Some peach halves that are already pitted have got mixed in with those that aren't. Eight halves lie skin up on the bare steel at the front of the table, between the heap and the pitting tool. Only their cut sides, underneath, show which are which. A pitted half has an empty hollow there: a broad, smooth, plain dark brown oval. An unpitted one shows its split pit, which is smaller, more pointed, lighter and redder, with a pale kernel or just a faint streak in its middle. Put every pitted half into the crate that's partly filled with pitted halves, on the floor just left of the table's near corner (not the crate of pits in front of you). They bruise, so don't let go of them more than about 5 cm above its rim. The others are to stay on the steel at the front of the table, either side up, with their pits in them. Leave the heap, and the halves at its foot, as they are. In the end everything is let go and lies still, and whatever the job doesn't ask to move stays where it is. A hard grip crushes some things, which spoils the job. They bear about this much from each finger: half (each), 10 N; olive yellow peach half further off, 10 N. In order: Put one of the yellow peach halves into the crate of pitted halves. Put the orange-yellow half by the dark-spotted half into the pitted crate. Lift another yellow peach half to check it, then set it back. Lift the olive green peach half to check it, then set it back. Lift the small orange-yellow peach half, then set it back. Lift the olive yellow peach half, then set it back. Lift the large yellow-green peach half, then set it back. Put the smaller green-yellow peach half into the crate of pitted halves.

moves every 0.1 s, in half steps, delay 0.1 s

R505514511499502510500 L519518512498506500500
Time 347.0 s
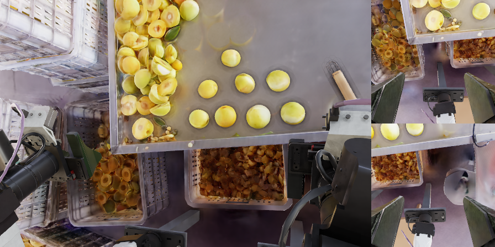C570 R517641239506590543600494501087 L390639247499587549600505493087

R512528521496504521500 L539536524498512500500
R519554540492506539500 L571570544494522501494
R524572554490508553500 L593588560496526502494
R521580562493508563500 L603598573498528502492
R515576565495506567500 L604602583498526504495
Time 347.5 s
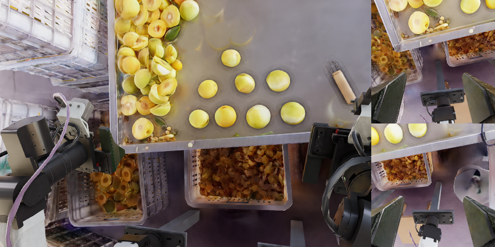C570 R524651246490593536599514491087 L406653252508591542597503474080

R511570565500504568500 L603602589500526504493
R509568565500506570500 L605602589502526504495
R511566563500506570500 L602608585502526502494
R511562563500508570500 L600612581500528502500
R511558563502510570500 L587626573500524502500
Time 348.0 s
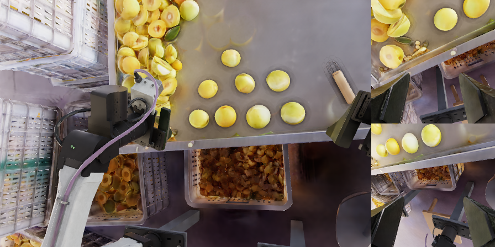C570 R531671258456584531584551480087 L427676266515593534589503454070

R513552563504510570500 L577636562502524502500
R512552555502512572500 L553622542504516500500
R512554551500512572500 L534602532506510499500
R504542534497512567500 L519556524508506499500
R497526523497510561500 L514524519508504499500
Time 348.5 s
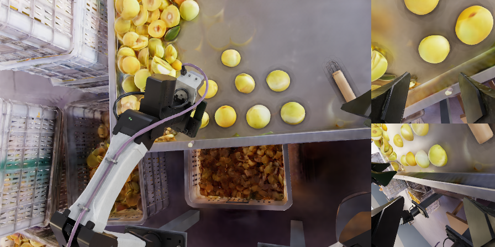C570 R538691270431564534558577474087 L437700272516594531585503447070

R489496509499508544500 L512508513508504499500
R486474502502506532500 L509508505
R485464496500506522500 L506508499
R489466493498504520500 L504506496
R489470493498504518500 L504506496
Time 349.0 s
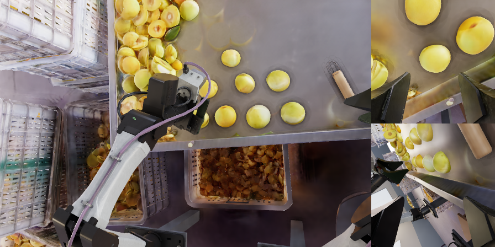C570 R538694271425555536548583473087 L438700274517592534584504446070

R491470491498504516500 L502506496
R491478491496504515500
R493484493495502511500
R495490494497502508500
R496494496
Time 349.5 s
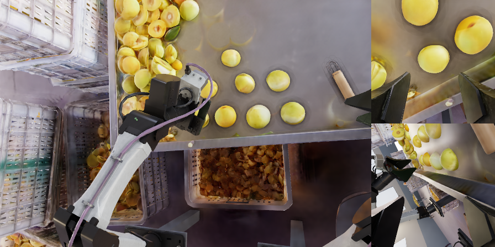C570 R537690271422550537542586472087 L438701274518592534584504446070

hold
R500504498
R500504498
R500504498
R500506498
R500504498
R500504498
R500504498
R500504498
R500504500
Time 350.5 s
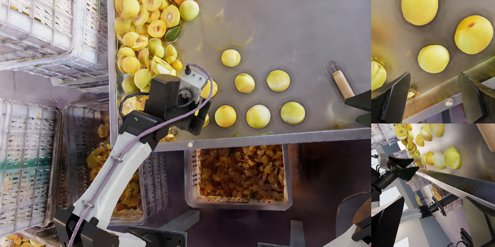C570 R537690271421549537541587472087 L438701274518593534584504446070

hold
hold
L498530500
L498552502
L496556502498498500500
L499550508
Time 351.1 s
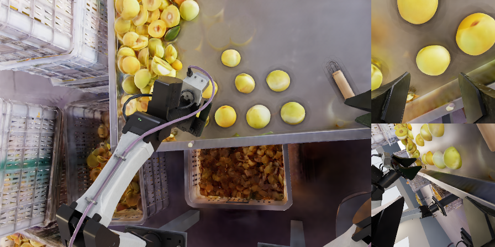C570 R537690270421549537541587472087 L438706272517593532584503445070

L502534514
L502528514506498497500
L499526512506498497500
L499518512
L499514510
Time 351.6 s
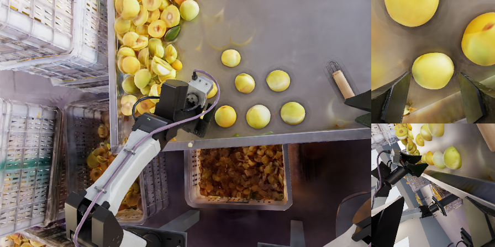C570 R537690270421549537541587472087 L438715272517593531584503445070

L499512510
L499514508
L497514506
L496510504500498498495
L496512502500498498495
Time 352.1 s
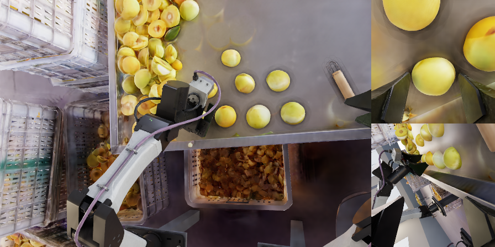C570 R537690271421549537541587472087 L438716273517593533584504446069

L496510500500498500495
L496510500
L496510498
L496510498
L496510498
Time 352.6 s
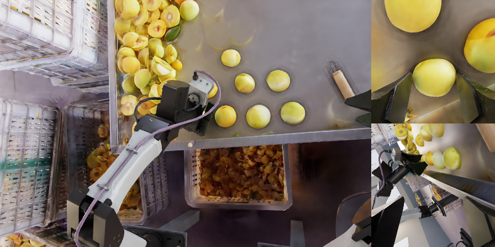C570 R537690271421549537541587472087 L438716273517592534584504446064

L496510498
L496506500498498500495
L496500502498498500495
L496500502498498500495
L496500500498498500495
L496500500498498500495
hold
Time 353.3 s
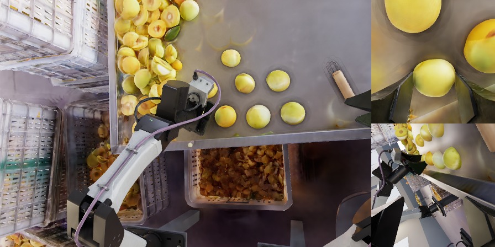C570 R537690271421549537541587472087 L438716274517592534584504446056

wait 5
L498476500
L500452500
L502400502500500496500
L503356506501500492500
L515338504506500467500
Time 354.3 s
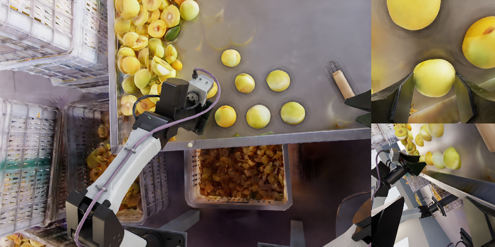C570 R537690271421549537541587472087 L438711274516594531584504445056

L524332499511500440500
L542346493513500420500
L564360495512500410500
L580390493511504418500
L584408497512506426500
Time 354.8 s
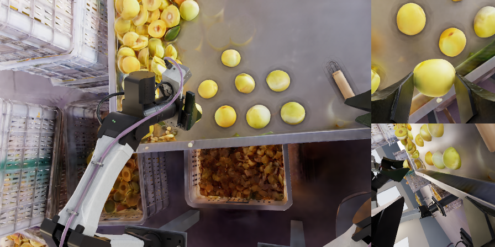C570 R537690271421549537541587472087 L441689275547581535582475448056

L563422503512504446500
L541426507516504462500
L523428509517502474500
L515434508518502480500
L511438505516502484500
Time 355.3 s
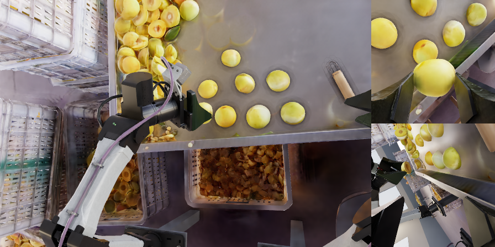C570 R537690271421549537541587472087 L447687275560572534576461449056

L509440505517502486500
L507446505515502488500
L504464504511502493500
L502486502
hold
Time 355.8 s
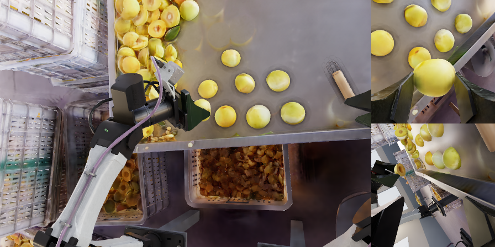C570 R537690271421549537541587472087 L448678275565565539573460445056

L500506498
L500506498
L500506500
L500504500
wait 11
L468506485494488503500
L440510471489480507500
L391512446483462512500
L353502430480450516500
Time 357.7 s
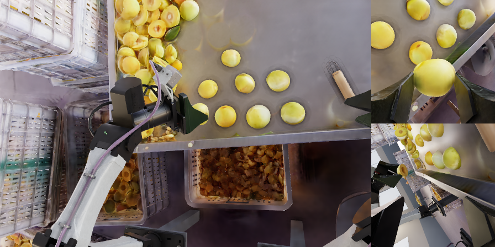C570 R537690271421549537541587472087 L442682272561568540578459452056

L333502412476442519500
L330510404470442519500
L334522398464442520500
L335530392460442521500
L336530386460442519500
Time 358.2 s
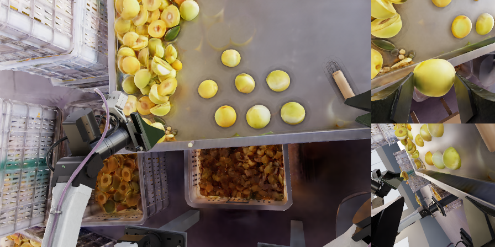C570 R537690271421549537541587472087 L407682259535579551593464492056

L337530379460444519500
L339532379460448519500
L345534379460450519500
L352552382460452519500
L356566385460452517500
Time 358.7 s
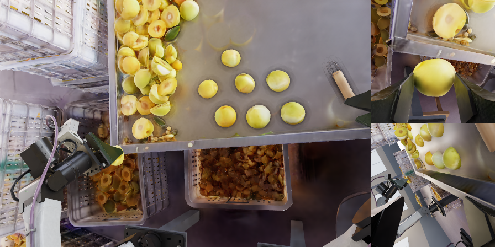C570 R537690271421549537541587472087 L371686244504589545590477537056

L368596396457452515500
L373620408457452515500
L385642430460454517500
L388650450466452522500
L394658468478466521500
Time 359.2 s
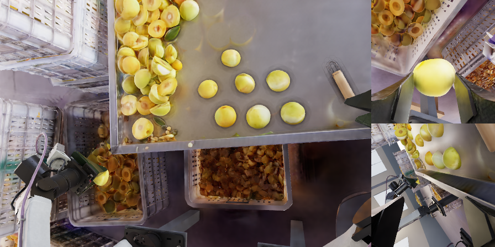C570 R537690271421549537541587472087 L348711228489597520574494567056

L399662477488478517500
L401662483496488515500
L404664489500496514500
L416638491502500514500
L425612496502504514500
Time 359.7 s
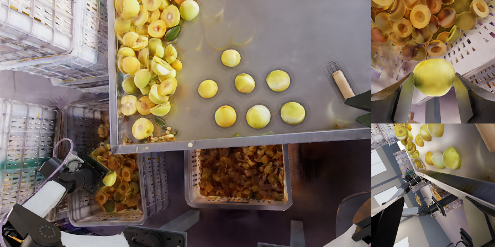C570 R537690271421549537541587472087 L335742224486598512565500576056

L430568508504506516500
L437544513504506516500
L458524507501504510500
L476514499498504504500
L487510493
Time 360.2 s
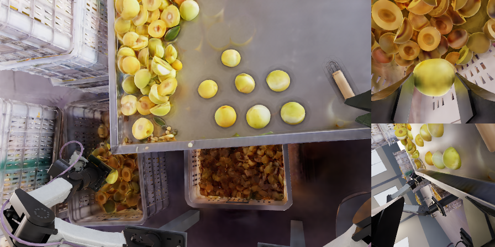C570 R537690271421549537541587472087 L327754225480597515566502575056

L489508491
L493510491
L493510491
L497508492
L499504494
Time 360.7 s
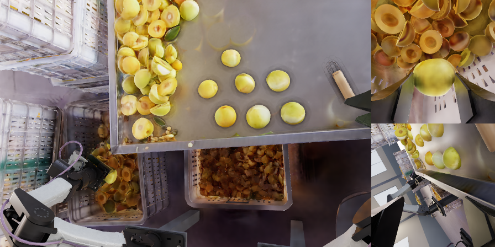C570 R537690271421549537541587472087 L326755225480597515567502575056

L501502494
L503502494
L505502493
L504502496
L502500496
L502500498
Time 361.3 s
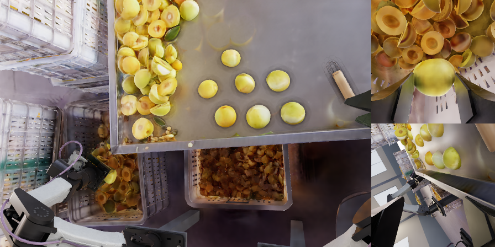C570 R537690271421549537541587472087 L325755224480597515567503574056

L502500498
hold
hold
hold
hold
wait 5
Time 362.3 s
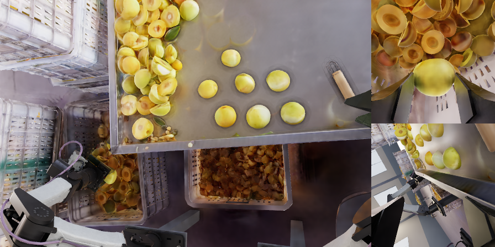C570 R537690271421549537541587472087 L325755224480597514567503574056

L500500500500500500517
L500500500500500500517
L500500500500500500511
hold
hold
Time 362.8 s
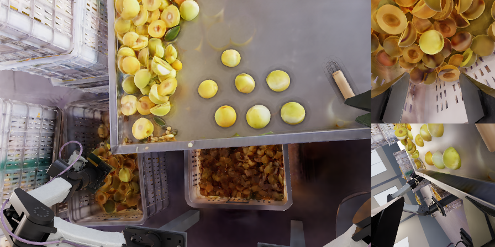C570 R537690271421549537541587472087 L325755224480597514567503574072

hold
L512474503
L525446503
L543394507
L556350512
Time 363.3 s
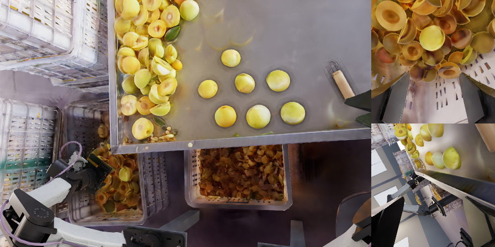C570 R537690271421549537541587472087 L327751223481597513567503575072

L570326518
L584330513
L601344501499512494500
L610352494497524490500
L618360507501536492500
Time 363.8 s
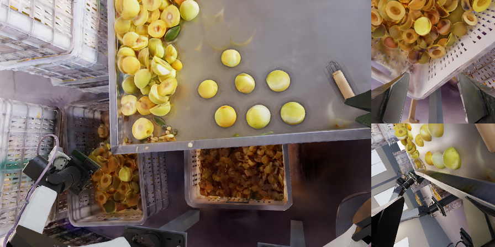C570 R537690271421549537541587472087 L337716229476595519571504571072

L623362522503546494500
L632376549508552497500
L642390566512556497500
L652422581511556495500
L653442589511552495500
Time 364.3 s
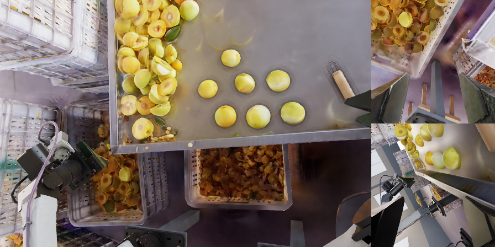C570 R537690271421549537541587472087 L362693239482594528590504543072

L652462598513548494495
L647472604518544496495
L641484611516542496495
L640488615518542498500
L637484627522542498500
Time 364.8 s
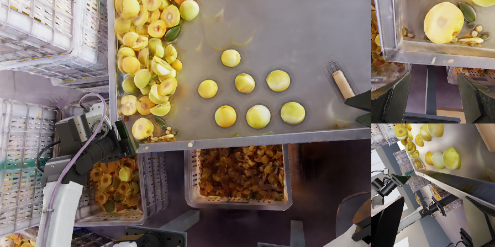C570 R537690271421549537541587472087 L393691256496594534600502507067

L638478633526544499500
L638474637528544499500
L640476637528546499500
L642484635528548499500
L644494633528550499500
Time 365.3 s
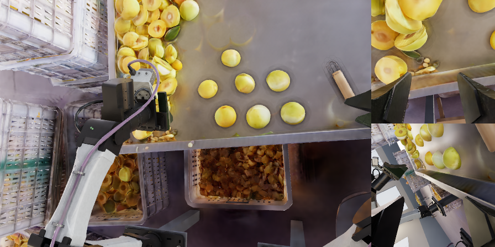C570 R537690271421549537541587472087 L421690278507591540597503478067

L636526621522536498500
L631552612518522496500
L596570582515512494500
L565572557515506494500
L535534538515500494500
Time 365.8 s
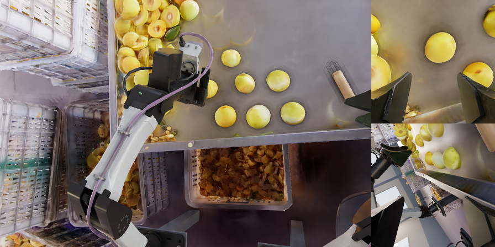C570 R537690271421549537541587472087 L441703293513590541592504462067

L524510532515498494500
L521502522513498494500
L520502518511500495500
L520502514509500495500
L519504510508500495500
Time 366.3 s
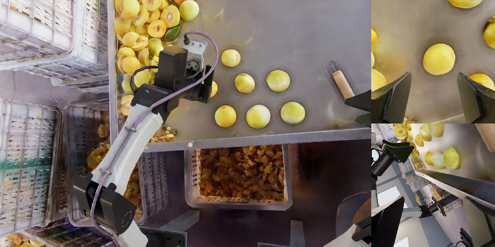C570 R537690271421549537541587472087 L441704296513589544593505463067

L517502508508500495500
L515500506506500497500
L509498505
L505494506
L500496502
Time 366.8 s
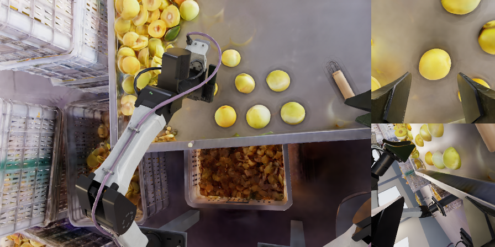C570 R537690271421549537541587472087 L444705296515587547593504463067

hold
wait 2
L500520500
L500536502
L500540500
L500546500
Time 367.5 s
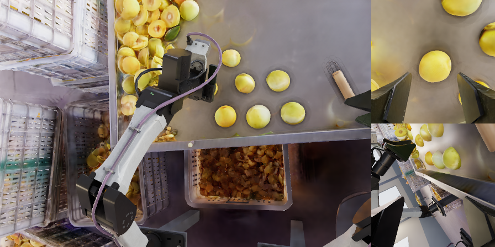C570 R537690271421549537541587472087 L444707297515587548593505463067

L500544502
L502542502
L502536502
L500532502
L500528500
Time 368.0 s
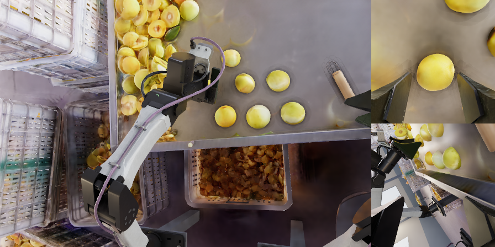C570 R537690271421549537541587472087 L443713296515587548593505463067

L500528500
L500524498498502500495
L500518498498502500495
L500514498498502500495
L500514498
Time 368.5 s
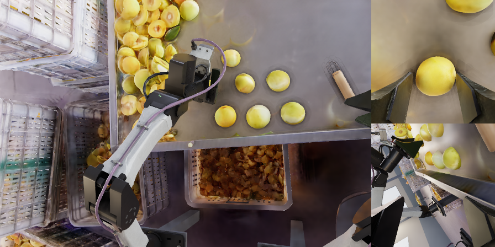C570 R537690271421549537541587472087 L444715297515586548593505463062

L500514498
L500514498
L500512496
L500512496
L500508498498500500495
L500502500496500500495
L502502498496500500495
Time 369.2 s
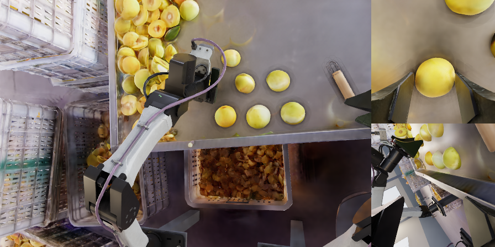C570 R537690271421549537541587472087 L444715297515586549593505463056

L502502498496502500495
L502502498496502500495
L502502498496502500495
L502502496
L502502496
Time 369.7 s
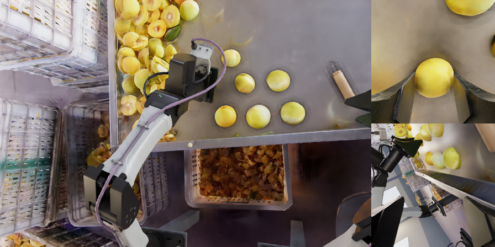C570 R537690271421549537541587472087 L444715297515586549593505463051

L502502496
L502502496
L502502496
L500502496
L500502496
L499502494
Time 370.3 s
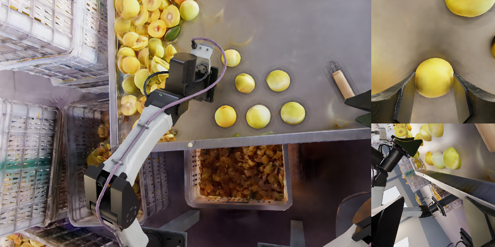C570 R537690271421549537541587472087 L444715297514586548593505463051

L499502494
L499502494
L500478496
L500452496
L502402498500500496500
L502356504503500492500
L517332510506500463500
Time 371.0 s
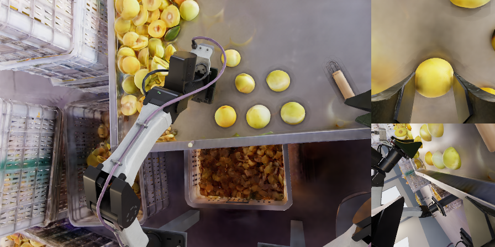C570 R537690271421549537541587472087 L443711296513589543593504462051

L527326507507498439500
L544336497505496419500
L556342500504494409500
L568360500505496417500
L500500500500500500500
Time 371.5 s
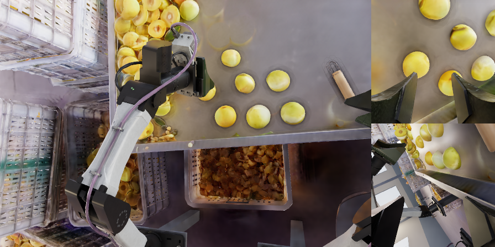C570 R537690271421549537541587472087 L448693296544581540589469466049

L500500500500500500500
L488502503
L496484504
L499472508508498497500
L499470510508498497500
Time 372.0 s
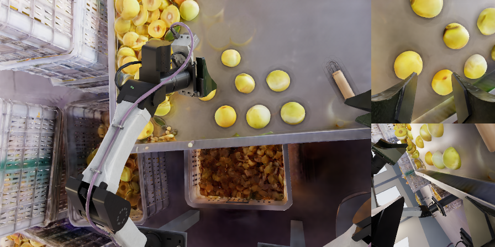C570 R537690271421549537541587472087 L448696295543582537589469466049

L497472510508498497500
L487476510511498507506
L479482510516498518506
L467496512522498538516
L455508511528498553512
L463514508528498551508
L469510514529500545500
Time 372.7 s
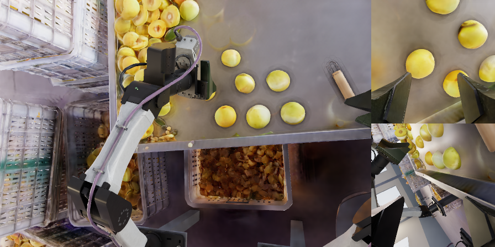C570 R537690271421549537541587472087 L444703294526588539593488464067

L477484527529498529500
L483466532528496517500
L489458529525496507500
L495460523521498504500
L498460518518498502500
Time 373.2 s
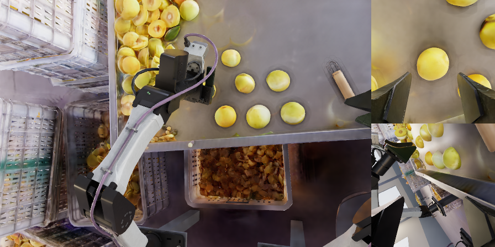C570 R537690271421549537541587472087 L442706294516589543593501464067

L498460518518498502500
L500462516516498500500
L502470514512500499500
L503486508506500499500
hold
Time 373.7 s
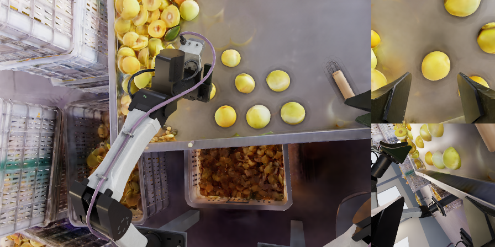C570 R537690271421549537541587472087 L442700297515585551593504465067

L500506498
L500506496
L500506498
L500506496
L500506498
L500506498
L500506498
L500506498
L500506498
L500506498
L500506498
L500506498
L500506498
L500506498
L500506498
L501534494494502503500
L503556490492502503500
L503564488490504503500
L503568492494504503500
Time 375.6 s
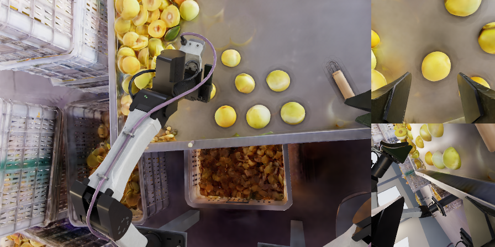C570 R537690271421549537541587472087 L442705295514587548593504464067

L506558497
L508546503
L509540507
L509530509
L507528509502502498495
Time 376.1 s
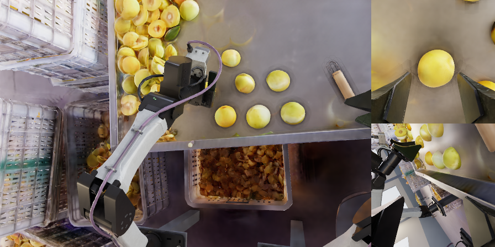C570 R537690271421549537541587472087 L442712294514587547593504464067

L507526507502502500495
L505530506
L504528504
L504524502
L504518504
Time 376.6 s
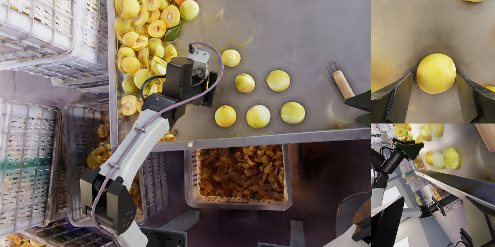C570 R537690271421549537541587472087 L442715294514587547593505464062

L504516502
L504516502
L504516502
L504512502500500500495
L504506502498500500495
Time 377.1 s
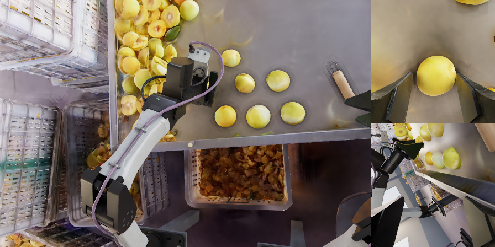C570 R537690271421549537541587472087 L442715295514586549593505463061

L502506500498500500495
L502506498496500500495
L502506498496500500495
L500506498496500500495
L498506498496500500495
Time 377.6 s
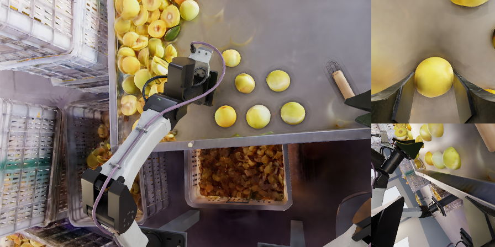C570 R537690271421549537541587472087 L443715295515586549593505463052

L496506498496498500495
L496506498
L496506498
L496506498
L496506496
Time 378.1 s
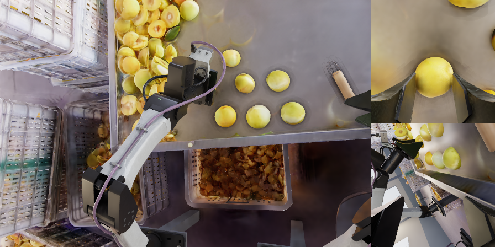C570 R537690271421549537541587472087 L443715295515586549593505463049

L496506496
L495506494
L496482496
L495456494
L495408494496498496500
L498358498499498492500
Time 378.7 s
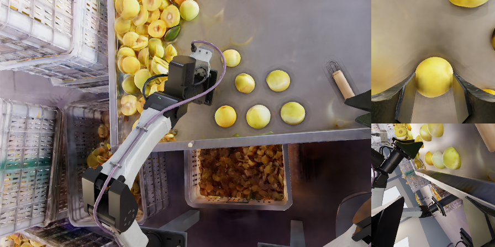C570 R537690271421549537541587472087 L443714295514588546593505462049

L510336501500498466500
L524328495501500439500
L539336488501498419500
L557340490500496409500
L571360490503498417500
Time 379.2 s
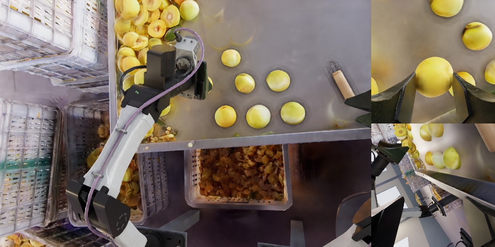C570 R537690271421549537541587472087 L444695296536583544591479465049

L578378491506500425500
L558398493508502445500
L538410496510502463500
L520414502513502474500
L512420503516500480500
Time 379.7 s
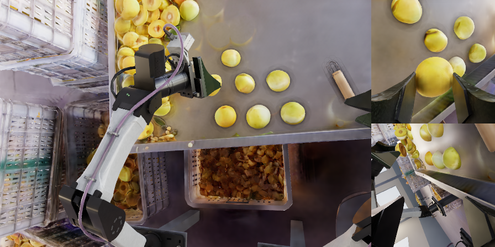C570 R537690271421549537541587472087 L452690295555573540583455468049

L508422503516500484500
L506424503517500486500
L504428504515500488500
L500444504513500490500
L498472502506500495500
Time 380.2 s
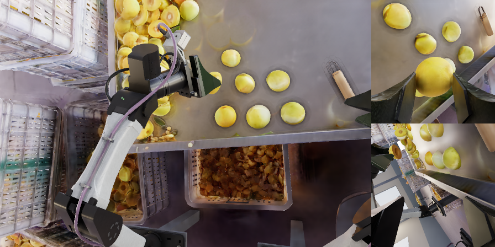C570 R537691271421549537541587472087 L453680295560566545580451465049

hold
L498512498
L500512498
L500512498
L500512498
L500512498
L500512498
L500512498
L500512498
L500512498
L500510498
L500510498
L500510500
L500506500
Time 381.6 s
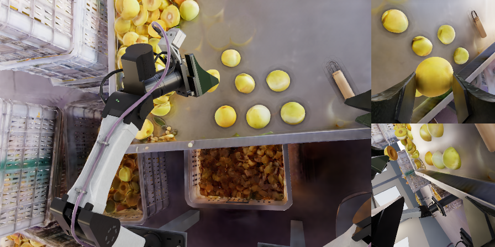C570 R537691271421549537541587472087 L453679295561565545579451465049

hold
L500496502
L500496502
L500496502
L474498485498492502500
L446500468495484507500
L400506433487470512500
L362492415486458516500
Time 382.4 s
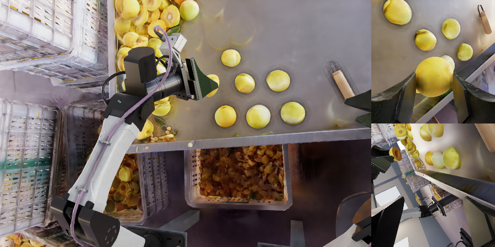C570 R537691271421549537541587472087 L450684291558569543581450469049

L340478403486450518500
L336478402486448518500
L339496393480448520500
L342510387474450521500
L344516381472450521500
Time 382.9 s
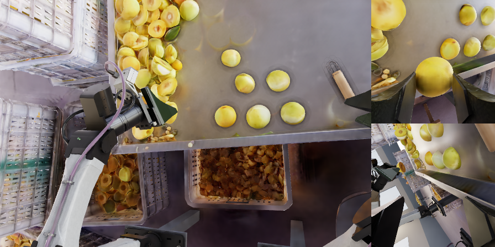C570 R537691271421549537541587472087 L416683273534580549591459504049

L343516377470452521500
L343516373470452521500
L347518370470456521500
L350524366468458522500
L354528364468460522500
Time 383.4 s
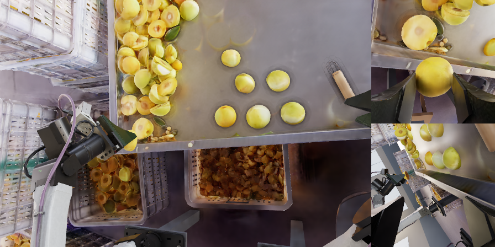C570 R537691271421549537541587472087 L383686254509590543586471542049

L360544365466460522500
L366558368466462522500
L379586375466462522500
L387606386466462522500
L399634407470466519500
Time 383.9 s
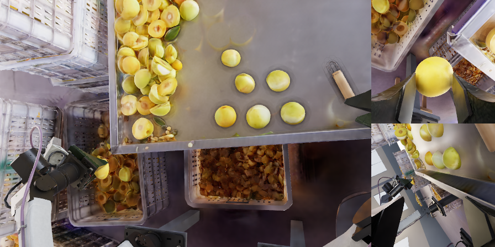C570 R537691271421549537541587472087 L358696234492596527572487568049

L401648427474470523500
L409658444486482522500
L412662456494492521500
L413662463500500520500
L414660469504504522500
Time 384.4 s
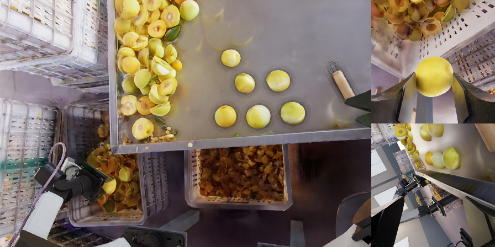C570 R537691271421549537541587472087 L343732218488599510559499581049

L423634476506506521500
L433608481506506521500
L447568492506506519500
L457546497506506517500
L468520500504506514500
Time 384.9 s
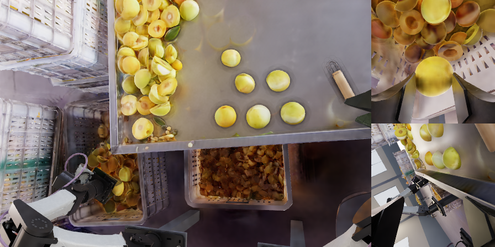C570 R537691271421549537541587472087 L335755213483598511560502580049

L474508501503504510500
L482500500503502508500
L486500500501502506500
L492500497
L494500497
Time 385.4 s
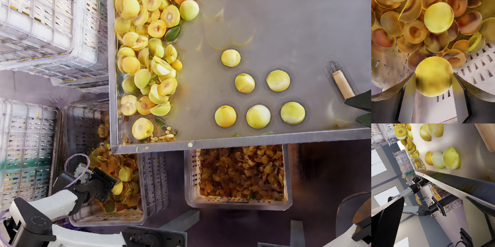C570 R537691271421549537541587472087 L333755214480597512561503579049

L494500497
L498502496
L500502496
hold
L502502496
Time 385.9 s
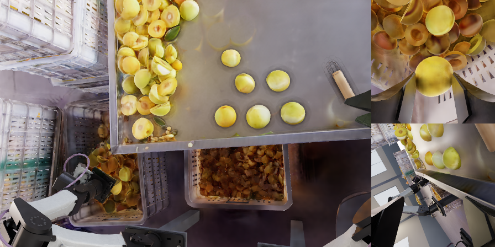C570 R537691271421549537541587472087 L332755214479597513562503579049

L502500496
L504500498
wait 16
L500500500500500500518
L500500500500500500518
L498500500500500500512
hold
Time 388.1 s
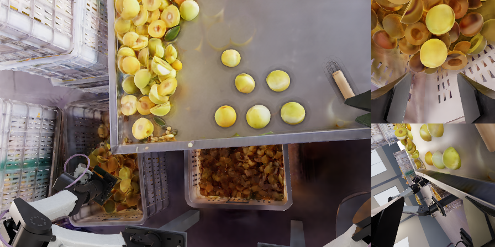C570 R537691271421549537541587472087 L332755213479597513561503579067

hold
hold
L507472507
L515444512
L527394523
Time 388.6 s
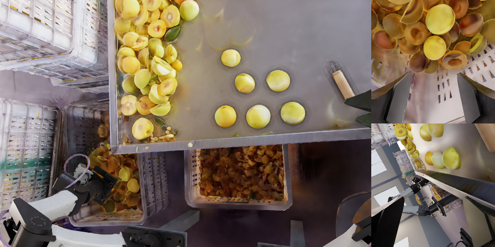C570 R537691271421549537541587472087 L333754214479597513562503579067

L540354534
L552336534
L567338525495494492500
L578346515493510489500
L577342520495526491500
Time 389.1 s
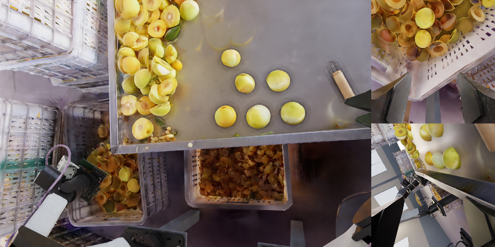C570 R537691271421549537541587472087 L340723223475595518565503576067

L588346528497542492500
L603352537499552492500
L626376544499560492500
L645394550501564492500
L657422557503564492500
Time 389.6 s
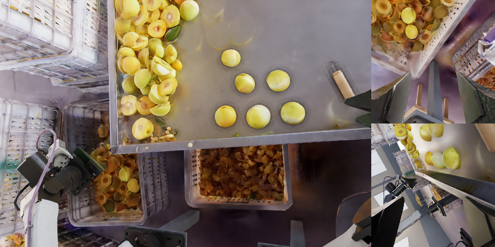C570 R537691271421549537541587472087 L359696234480594527586503551067

L662440560505562493500
L660458566508558495500
L659466571510554497500
L656470577514552496500
L652474581514550498500
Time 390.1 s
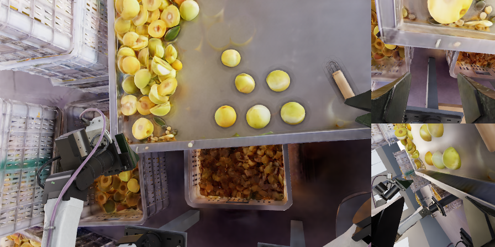C570 R537691271421549537541587472087 L394690246497594534600501506067

L651480586512548499500
L650478596516550498500
L651474604520550498500
L653474606522552498500
L657482605522554498500
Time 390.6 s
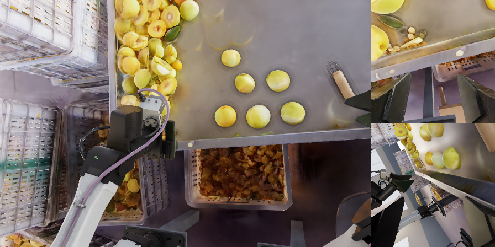C570 R537691271421549537541587472087 L426690258510593534595501469067

L659492603522556498500
L648524596518540496500
L639552589516522496500
L600570567513510494500
L566570551513504494500
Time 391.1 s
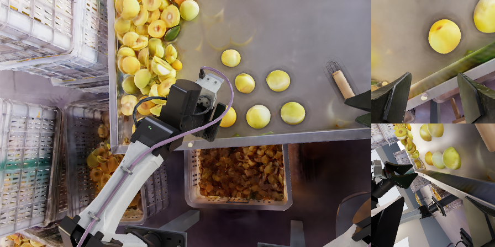C570 R537691271421549537541587472087 L454700270518593533584503446067

L535534542513498492500
L520512534513496494500
L515504524509496495500
L510504519508496497500
L510506515506496497500
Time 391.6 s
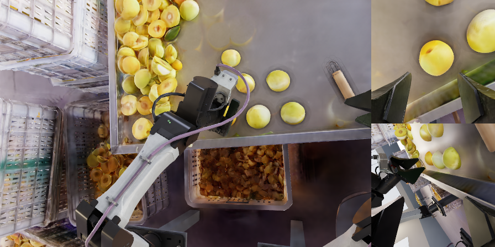C570 R537691271421549537541587472087 L457704273520591537584504445067

L508506513506496497500
L507508511
L505506506
L502504502
hold
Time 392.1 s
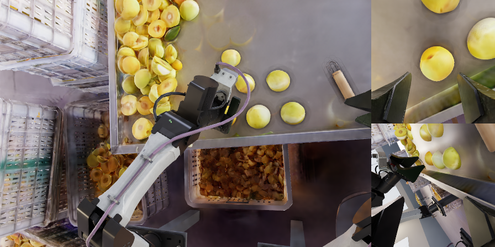C570 R537691271421549537541587472087 L457704275520590539585504447067

hold
hold
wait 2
L502520498500502500506
L504538498500502500506
L506540499
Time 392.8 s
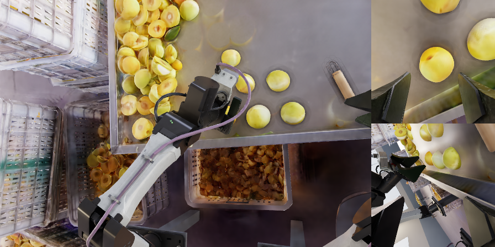C570 R537691271421549537541587472087 L458707275520590539585504447072

L506540501
L507532505
L505528506
L505524506
L502522504502500500495
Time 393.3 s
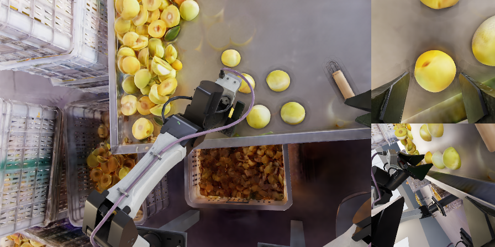C570 R537691271421549537541587472087 L458714274520590539584504447072

L502520504502500500495
L500518504
L500514502
L500510502
L500510500
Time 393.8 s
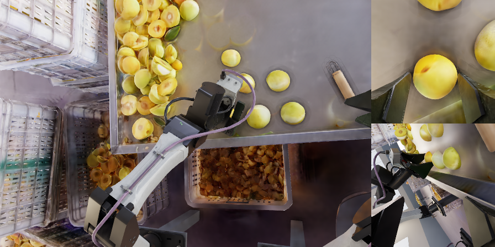C570 R537691271421549537541587472087 L458716274520589540584505447068

L498510498
L498510498
L500504498496500500495
L500500500496500500495
L500500500496502500495
L500500500496502500495
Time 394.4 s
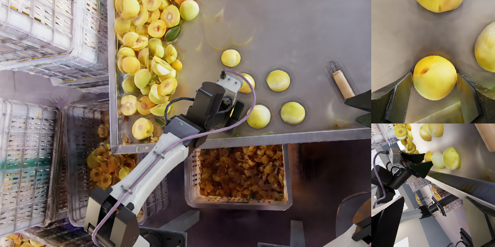C570 R537691271421549537541587472087 L458716275520589540585505447063

L500500500496502500495
L500500500496502500495
L500500500496502500495
L500500500496502500495
hold
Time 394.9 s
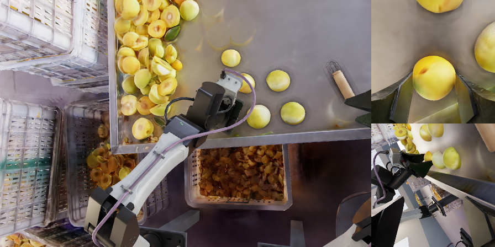C570 R537691271421549537541587472087 L458716275520589540585505447057

hold
hold
hold
hold
hold
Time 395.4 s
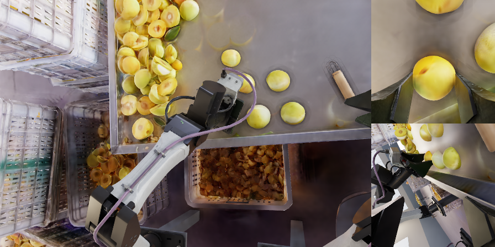C570 R537691271421549537541587472087 L459716275520590540585505447057

hold
L500474496
L502450496
L504400500502500496500
L507352505505500491500
L517332508512500464500
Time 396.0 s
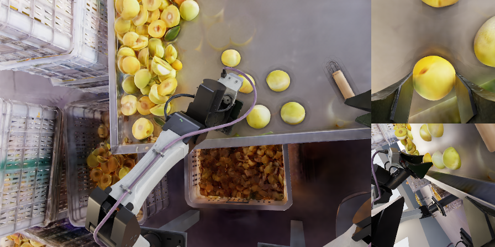C570 R537691271421549537541587472087 L458711274518592535584504446057

L527324505517500438500
L543340503517498420500
L559362505516496410500
L576394510517498416500
L580404511518500424500
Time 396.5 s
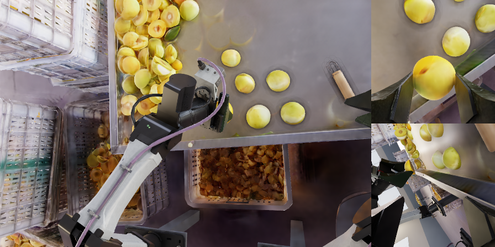C570 R537691271421549537541587472087 L462690274548579539582476448056

L562410517520500443500
L543408521522500459500
L527412521523500471500
L516420516522500477500
L512424515520498480500
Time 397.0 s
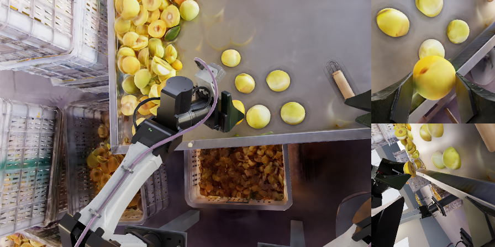C570 R537691271421549537541587472087 L468688274560570539577462448056

L512426515520498482500
L508432513518498484500
L505452511515500488500
L503476508509500493500
L500498504
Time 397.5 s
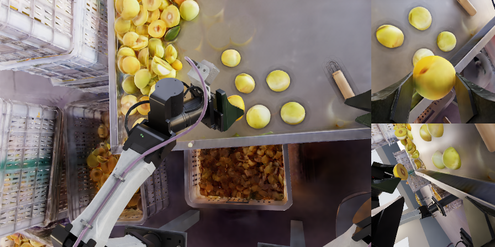C570 R537691271421549537541587472087 L469679276565561544574461445056

L500508500
L500504500
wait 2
L488518499497500512500
L476532499497500525500
L457564497493500545500
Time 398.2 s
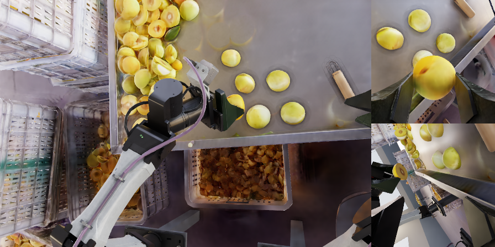C570 R537691271421549537541587472087 L468679276566561545574461445056

L441592497491498563500
L439614497489498578500
L437632495485498584500
L448632488485500580500
L454622485486502576500
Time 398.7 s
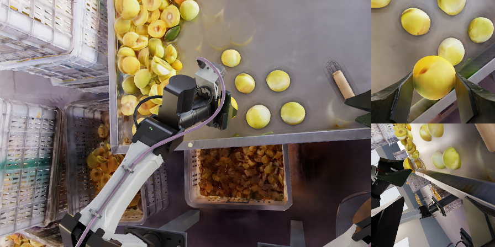C570 R537691271421549537541587472087 L463695277541581542583486447056

L460604488490500557500
L467590494495500541500
L471572493497500527500
L477566495496502521500
L481558492496502519500
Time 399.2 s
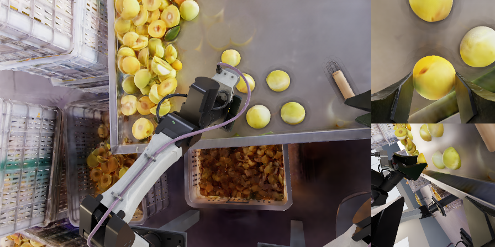C570 R537691271421549537541587472087 L460708276527588540585499447056

L483548494496502519500
L483542492496502517500
L483540492496502517500
L483540490496502517500
L483540490494502517500
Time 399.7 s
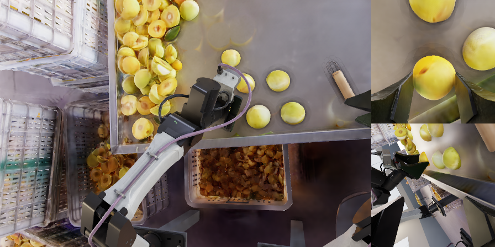C570 R537691271421549537541587472087 L460710276526587541585500447056

L485534488494502515500
L491522489495502511500
L495508491499502506500
L497502492
L497502492
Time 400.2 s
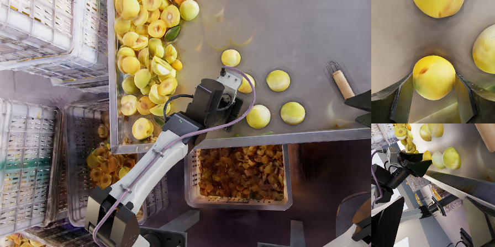C570 R537691271421549537541587472087 L459715276521589540584504446056

L498498496
L498498496
L498498496
L500498496
L498498496
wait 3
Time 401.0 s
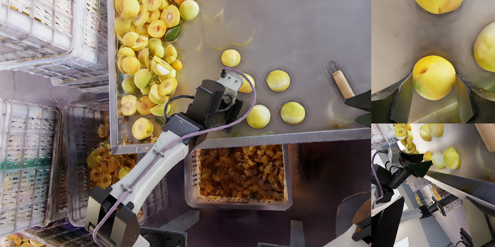C570 R537691271421549537541587472087 L458715275520590539584504446056

L502496500
L502496502
L502496502
L502496502
L502496502
L502496502
L502492502500500500517
L502490502500500500517
L502462502500500500511
L502432504
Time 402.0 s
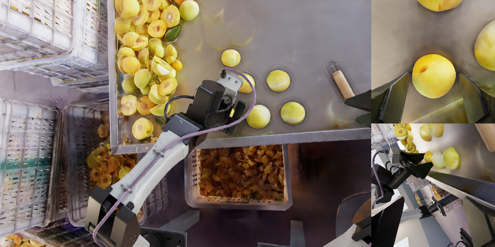C570 R537691271421549537541587472087 L458715274519591538584504446073

L507388511
L512350517508502495500
L527354543511508493500
L539378560511514493500
L551434581509518493500
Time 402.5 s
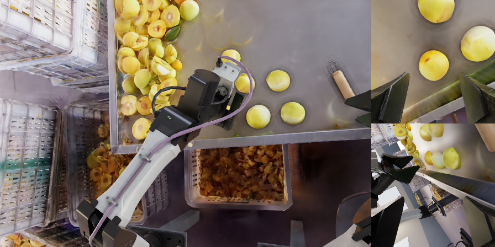C570 R537691271421549537541587472087 L461694279522588542584505445073

L561492592504522496500
L557566580498524498500
L552602571498526496500
L535608542498520496500
L530594537505516491500
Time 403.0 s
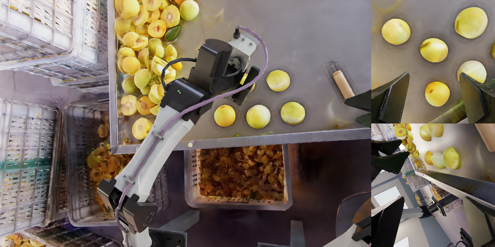C570 R537691271421549537541587472087 L471698294529586542576506435073

L524552534509510489500
L519530528509506489500
L515516526507504491500
L513518523505504491500
L510520517503504494500
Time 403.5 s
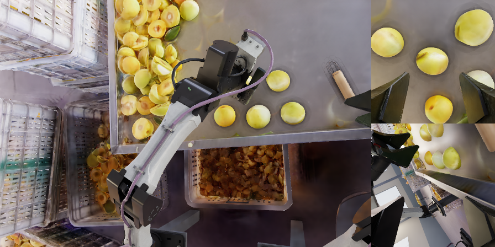C570 R537691271421549537541587472087 L473702296532584543575506434073

L510520517503504494500
L506522513
L499522508
L496514504
L498502502
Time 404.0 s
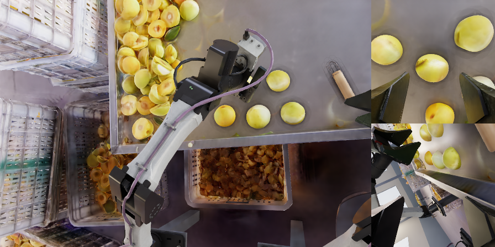C570 R537691271421549537541587472087 L474705297534583544574505432073

L502496502
L502496500
L502496500
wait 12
L498518500
L496536502
L496540502
L496552496
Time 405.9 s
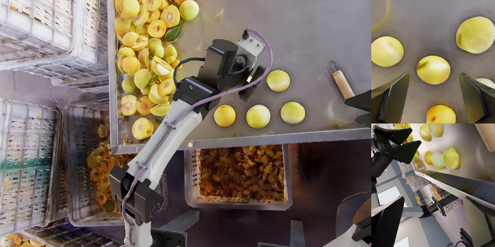C570 R537691271421549537541587472087 L474706298535582545574505432073

L494556497
L496552496
L496546498
L496540498500498500495
L496538498500498500495
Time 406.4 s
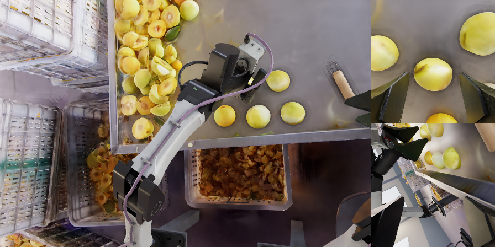C570 R537691271421549537541587472087 L474712298535583544574505432071

L496536496
L494534497498498502495
L493528495498500502495
L494524497
L494522497
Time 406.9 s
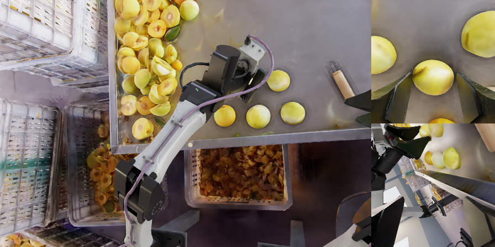C570 R537691271421549537541587472087 L474714298535583544574505432064

L494520497
L494520497
L496514496498498502495
L498504500498498502495
L498500500498498500495
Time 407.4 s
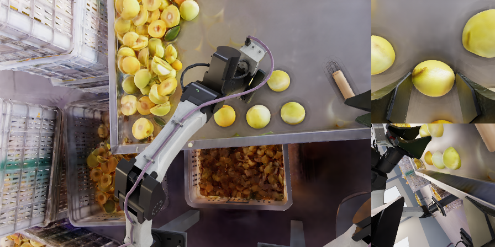C570 R537691271421549537541587472087 L474715298535583544574505432061

L498500500498498500495
L498500500498498500495
hold
hold
hold
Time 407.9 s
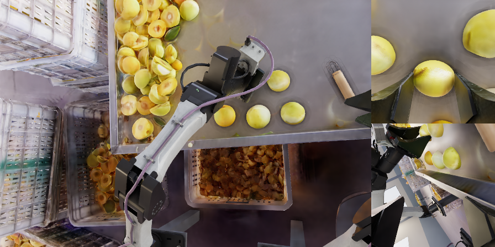C570 R537691271421549537541587472087 L474715298535583544574505432056

L498476500
L498452500
L498402498498500498500
L500358500499500494500
L510346497498500468500
L517350488493500442500
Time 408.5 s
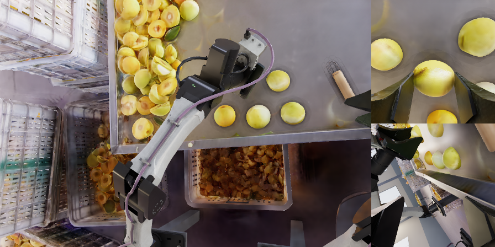C570 R537691271421549537541587472087 L475705300536582544573504432056

L532364476487500423500
L556360478490500413500
L575368486499502416500
L583374489504504425500
L564388493510504445500
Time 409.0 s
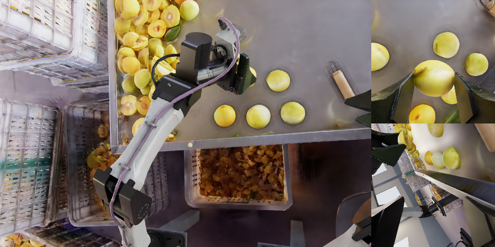C570 R537691271421549537541587472087 L478692298564567538571467438056

L546396495514504460500
L530402497515504472500
L522404498516504480500
L518410496516504482500
L516412496516504484500
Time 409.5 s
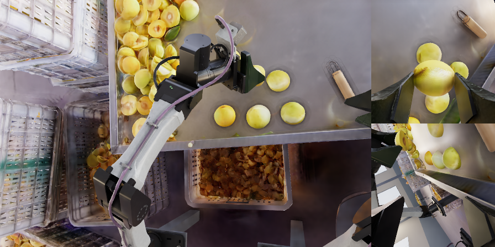C570 R537691271421549537541587472087 L481689298571560538568458439056

L512420497515504486500
L508440499511504491500
L506472497506502495500
hold
L500508498
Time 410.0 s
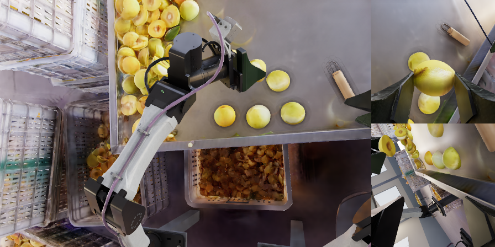C570 R537691271421549537541587472087 L482678298575552541564458435056

L500510498
L500510498
L500510498
L500508498
L500508500
L500506500
L500506500
L500506500
L500506500
L500506500
L500506500
L500506500
L500506500
L498506500
L498506500
L498506500
L486520502502500514500
L474534503503500524500
L458562505503500544500
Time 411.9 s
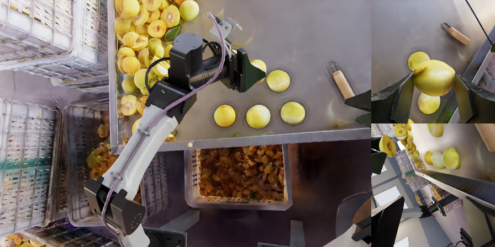C570 R537691271421549537541587472087 L481680298574554540565460435056

L447584510507500560500
L445602512508500572500
L445620508507500578500
L450622504504500574500
L454614503504500568500
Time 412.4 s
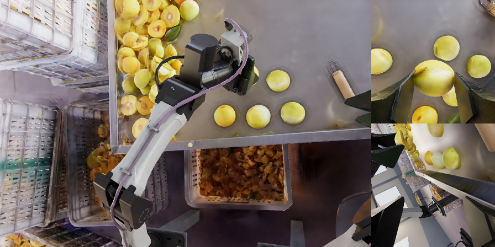C570 R537691271421549537541587472087 L477696298550575543574488434056

L460596506503500548500
L467580510505500530500
L471562511504498518500
L479558510503498512500
L485542514503498508500
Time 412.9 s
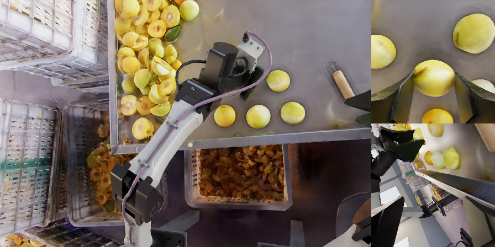C570 R537691271421549537541587472087 L475709297537583542574501433056

L487534513505500506500
L489528511503500506500
L487528510503500506500
L489524509
L489524509
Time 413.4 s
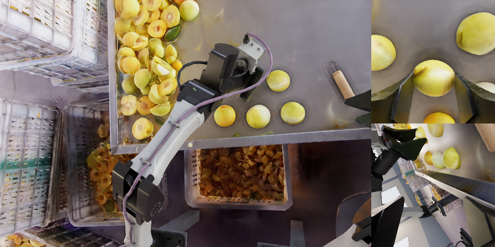C570 R537691271421549537541587472087 L474711297536582543574503433056

L489524507
L491520505
L492510503
L498502502
L500496500
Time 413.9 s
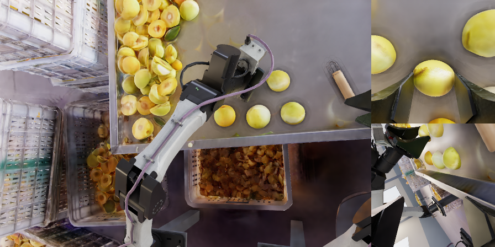C570 R537691271421549537541587472087 L474714298535583543573505432056

L500496500
hold
L500496500
L502496500
L502496500
L502496500
L500496500
L500496500
L500496500
L502496500
L500496500
L500496500
hold
L502496500
L502494500500500500516
L500492500500500500516
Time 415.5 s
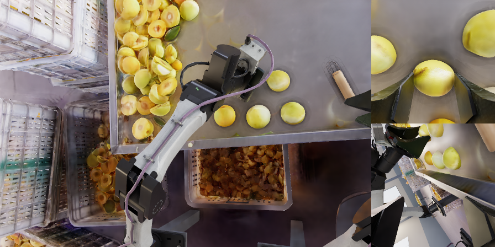C570 R537691271421549537541587472087 L474714298535583544574505432061

L500464500500500500511
L500440500
L500400502500498498500
L500366502502496498500
L482362520506486495500
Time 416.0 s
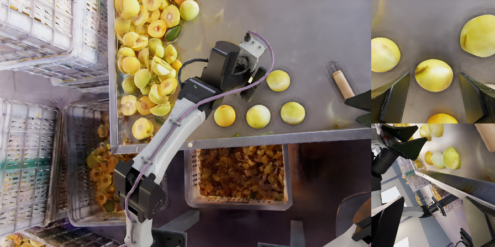C570 R537691271421549537541587472087 L475706300535582545574505432071

L464370536506476495500
L440410561508466495494
L421450585508460495494
L422540577502458496500
L431612562494458499500
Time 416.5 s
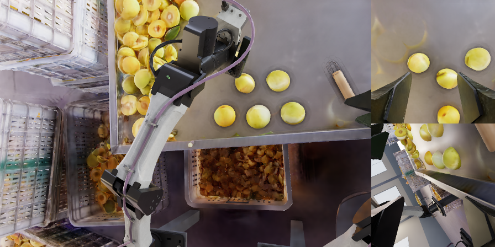C570 R537691271421549537541587472087 L467684314533573561584508446066

L459636533492470499500
L485622526498480498500
L500572520504488496500
L505532524508490495500
L504512522508492495500
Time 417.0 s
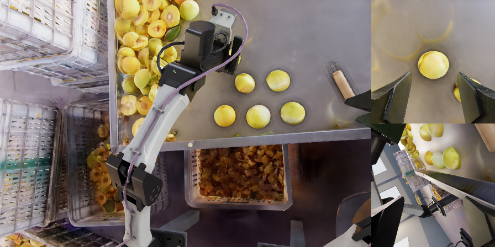C570 R537691271421549537541587472087 L462703317525576560589506455066

L502512516506494497500
L501516508
L499518506
L498516502
L498514502
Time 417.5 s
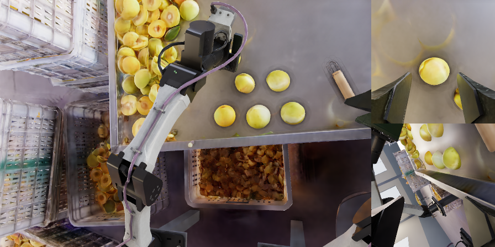C570 R537691271421549537541587472087 L462702319525574563590506457066

L500514500
L498514498
L500508498
hold
hold
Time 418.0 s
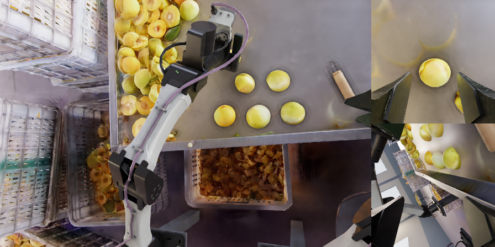C570 R537691271421549537541587472087 L462704319524575562591506458066

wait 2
L500518498
L500534498
L500536498
L500532500
L500526504
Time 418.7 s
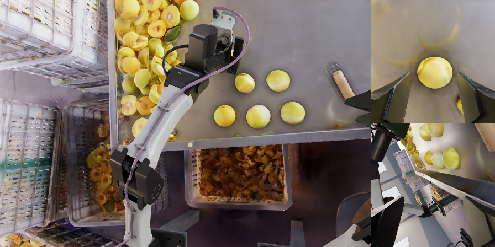C570 R537691271421549537541587472087 L461710318524576561591506458066

L502524504
L502520504
L502518504
L500518502
L500518500
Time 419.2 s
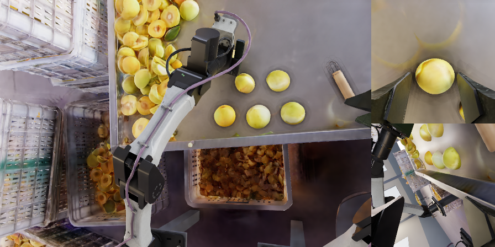C570 R537691271421549537541587472087 L462714318524575562591506458066

L500514500500500500495
L502508500500500500495
L500508498500500500495
L500508498
L498508498
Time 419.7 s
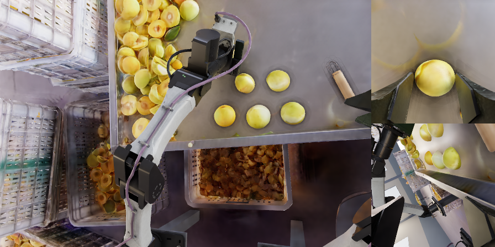C570 R537691271421549537541587472087 L462714318524574563591506458060

L500508496
L498508496
L497508494
L498504496496500500495
L500498496496500500495
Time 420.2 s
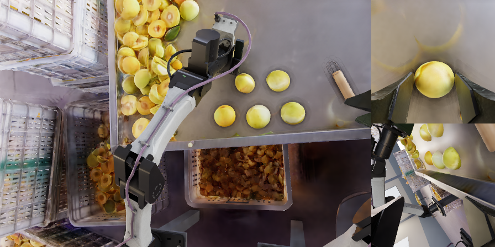C570 R537691271421549537541587472087 L462714319524573563591506458059

L500498496496500500495
L500498496496502500495
L500498496496502500495
L501498494496502500495
L501500494
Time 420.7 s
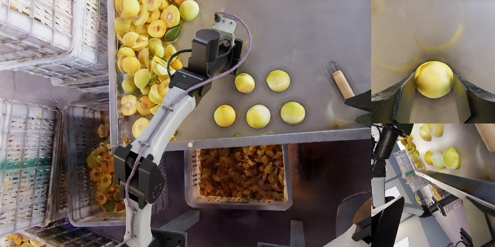C570 R537691271421549537541587472087 L462714319524573564591506458052

L501498494
L502498496496502500508
L502498496
L502498496
hold
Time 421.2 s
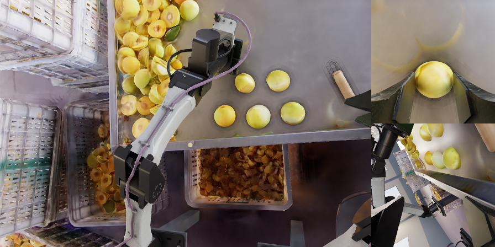C570 R537691271421549537541587472087 L462714319524574563591506458052

hold
hold
hold
hold
hold
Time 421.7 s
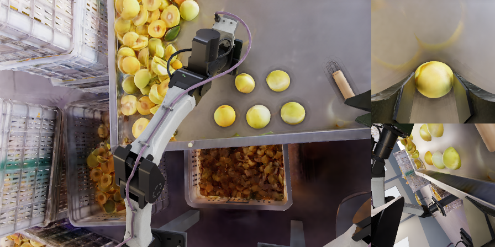C570 R537691271421549537541587472087 L461714318524575562591506458052

L502472502
L502444502
L504390502
L507340505
L524328485503500472500
L538340462496500446500
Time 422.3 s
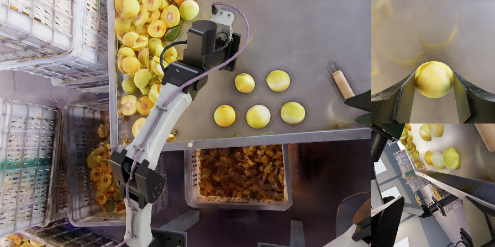C570 R537691271421549537541587472087 L463698320525574563591505458052

L560386421486500425500
L576394409488498411500
L579394429498496414500
L582382461511496418500
L568382494521498437500
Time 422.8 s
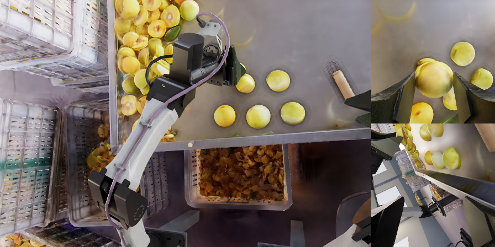C570 R537691271421549537541587472087 L469693302550571550587464466052

L548388511523500455500
L532396517525500469500
L524404513524500477500
L519410510522502481500
L515414508522502483500
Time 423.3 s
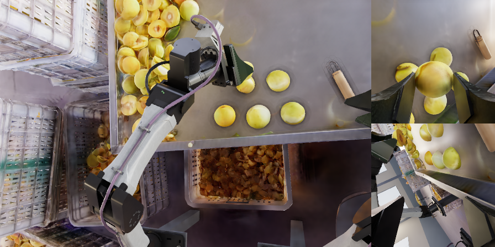C570 R537691271421549537541587472087 L472689303557563552582453467052

L513420507521502486500
L511438507519502490500
L509464507511500495500
L505492506
L502510500
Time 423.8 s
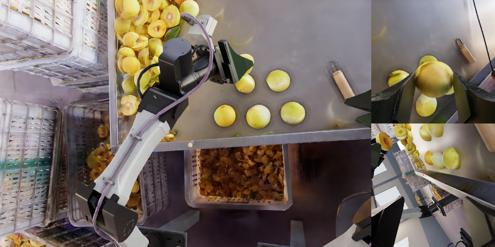C570 R537691271421549537541587472087 L473678304562554557578451462052

L502512500
L502512500
L500512500
L498512500
L496512502
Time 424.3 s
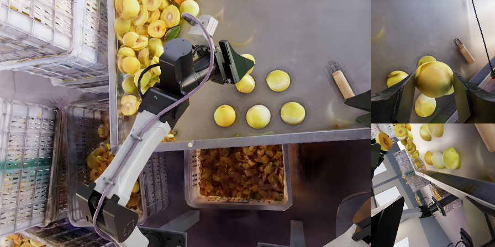C570 R537691271421549537541587472087 L474678303562554557578451461052

L496512502
L498512502
L498510502
L498510502
L498510502
L498510502
L498510502
L498510500
L498508500
L498504500
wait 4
L485512514501500512500
L473524527504500522500
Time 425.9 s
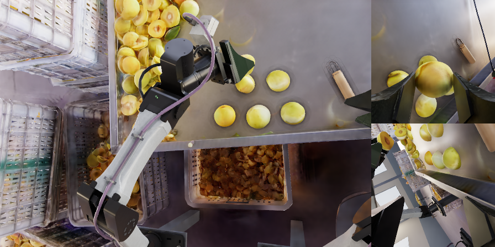C570 R537691271421549537541587472087 L474679303561555557579451462052

L450542552507502542500
L431554566510502557500
L421574569512502569500
L410594560511500577500
L416608544506498572500
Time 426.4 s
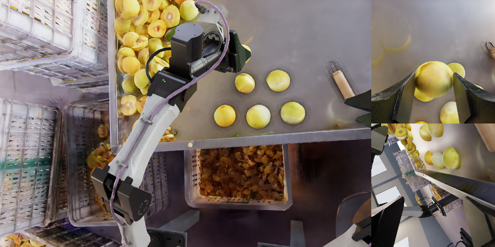C570 R537691271421549537541587472087 L470691315544567560588479458052

L429612530505498564500
L447594516505500544500
L463570514505500528500
L477546513508500513500
L487538513509500507500
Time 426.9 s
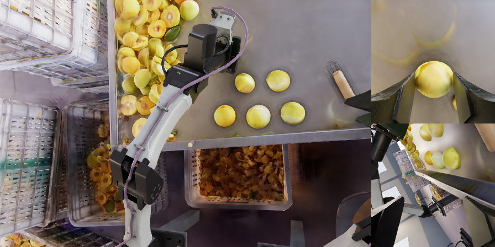C570 R537691271421549537541587472087 L462710318525576560591503459052

L491528511506500503500
L493516513506500503500
L493508513506502501500
L495504511506502501500
L495504509
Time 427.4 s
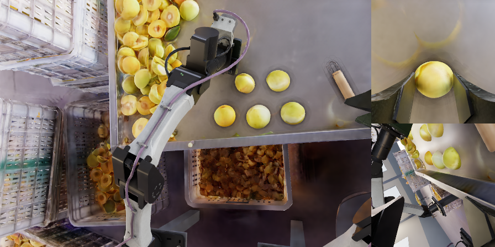C570 R537691271421549537541587472087 L462712318524576561591504459052

L493506507
L492506505
L496502504
L498498504
hold
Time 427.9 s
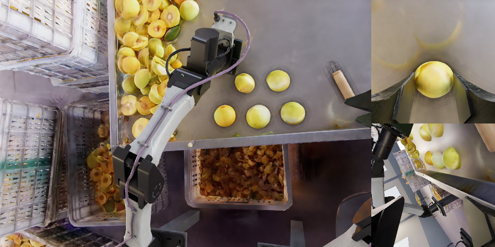C570 R537691271421549537541587472087 L462713318525575562590505458052

hold
hold
hold
L500498498498498500515
L500496498498498500515
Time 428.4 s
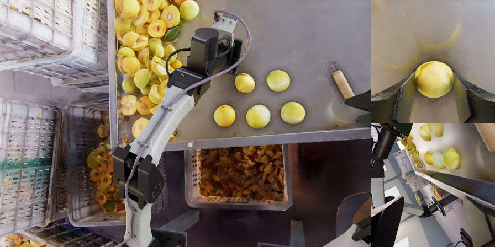C570 R537691271421549537541587472087 L462713319525574562590505457057

L500466498498498500511
L498434498
L502390498
L506356495
L535364470498506500500
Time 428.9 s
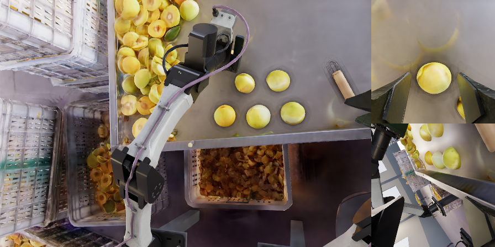C570 R537691271421549537541587472087 L463702321525573564590506458067

L560394441494512503500
L592450409487520506500
L617464398489524505500
L626464403494524501500
L619462412498522500500
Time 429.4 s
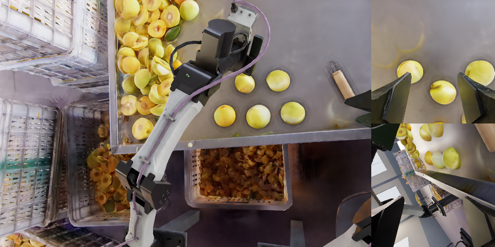C570 R537691271421549537541587472087 L481694309532575558584506446067

L597490431500520498500
L580520443500518498500
L546554465500510498500
L522568483
L512532499503502494500
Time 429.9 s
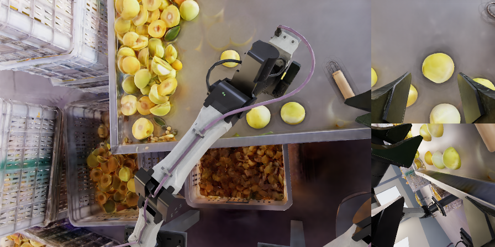C570 R537691271421549537541587472087 L495705297536578552577506437067

L513492511507500491500
L516470514509500491500
L511474509505500493500
L509476505503500494500
L508478503
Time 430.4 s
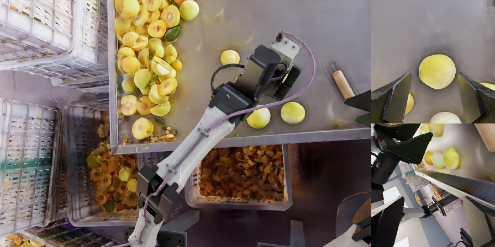C570 R537691271421549537541587472087 L495707298537576553577507437067

L506478501
L506480501
L506480501
L504482500
L504482502
L504482502
L504482502
L504482502
L504482502
L504484502
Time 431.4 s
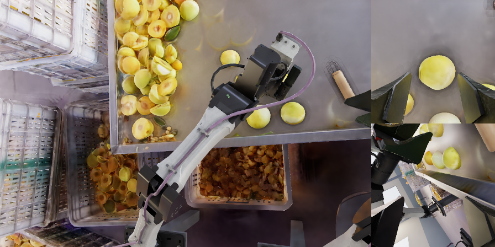C570 R537691271421549537541587472087 L496707298537576554578506437067

L502486500
L502492500
hold
L500504498
L500506498
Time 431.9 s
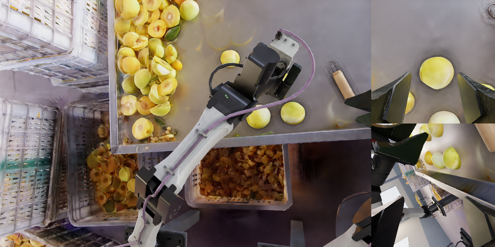C570 R537691271421549537541587472087 L496704299538574555578506437067

L500506498
L500508498
L500506498
L500506498
L500528496498502502506
L501544494498502502506
L501548494
L499562490
L497564488
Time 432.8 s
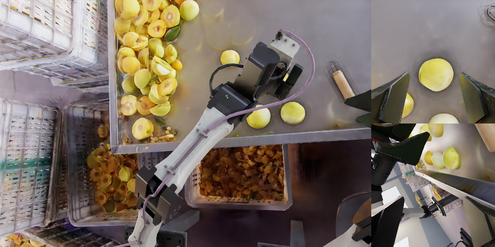C570 R537691271421549537541587472087 L496705299539573555578506437073

L499566488
L499562488
L499560490
L497562488496502504500
L496564486494502505500
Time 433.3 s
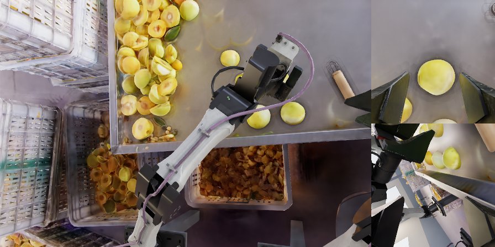C570 R537691271421549537541587472087 L497708299540572556578506437073

L496560484494502505495
L496554486494502505495
L496552486495502507495
L496550486495502507500
L494550487495502507500
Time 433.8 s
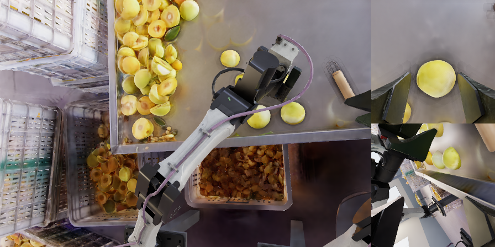C570 R537691271421549537541587472087 L497710299540572556578506437067

L494550487493502507500
L497542488493502507495
L499530492494502505495
L499526492494502505495
L499522494496500504495
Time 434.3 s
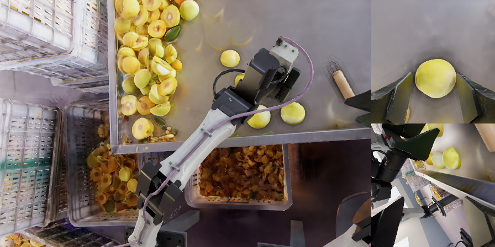C570 R537691271421549537541587472087 L496712298540573556577506437062

L497522494496500504495
L497522494496500504500
L496522496496500504500
L496522496496500504500
L496522496496500504500
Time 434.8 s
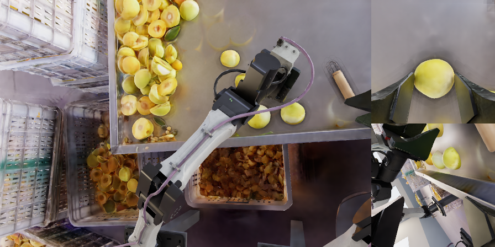C570 R537691271421549537541587472087 L497712298540573555577506437058

L496518496
L496516498
L496512498
L496510498
L496508498
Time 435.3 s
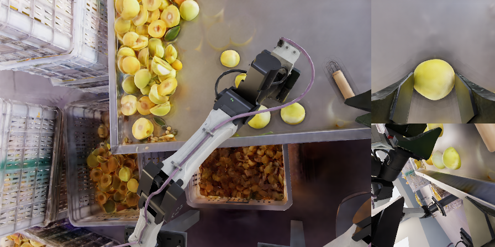C570 R537691271421549537541587472087 L497714298540574555577505437058

L496504496
L496504496
L496502496
L496502496
L496502496
L496502496
L496502496
L498502496
L496502496
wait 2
L498500498498500502505
L498500500498500502505
hold
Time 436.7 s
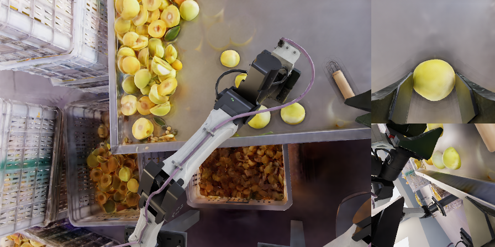C570 R537691271421549537541587472087 L497714298539574554577506436060

hold
hold
hold
L502500502502500498495
L502500502502500498495
L502500502502500498495
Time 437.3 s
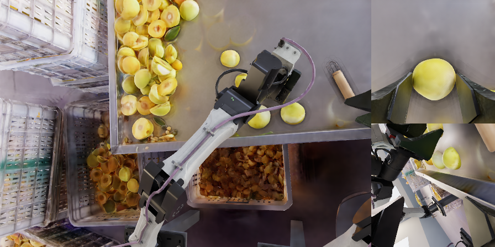C570 R537691271421549537541587472087 L496714297539575553577506436059

hold
hold
hold
hold
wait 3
L500478502
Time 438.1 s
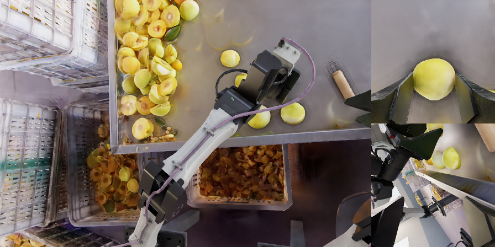C570 R537691271421549537541587472087 L497714298539575554577506436058

L500454500
L500410500499500494500
L500366500499500488500
L504338504498498462500
L513318507501498434500
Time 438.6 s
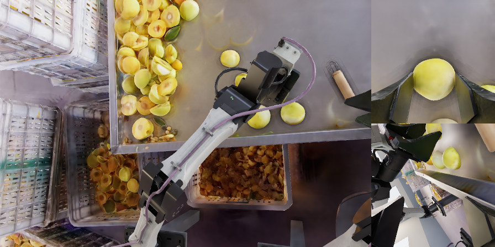C570 R537691271421549537541587472087 L496711296539577550576503435058

L507308507501498415500
L508302517503496403500
L519312524510498408500
L530324519513502418500
L536344514515504440500
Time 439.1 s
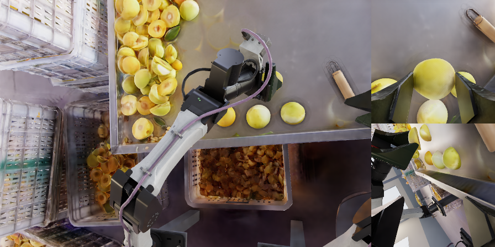C570 R537691271421549537541587472087 L490697296563562547575467443058

L534360512519506456500
L525370511520506467500
L517380512521504473500
L513384511520504478500
L512386513520502480500
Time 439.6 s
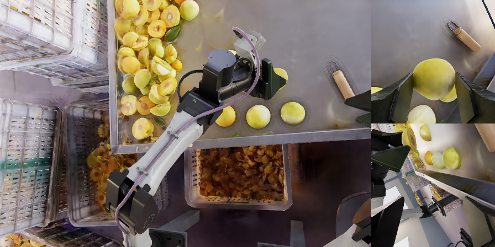C570 R537691271421549537541587472087 L493693296570555546570458443058

L508394513518502482500
L505418511515500486500
L501454510509500493500
L501484508
L500502504
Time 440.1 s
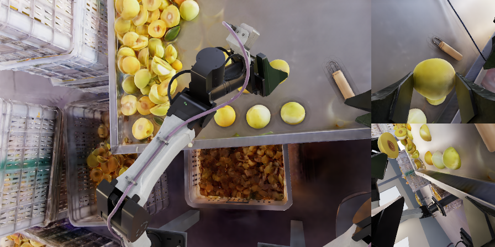C570 R537691271421549537541587472087 L493679296575544549566457439058

L500502504
L500506502
L500508502
L500512500
L498514500
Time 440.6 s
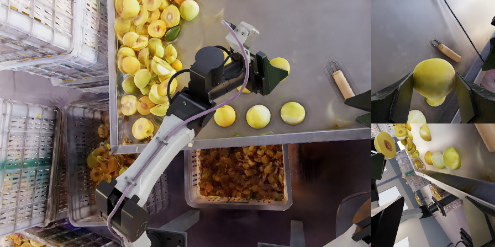C570 R537691271421549537541587472087 L494677297575543550566457438058

L498516498
L498516498
L498516498
L498516498
L498516498
L498516498
L500514498
L500514500
L500512500
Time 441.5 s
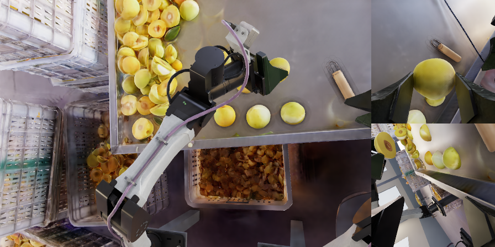C570 R537691271421549537541587472087 L494678297575543550566457438058

L500510500
L500508500
hold
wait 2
L500518502503500512500
L502534504505500524500
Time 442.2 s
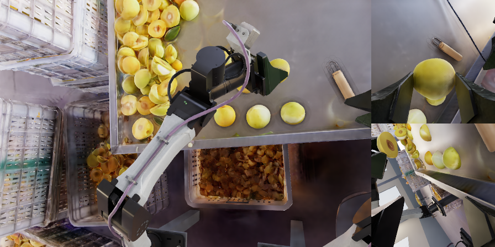C570 R537691271421549537541587472087 L494679297575545549566457438058

L504562504507500542500
L504584504508500557500
L505600493508500570500
L503608488509500576500
L491602489506500572500
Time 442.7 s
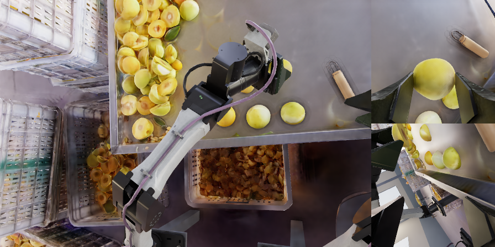C570 R537691271421549537541587472087 L498694299559562552575482437058

L479592492505498566500
L473580497505498546500
L473574497503498530500
L481558496502498518500
L489554493501498512500
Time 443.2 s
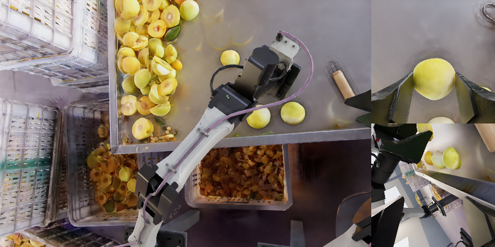C570 R537691271421549537541587472087 L497708298542574553577502436058

L495544494503500508500
L500530496
L502518498
L504512500
L504512498
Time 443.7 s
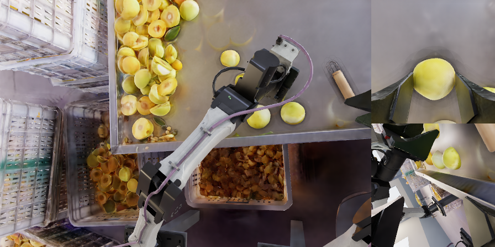C570 R537691271421549537541587472087 L496712298540575553577504436058

L504512498
L504510496
L506504497
L504502498
hold
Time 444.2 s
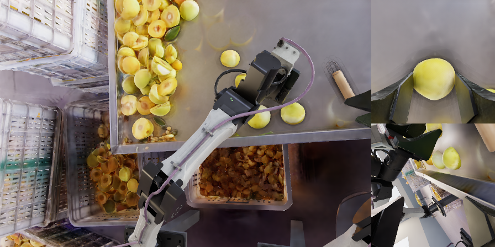C570 R537691271421549537541587472087 L497714297539575554577506436058

hold
hold
hold
hold
L498494500498500500516
L498492500498500500516
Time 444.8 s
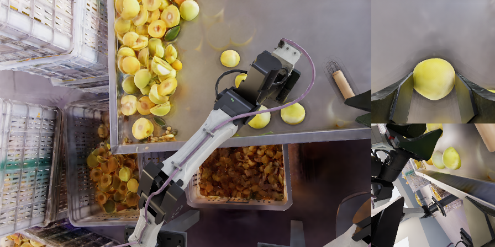C570 R537691271421549537541587472087 L497714297539575554577506436063

L500462500498500500511
L498432500
L498390498496498500500
L493358493494496503500
L471368455483488510500
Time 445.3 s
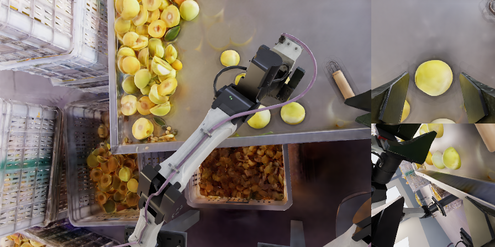C570 R537691271421549537541587472087 L498702299540573555577506436073

L444398416470480517500
L417460370455474527500
L409472351453472527500
L414500363456468523500
L422530382460466523500
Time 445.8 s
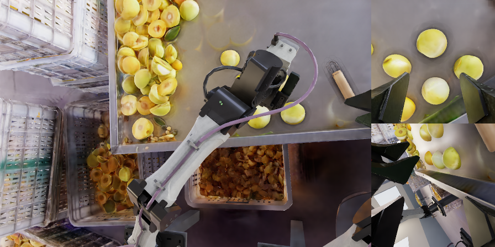C570 R537691271421549537541587472087 L491694286527585546582505443073

L445558422470472517500
L462574450477480513500
L477540470487486506500
L490512487494490501500
L498492496500492498500
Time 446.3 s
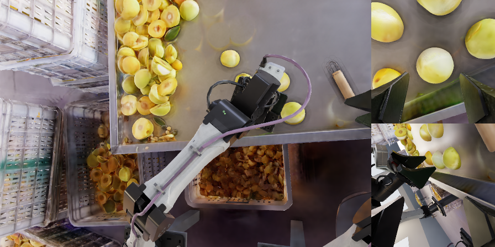C570 R537691271421549537541587472087 L483707275514593534587505451073

L496490496500492500500
L495492492498494500500
L493492491496494500500
L493492491
L493492491
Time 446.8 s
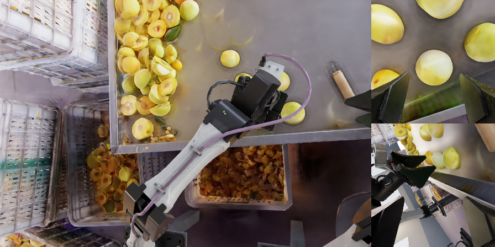C570 R537691271421549537541587472087 L483706276514592536588505453073

L493492491
L493492493
L495492494
L496492496
L498490498
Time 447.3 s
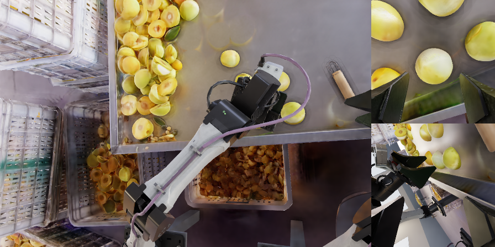C570 R537691271421549537541587472087 L483707275513593535589504454073

L500490500
L500490502
L502490502
L502490504
L502494504
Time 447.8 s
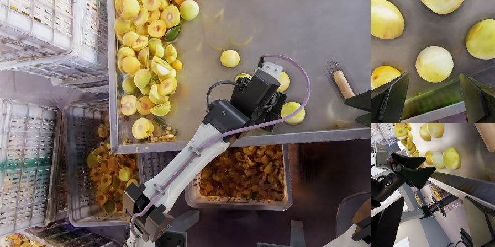C570 R537691271421549537541587472087 L483706275513593534589504454073

hold
hold
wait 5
L500520500494500503500
L498540496489500505500
L497548494487500508500
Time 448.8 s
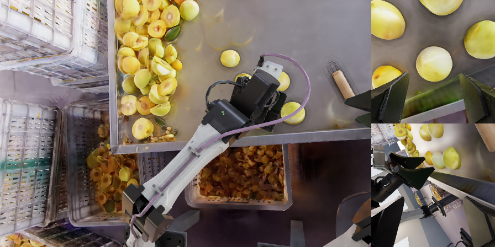C570 R537691271421549537541587472087 L483704276514593535589504454073

L495570489485502508500
L490588483485502510500
L490590483485502508500
L490590481485502508500
L492588485487502506500
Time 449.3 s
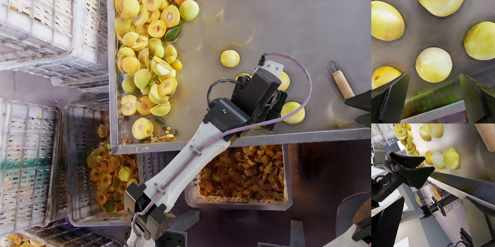C570 R537691271421549537541587472087 L483706275512593533589505454073

L494588487489502505500
L497586488491502505500
L499578490490502503495
L499572492492502503495
L499568492492502503500
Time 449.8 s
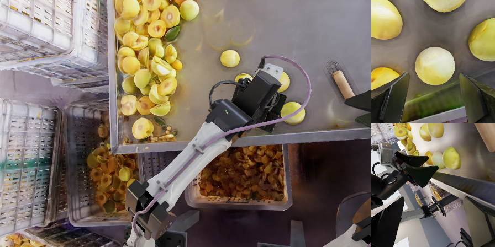C570 R537691271421549537541587472087 L482709275512594533589505454069

L499568490490502503500
L499564490490502503500
L499564490490502503500
L499552492492502503495
L502528496494502503495
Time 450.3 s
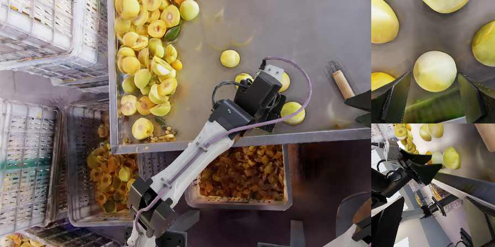C570 R537691271421549537541587472087 L482716274510595530588505454067

L504504502498500500495
L502502502498500500495
L500502502500500500495
hold
hold
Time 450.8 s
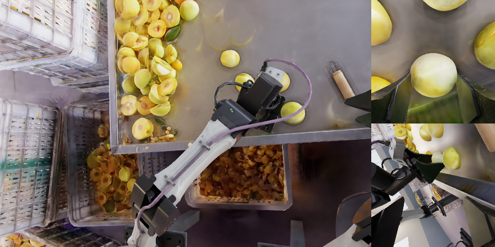C570 R537691271421549537541587472087 L482716274511595529588504453061

hold
L500476502
L502452502
L502402502500500498500
L500356500500500496500
L508348495503500472500
L509360489504500449500
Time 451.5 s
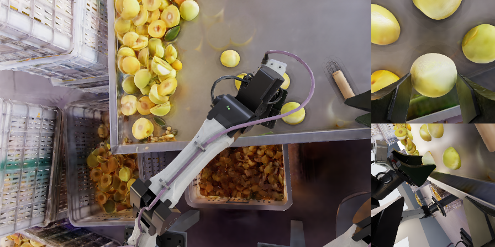C570 R537691271421549537541587472087 L486702277516593533588501453061

L522378483504500431500
L555364508514498414500
L581366525522498413500
L588376526523500419500
L567398521520502441500
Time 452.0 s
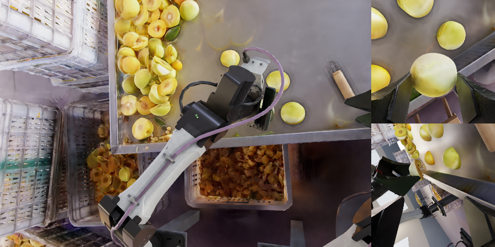C570 R537691271421549537541587472087 L488691274546583532584471455061

L544412517515500458500
L528416515515500470500
L517420510513500476500
L511426509512500481500
L507428507512498483500
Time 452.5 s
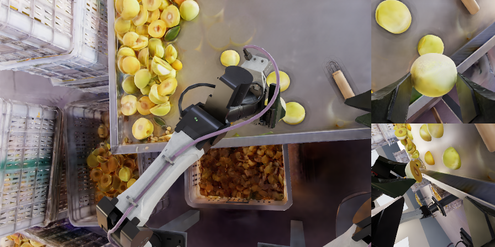C570 R537691271421549537541587472087 L492688275555577533580462454061

L505434508510498485500
L505448506509500489500
L504472504505500493500
L502496502
L500506500
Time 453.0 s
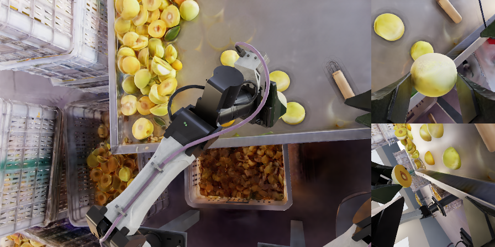C570 R537691271421549537541587472087 L493679276560570537578459452061

L500508500
L500506500
L500506500
L500506500
L500506500
L500506500
L500506500
L500506500
L500506500
L500506500
L500506500
L500506500
L500506500
L500506500
L488520497497500512500
L475536495497500525500
L457566493491500545500
L443592490489500562500
L434612489486500574500
L431622480485500582500
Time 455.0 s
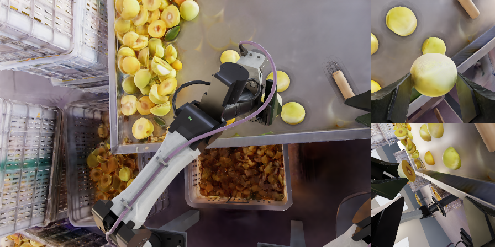C570 R537691271421549537541587472087 L488689278546582536585472455061

L443616474487502578500
L449608474488504572500
L453592475490504553500
L458578483494502537500
L462560486497502525500
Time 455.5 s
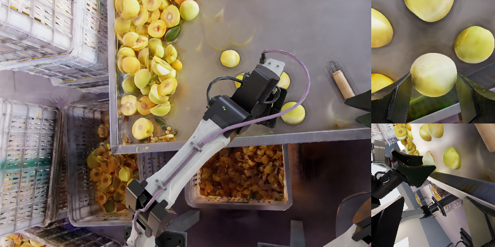C570 R537691271421549537541587472087 L485709276518594530589497455061

L470554487496502521500
L477542491498502516500
L483530496500502514500
L483526494499502512500
L483526492500502514500
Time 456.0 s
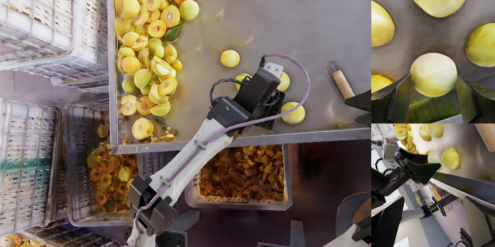C570 R537691271421549537541587472087 L484712275516594530589499455061

L481526492498502514500
L481524490498502514500
L485522490497504512500
L489518489497502510500
L493512489497502506500
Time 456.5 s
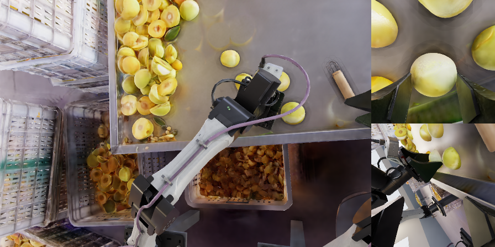C570 R537691271421549537541587472087 L482715276512595530589503455061

L495504491
L495502492
L495500494
L498498496
L498500496
L498498496
hold
L498496498498500500516
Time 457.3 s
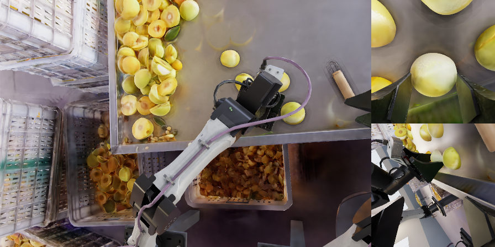C570 R537691271421549537541587472087 L482716275511595529589504454061

L500492500500500500516
L502464500500500498511
L502438502
L507398505504498498500
L511366511509496495500
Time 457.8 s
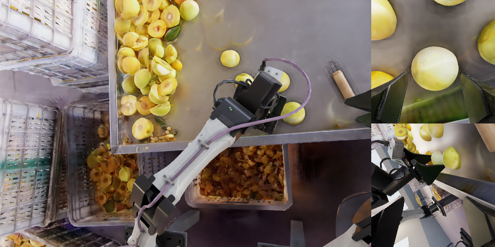C570 R537691271421549537541587472087 L481714274509596527589505454076

L525366509517486492500
L534382502521476494500
L556410498527466493496
L577426505533460490500
L584462509533456490495
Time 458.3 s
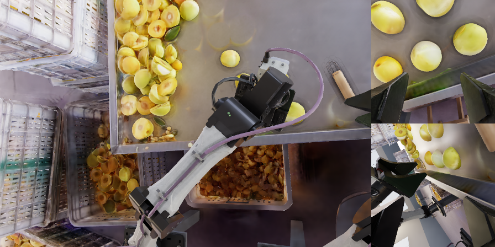C570 R537691271421549537541587472087 L491692275510591541593507463073

L580498511531454490500
L560542515529452493500
L549560523531452492500
L531564529527460491500
L524568536525470487500
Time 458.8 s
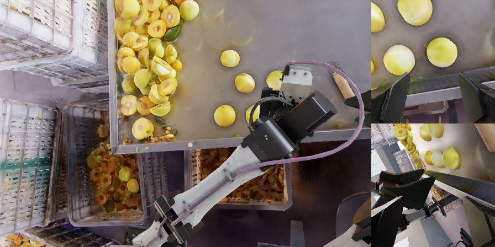C570 R537691271421549537541587472087 L502699272499584555598512484071

L516546534519478486500
L520514536518484484500
L528480537520490482500
L524478534516492484500
L519482526513492487500
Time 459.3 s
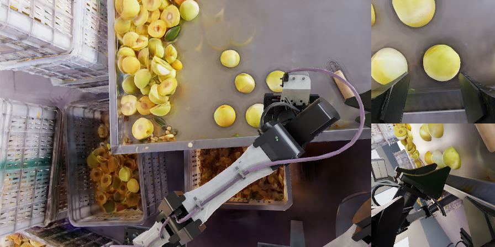C570 R537691271421549537541587472087 L502707274496582558599512490071

L515482523511492489500
L512484521509494491500
L510486515507496493500
L507488511506498495500
L505490508
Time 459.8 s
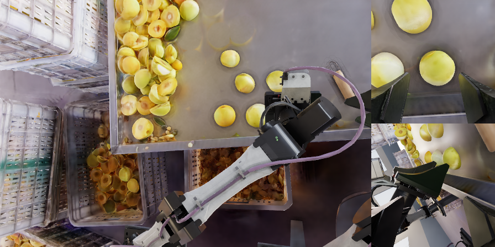C570 R537691271421549537541587472087 L503706276497579561599509493071

L503492506
L502494504
L502496502
hold
L498506496
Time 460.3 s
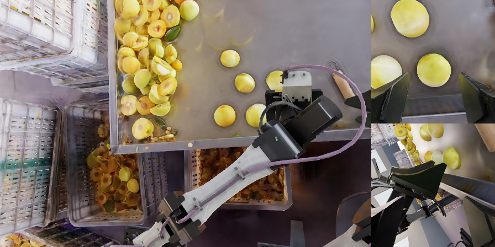C570 R537691271421549537541587472087 L504704277499578562600507494071

L496508496
L496508496
L496508496
L498508496
L496506496
L496506496
L496506496
L498506496
L496506496
L496506496
L496528496
L498542498
L502536500
L509526505504500496500
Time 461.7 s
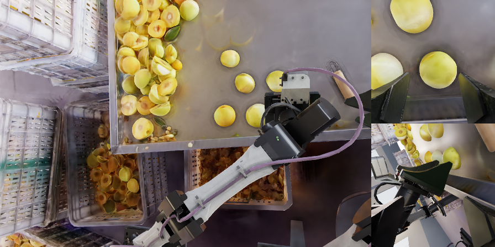C570 R537691271421549537541587472087 L502710275496580560599510493071

L513520509505500493500
L511524507503500494500
L509520507504500496500
L506520503
L504520502
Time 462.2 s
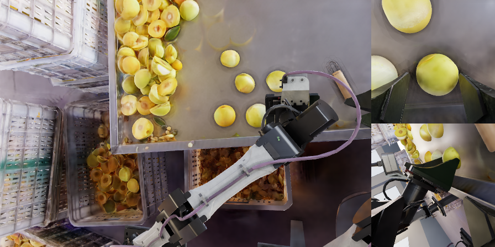C570 R537691271421549537541587472087 L503714276497579561599508494071

L502520502
L502516502500500498495
L498516498498500500495
L497516494498500502495
L495516492
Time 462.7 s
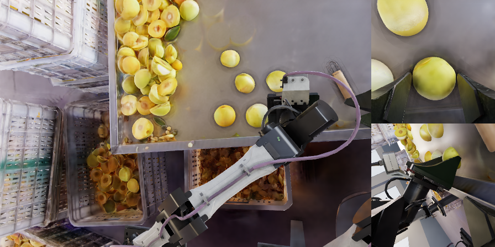C570 R537691271421549537541587472087 L504715277499578563600506494066

L495516494
L493516495
L493516493
L493516493
L493510495496500502495
L496504496496500502495
L496504496496500502495
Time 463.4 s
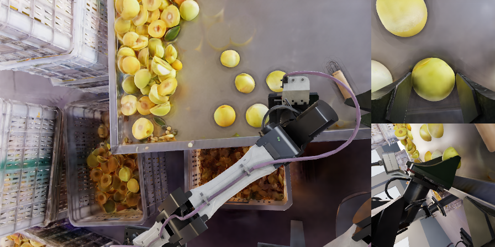C570 R537691271421549537541587472087 L504715277499578563600506494060

L495506494496502504495
L497504494496502502495
L495504494
L495504494
L497506494
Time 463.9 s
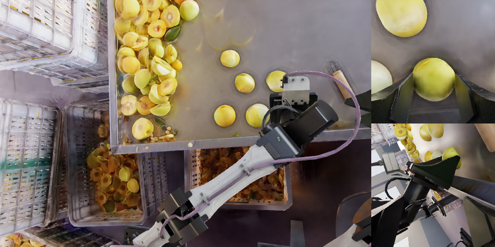C570 R537691271421549537541587472087 L504715277499578563600506494057

L497504492
L497504494
L500504496
L500504496
L500504496
L500504496
L500504496
L500504496
L500504496
L500502496
L500502496
L500502496
L500502496
L498502496
L498502498
hold
L500478498
L500456498
L502408500502498496500
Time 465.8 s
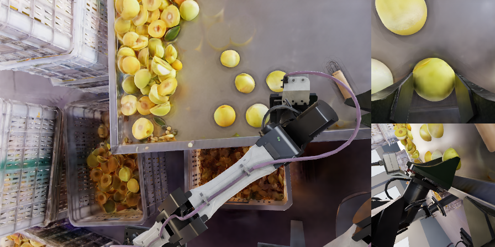C570 R537691271421549537541587472087 L503715275498580560599508492057

L507362509507498487500
L510340517517496458500
L508336517525494433500
L496330517530494412500
L509308541540490391500
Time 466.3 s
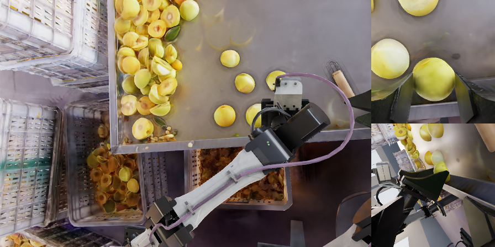C570 R537691271421549537541587472087 L496705270504583556600500492057

L523316542540492395500
L537330542541494403500
L551354545538496423500
L547372543533494440500
L545378543531494452500
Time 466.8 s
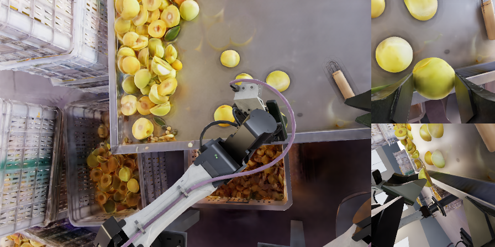C570 R537691271421549537541587472087 L492694270529574560595468494056

L535382540530492458500
L528388537528492463500
L526390537528492465500
L524394536526494467500
L522410532523494471500
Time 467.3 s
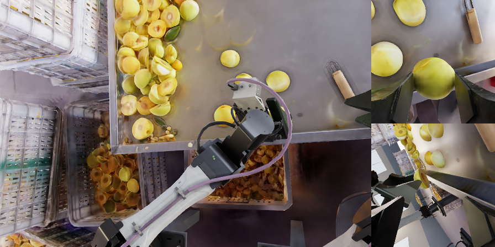C570 R537691271421549537541587472087 L493689271533570563592462494056

L519436526520496480500
L516466518513498487500
L511488511507500493500
L507496505
L504498504
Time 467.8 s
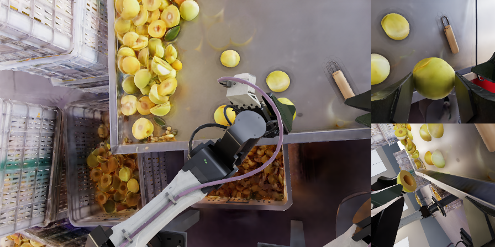C570 R537691271421549537541587472087 L495680274539560570587452492056

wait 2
L500504500
L500504500
L500504500
L500504500
L500504500
L500504500
hold
L500504500
L500504500
hold
L471506491496496502500
L443508480492492505500
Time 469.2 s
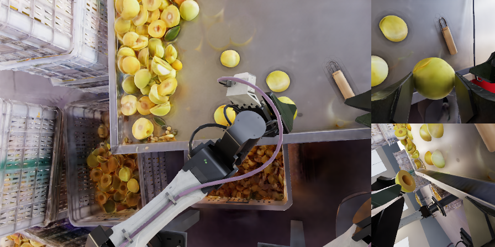C570 R537691271421549537541587472087 L495679274540559570587452492056

L391510462485482506500
L352496452481476506500
L329486445478470504500
L324492439474468505500
L325510431471470507500
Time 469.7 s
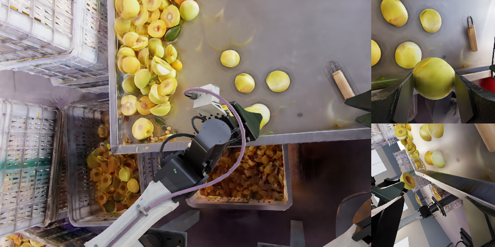C570 R537691271421549537541587472087 L469679268527566570589455508056

L326526423465472510500
L326532417463474510500
L329532413461474510500
L331532408461476510500
L334532406461478510500
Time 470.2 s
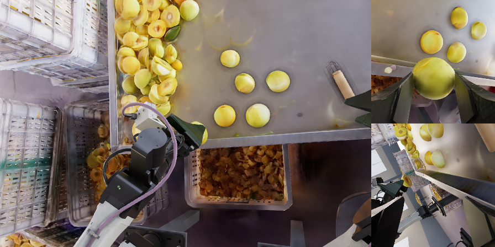C570 R537691271421549537541587472087 L433680260509577563585461535056

L334536400459480511500
L337536398457482509500
L343536395457486509500
L349536394457488507500
L357536391456490505500
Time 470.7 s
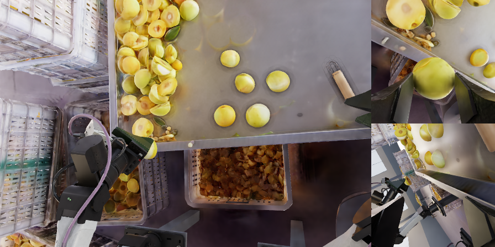C570 R537691271421549537541587472087 L399683251492585552576472558056

L361534393456490503500
L366538398458492501500
L369544408460492499500
L376556417464492498500
L381566427466492500500
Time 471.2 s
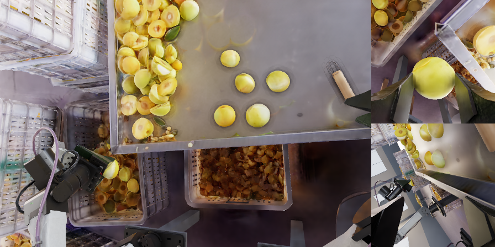C570 R537691271421549537541587472087 L362692234480594527562491578056

L390588436470492501500
L387604446474490505500
L394624452483496506500
L406642450487500506500
L420654451490506503500
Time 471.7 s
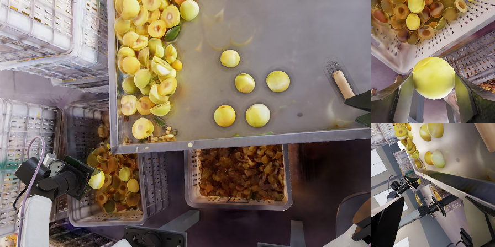C570 R537691271421549537541587472087 L340714224479597512554501584056

L423656458494508505500
L424654464499510506500
L424652468501510506500
L439628473500510504500
L448602484502508504500
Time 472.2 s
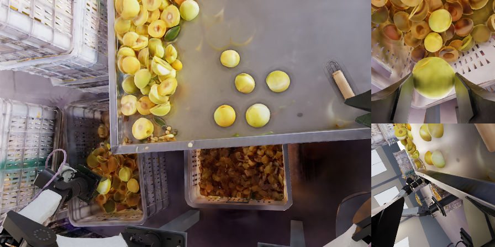C570 R537691271421549537541587472087 L327746214480598507553505584056

L454562499507508505500
L460540506507508505500
L482524504504508500500
L498516500502506496500
L510512499501504492500
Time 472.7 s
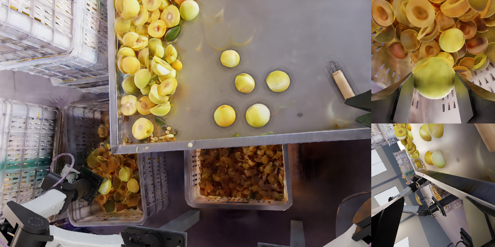C570 R537691271421549537541587472087 L319753214474596510555506583056

L514512496501504492500
L516512496501504490500
L516512496499502490500
L516512496499502490500
L516508496499502492500
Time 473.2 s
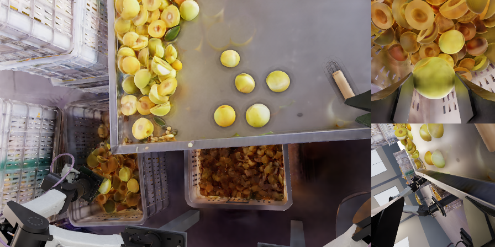C570 R537691271421549537541587472087 L319754214475596511556505583056

L513504494499502494500
L511502495
L511502495
L511502495
L509502495
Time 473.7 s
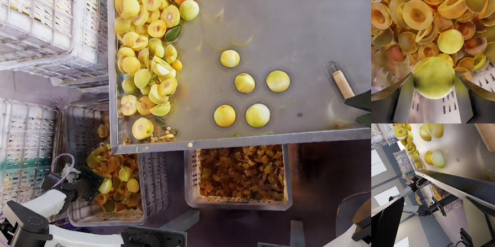C570 R537691271421549537541587472087 L319755214476596512557504582056

L508502497
L506502497
L506500497
L504500498
L504500498
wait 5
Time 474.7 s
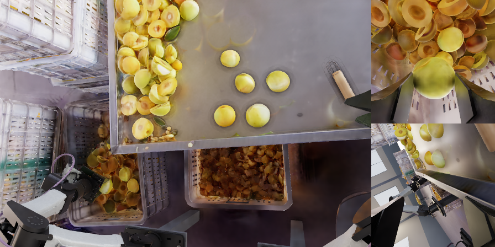C570 R537691271421549537541587472087 L320755214477597512557504582056

hold
hold
hold
L498500500500500500517
L498500500500500500517
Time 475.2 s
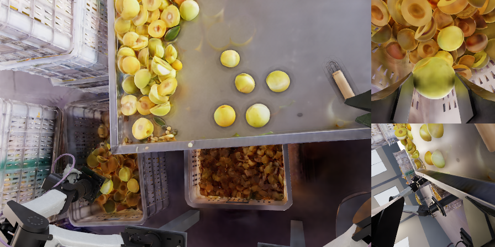C570 R537691271421549537541587472087 L320755214478597511557504582062

L498498500500500500511
hold
hold
hold
L496468502
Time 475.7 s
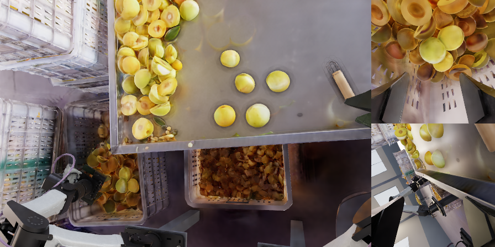C570 R537691271421549537541587472087 L321755214478597511557503582073

L496436502
L494408503
L487392508503500506500
L492394505
L500402500
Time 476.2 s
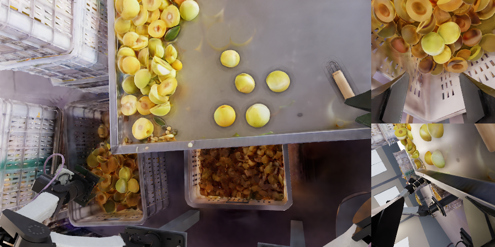C570 R537691271421549537541587472087 L320742214477597512557504582073

L500398502
L492390505
L491416505
L492448505
L498476502
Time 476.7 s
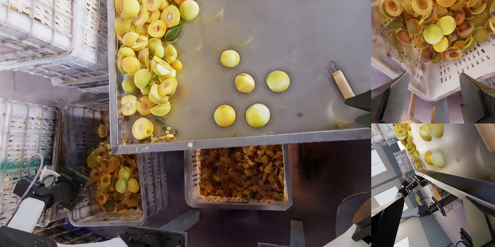C570 R537691271421549537541587472087 L321727214478597511557503582073

L494484503
L489482505
L485482508
L483482508503500506500
L485484508503500506500
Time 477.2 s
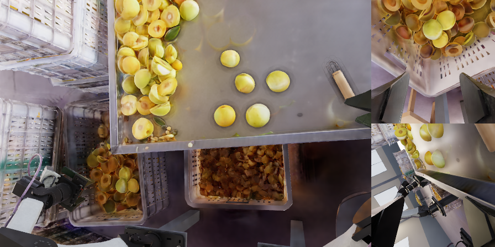C570 R537691271421549537541587472087 L321727213480597510557503582073

L489488505
L494492503
L498498502
hold
hold
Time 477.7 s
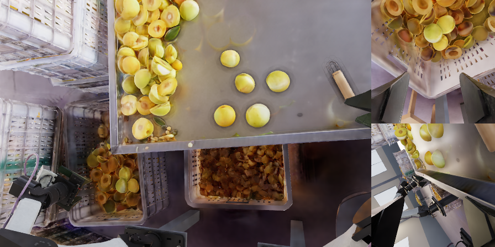C570 R537691271421549537541587472087 L320725214478597511557503582073

hold
hold
hold
hold
hold
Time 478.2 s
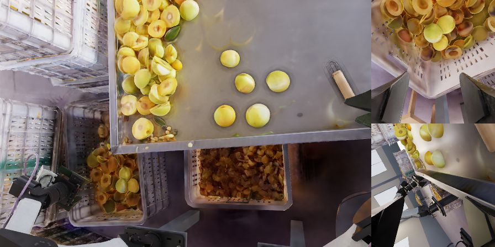C570 R537691271421549537541587472087 L320725214478597511557503582073

hold
hold
hold
hold
hold
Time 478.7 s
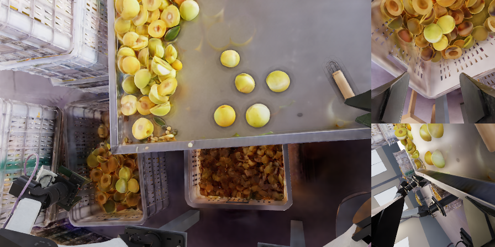C570 R537691271421549537541587472087 L320725214478597511557503582073

done
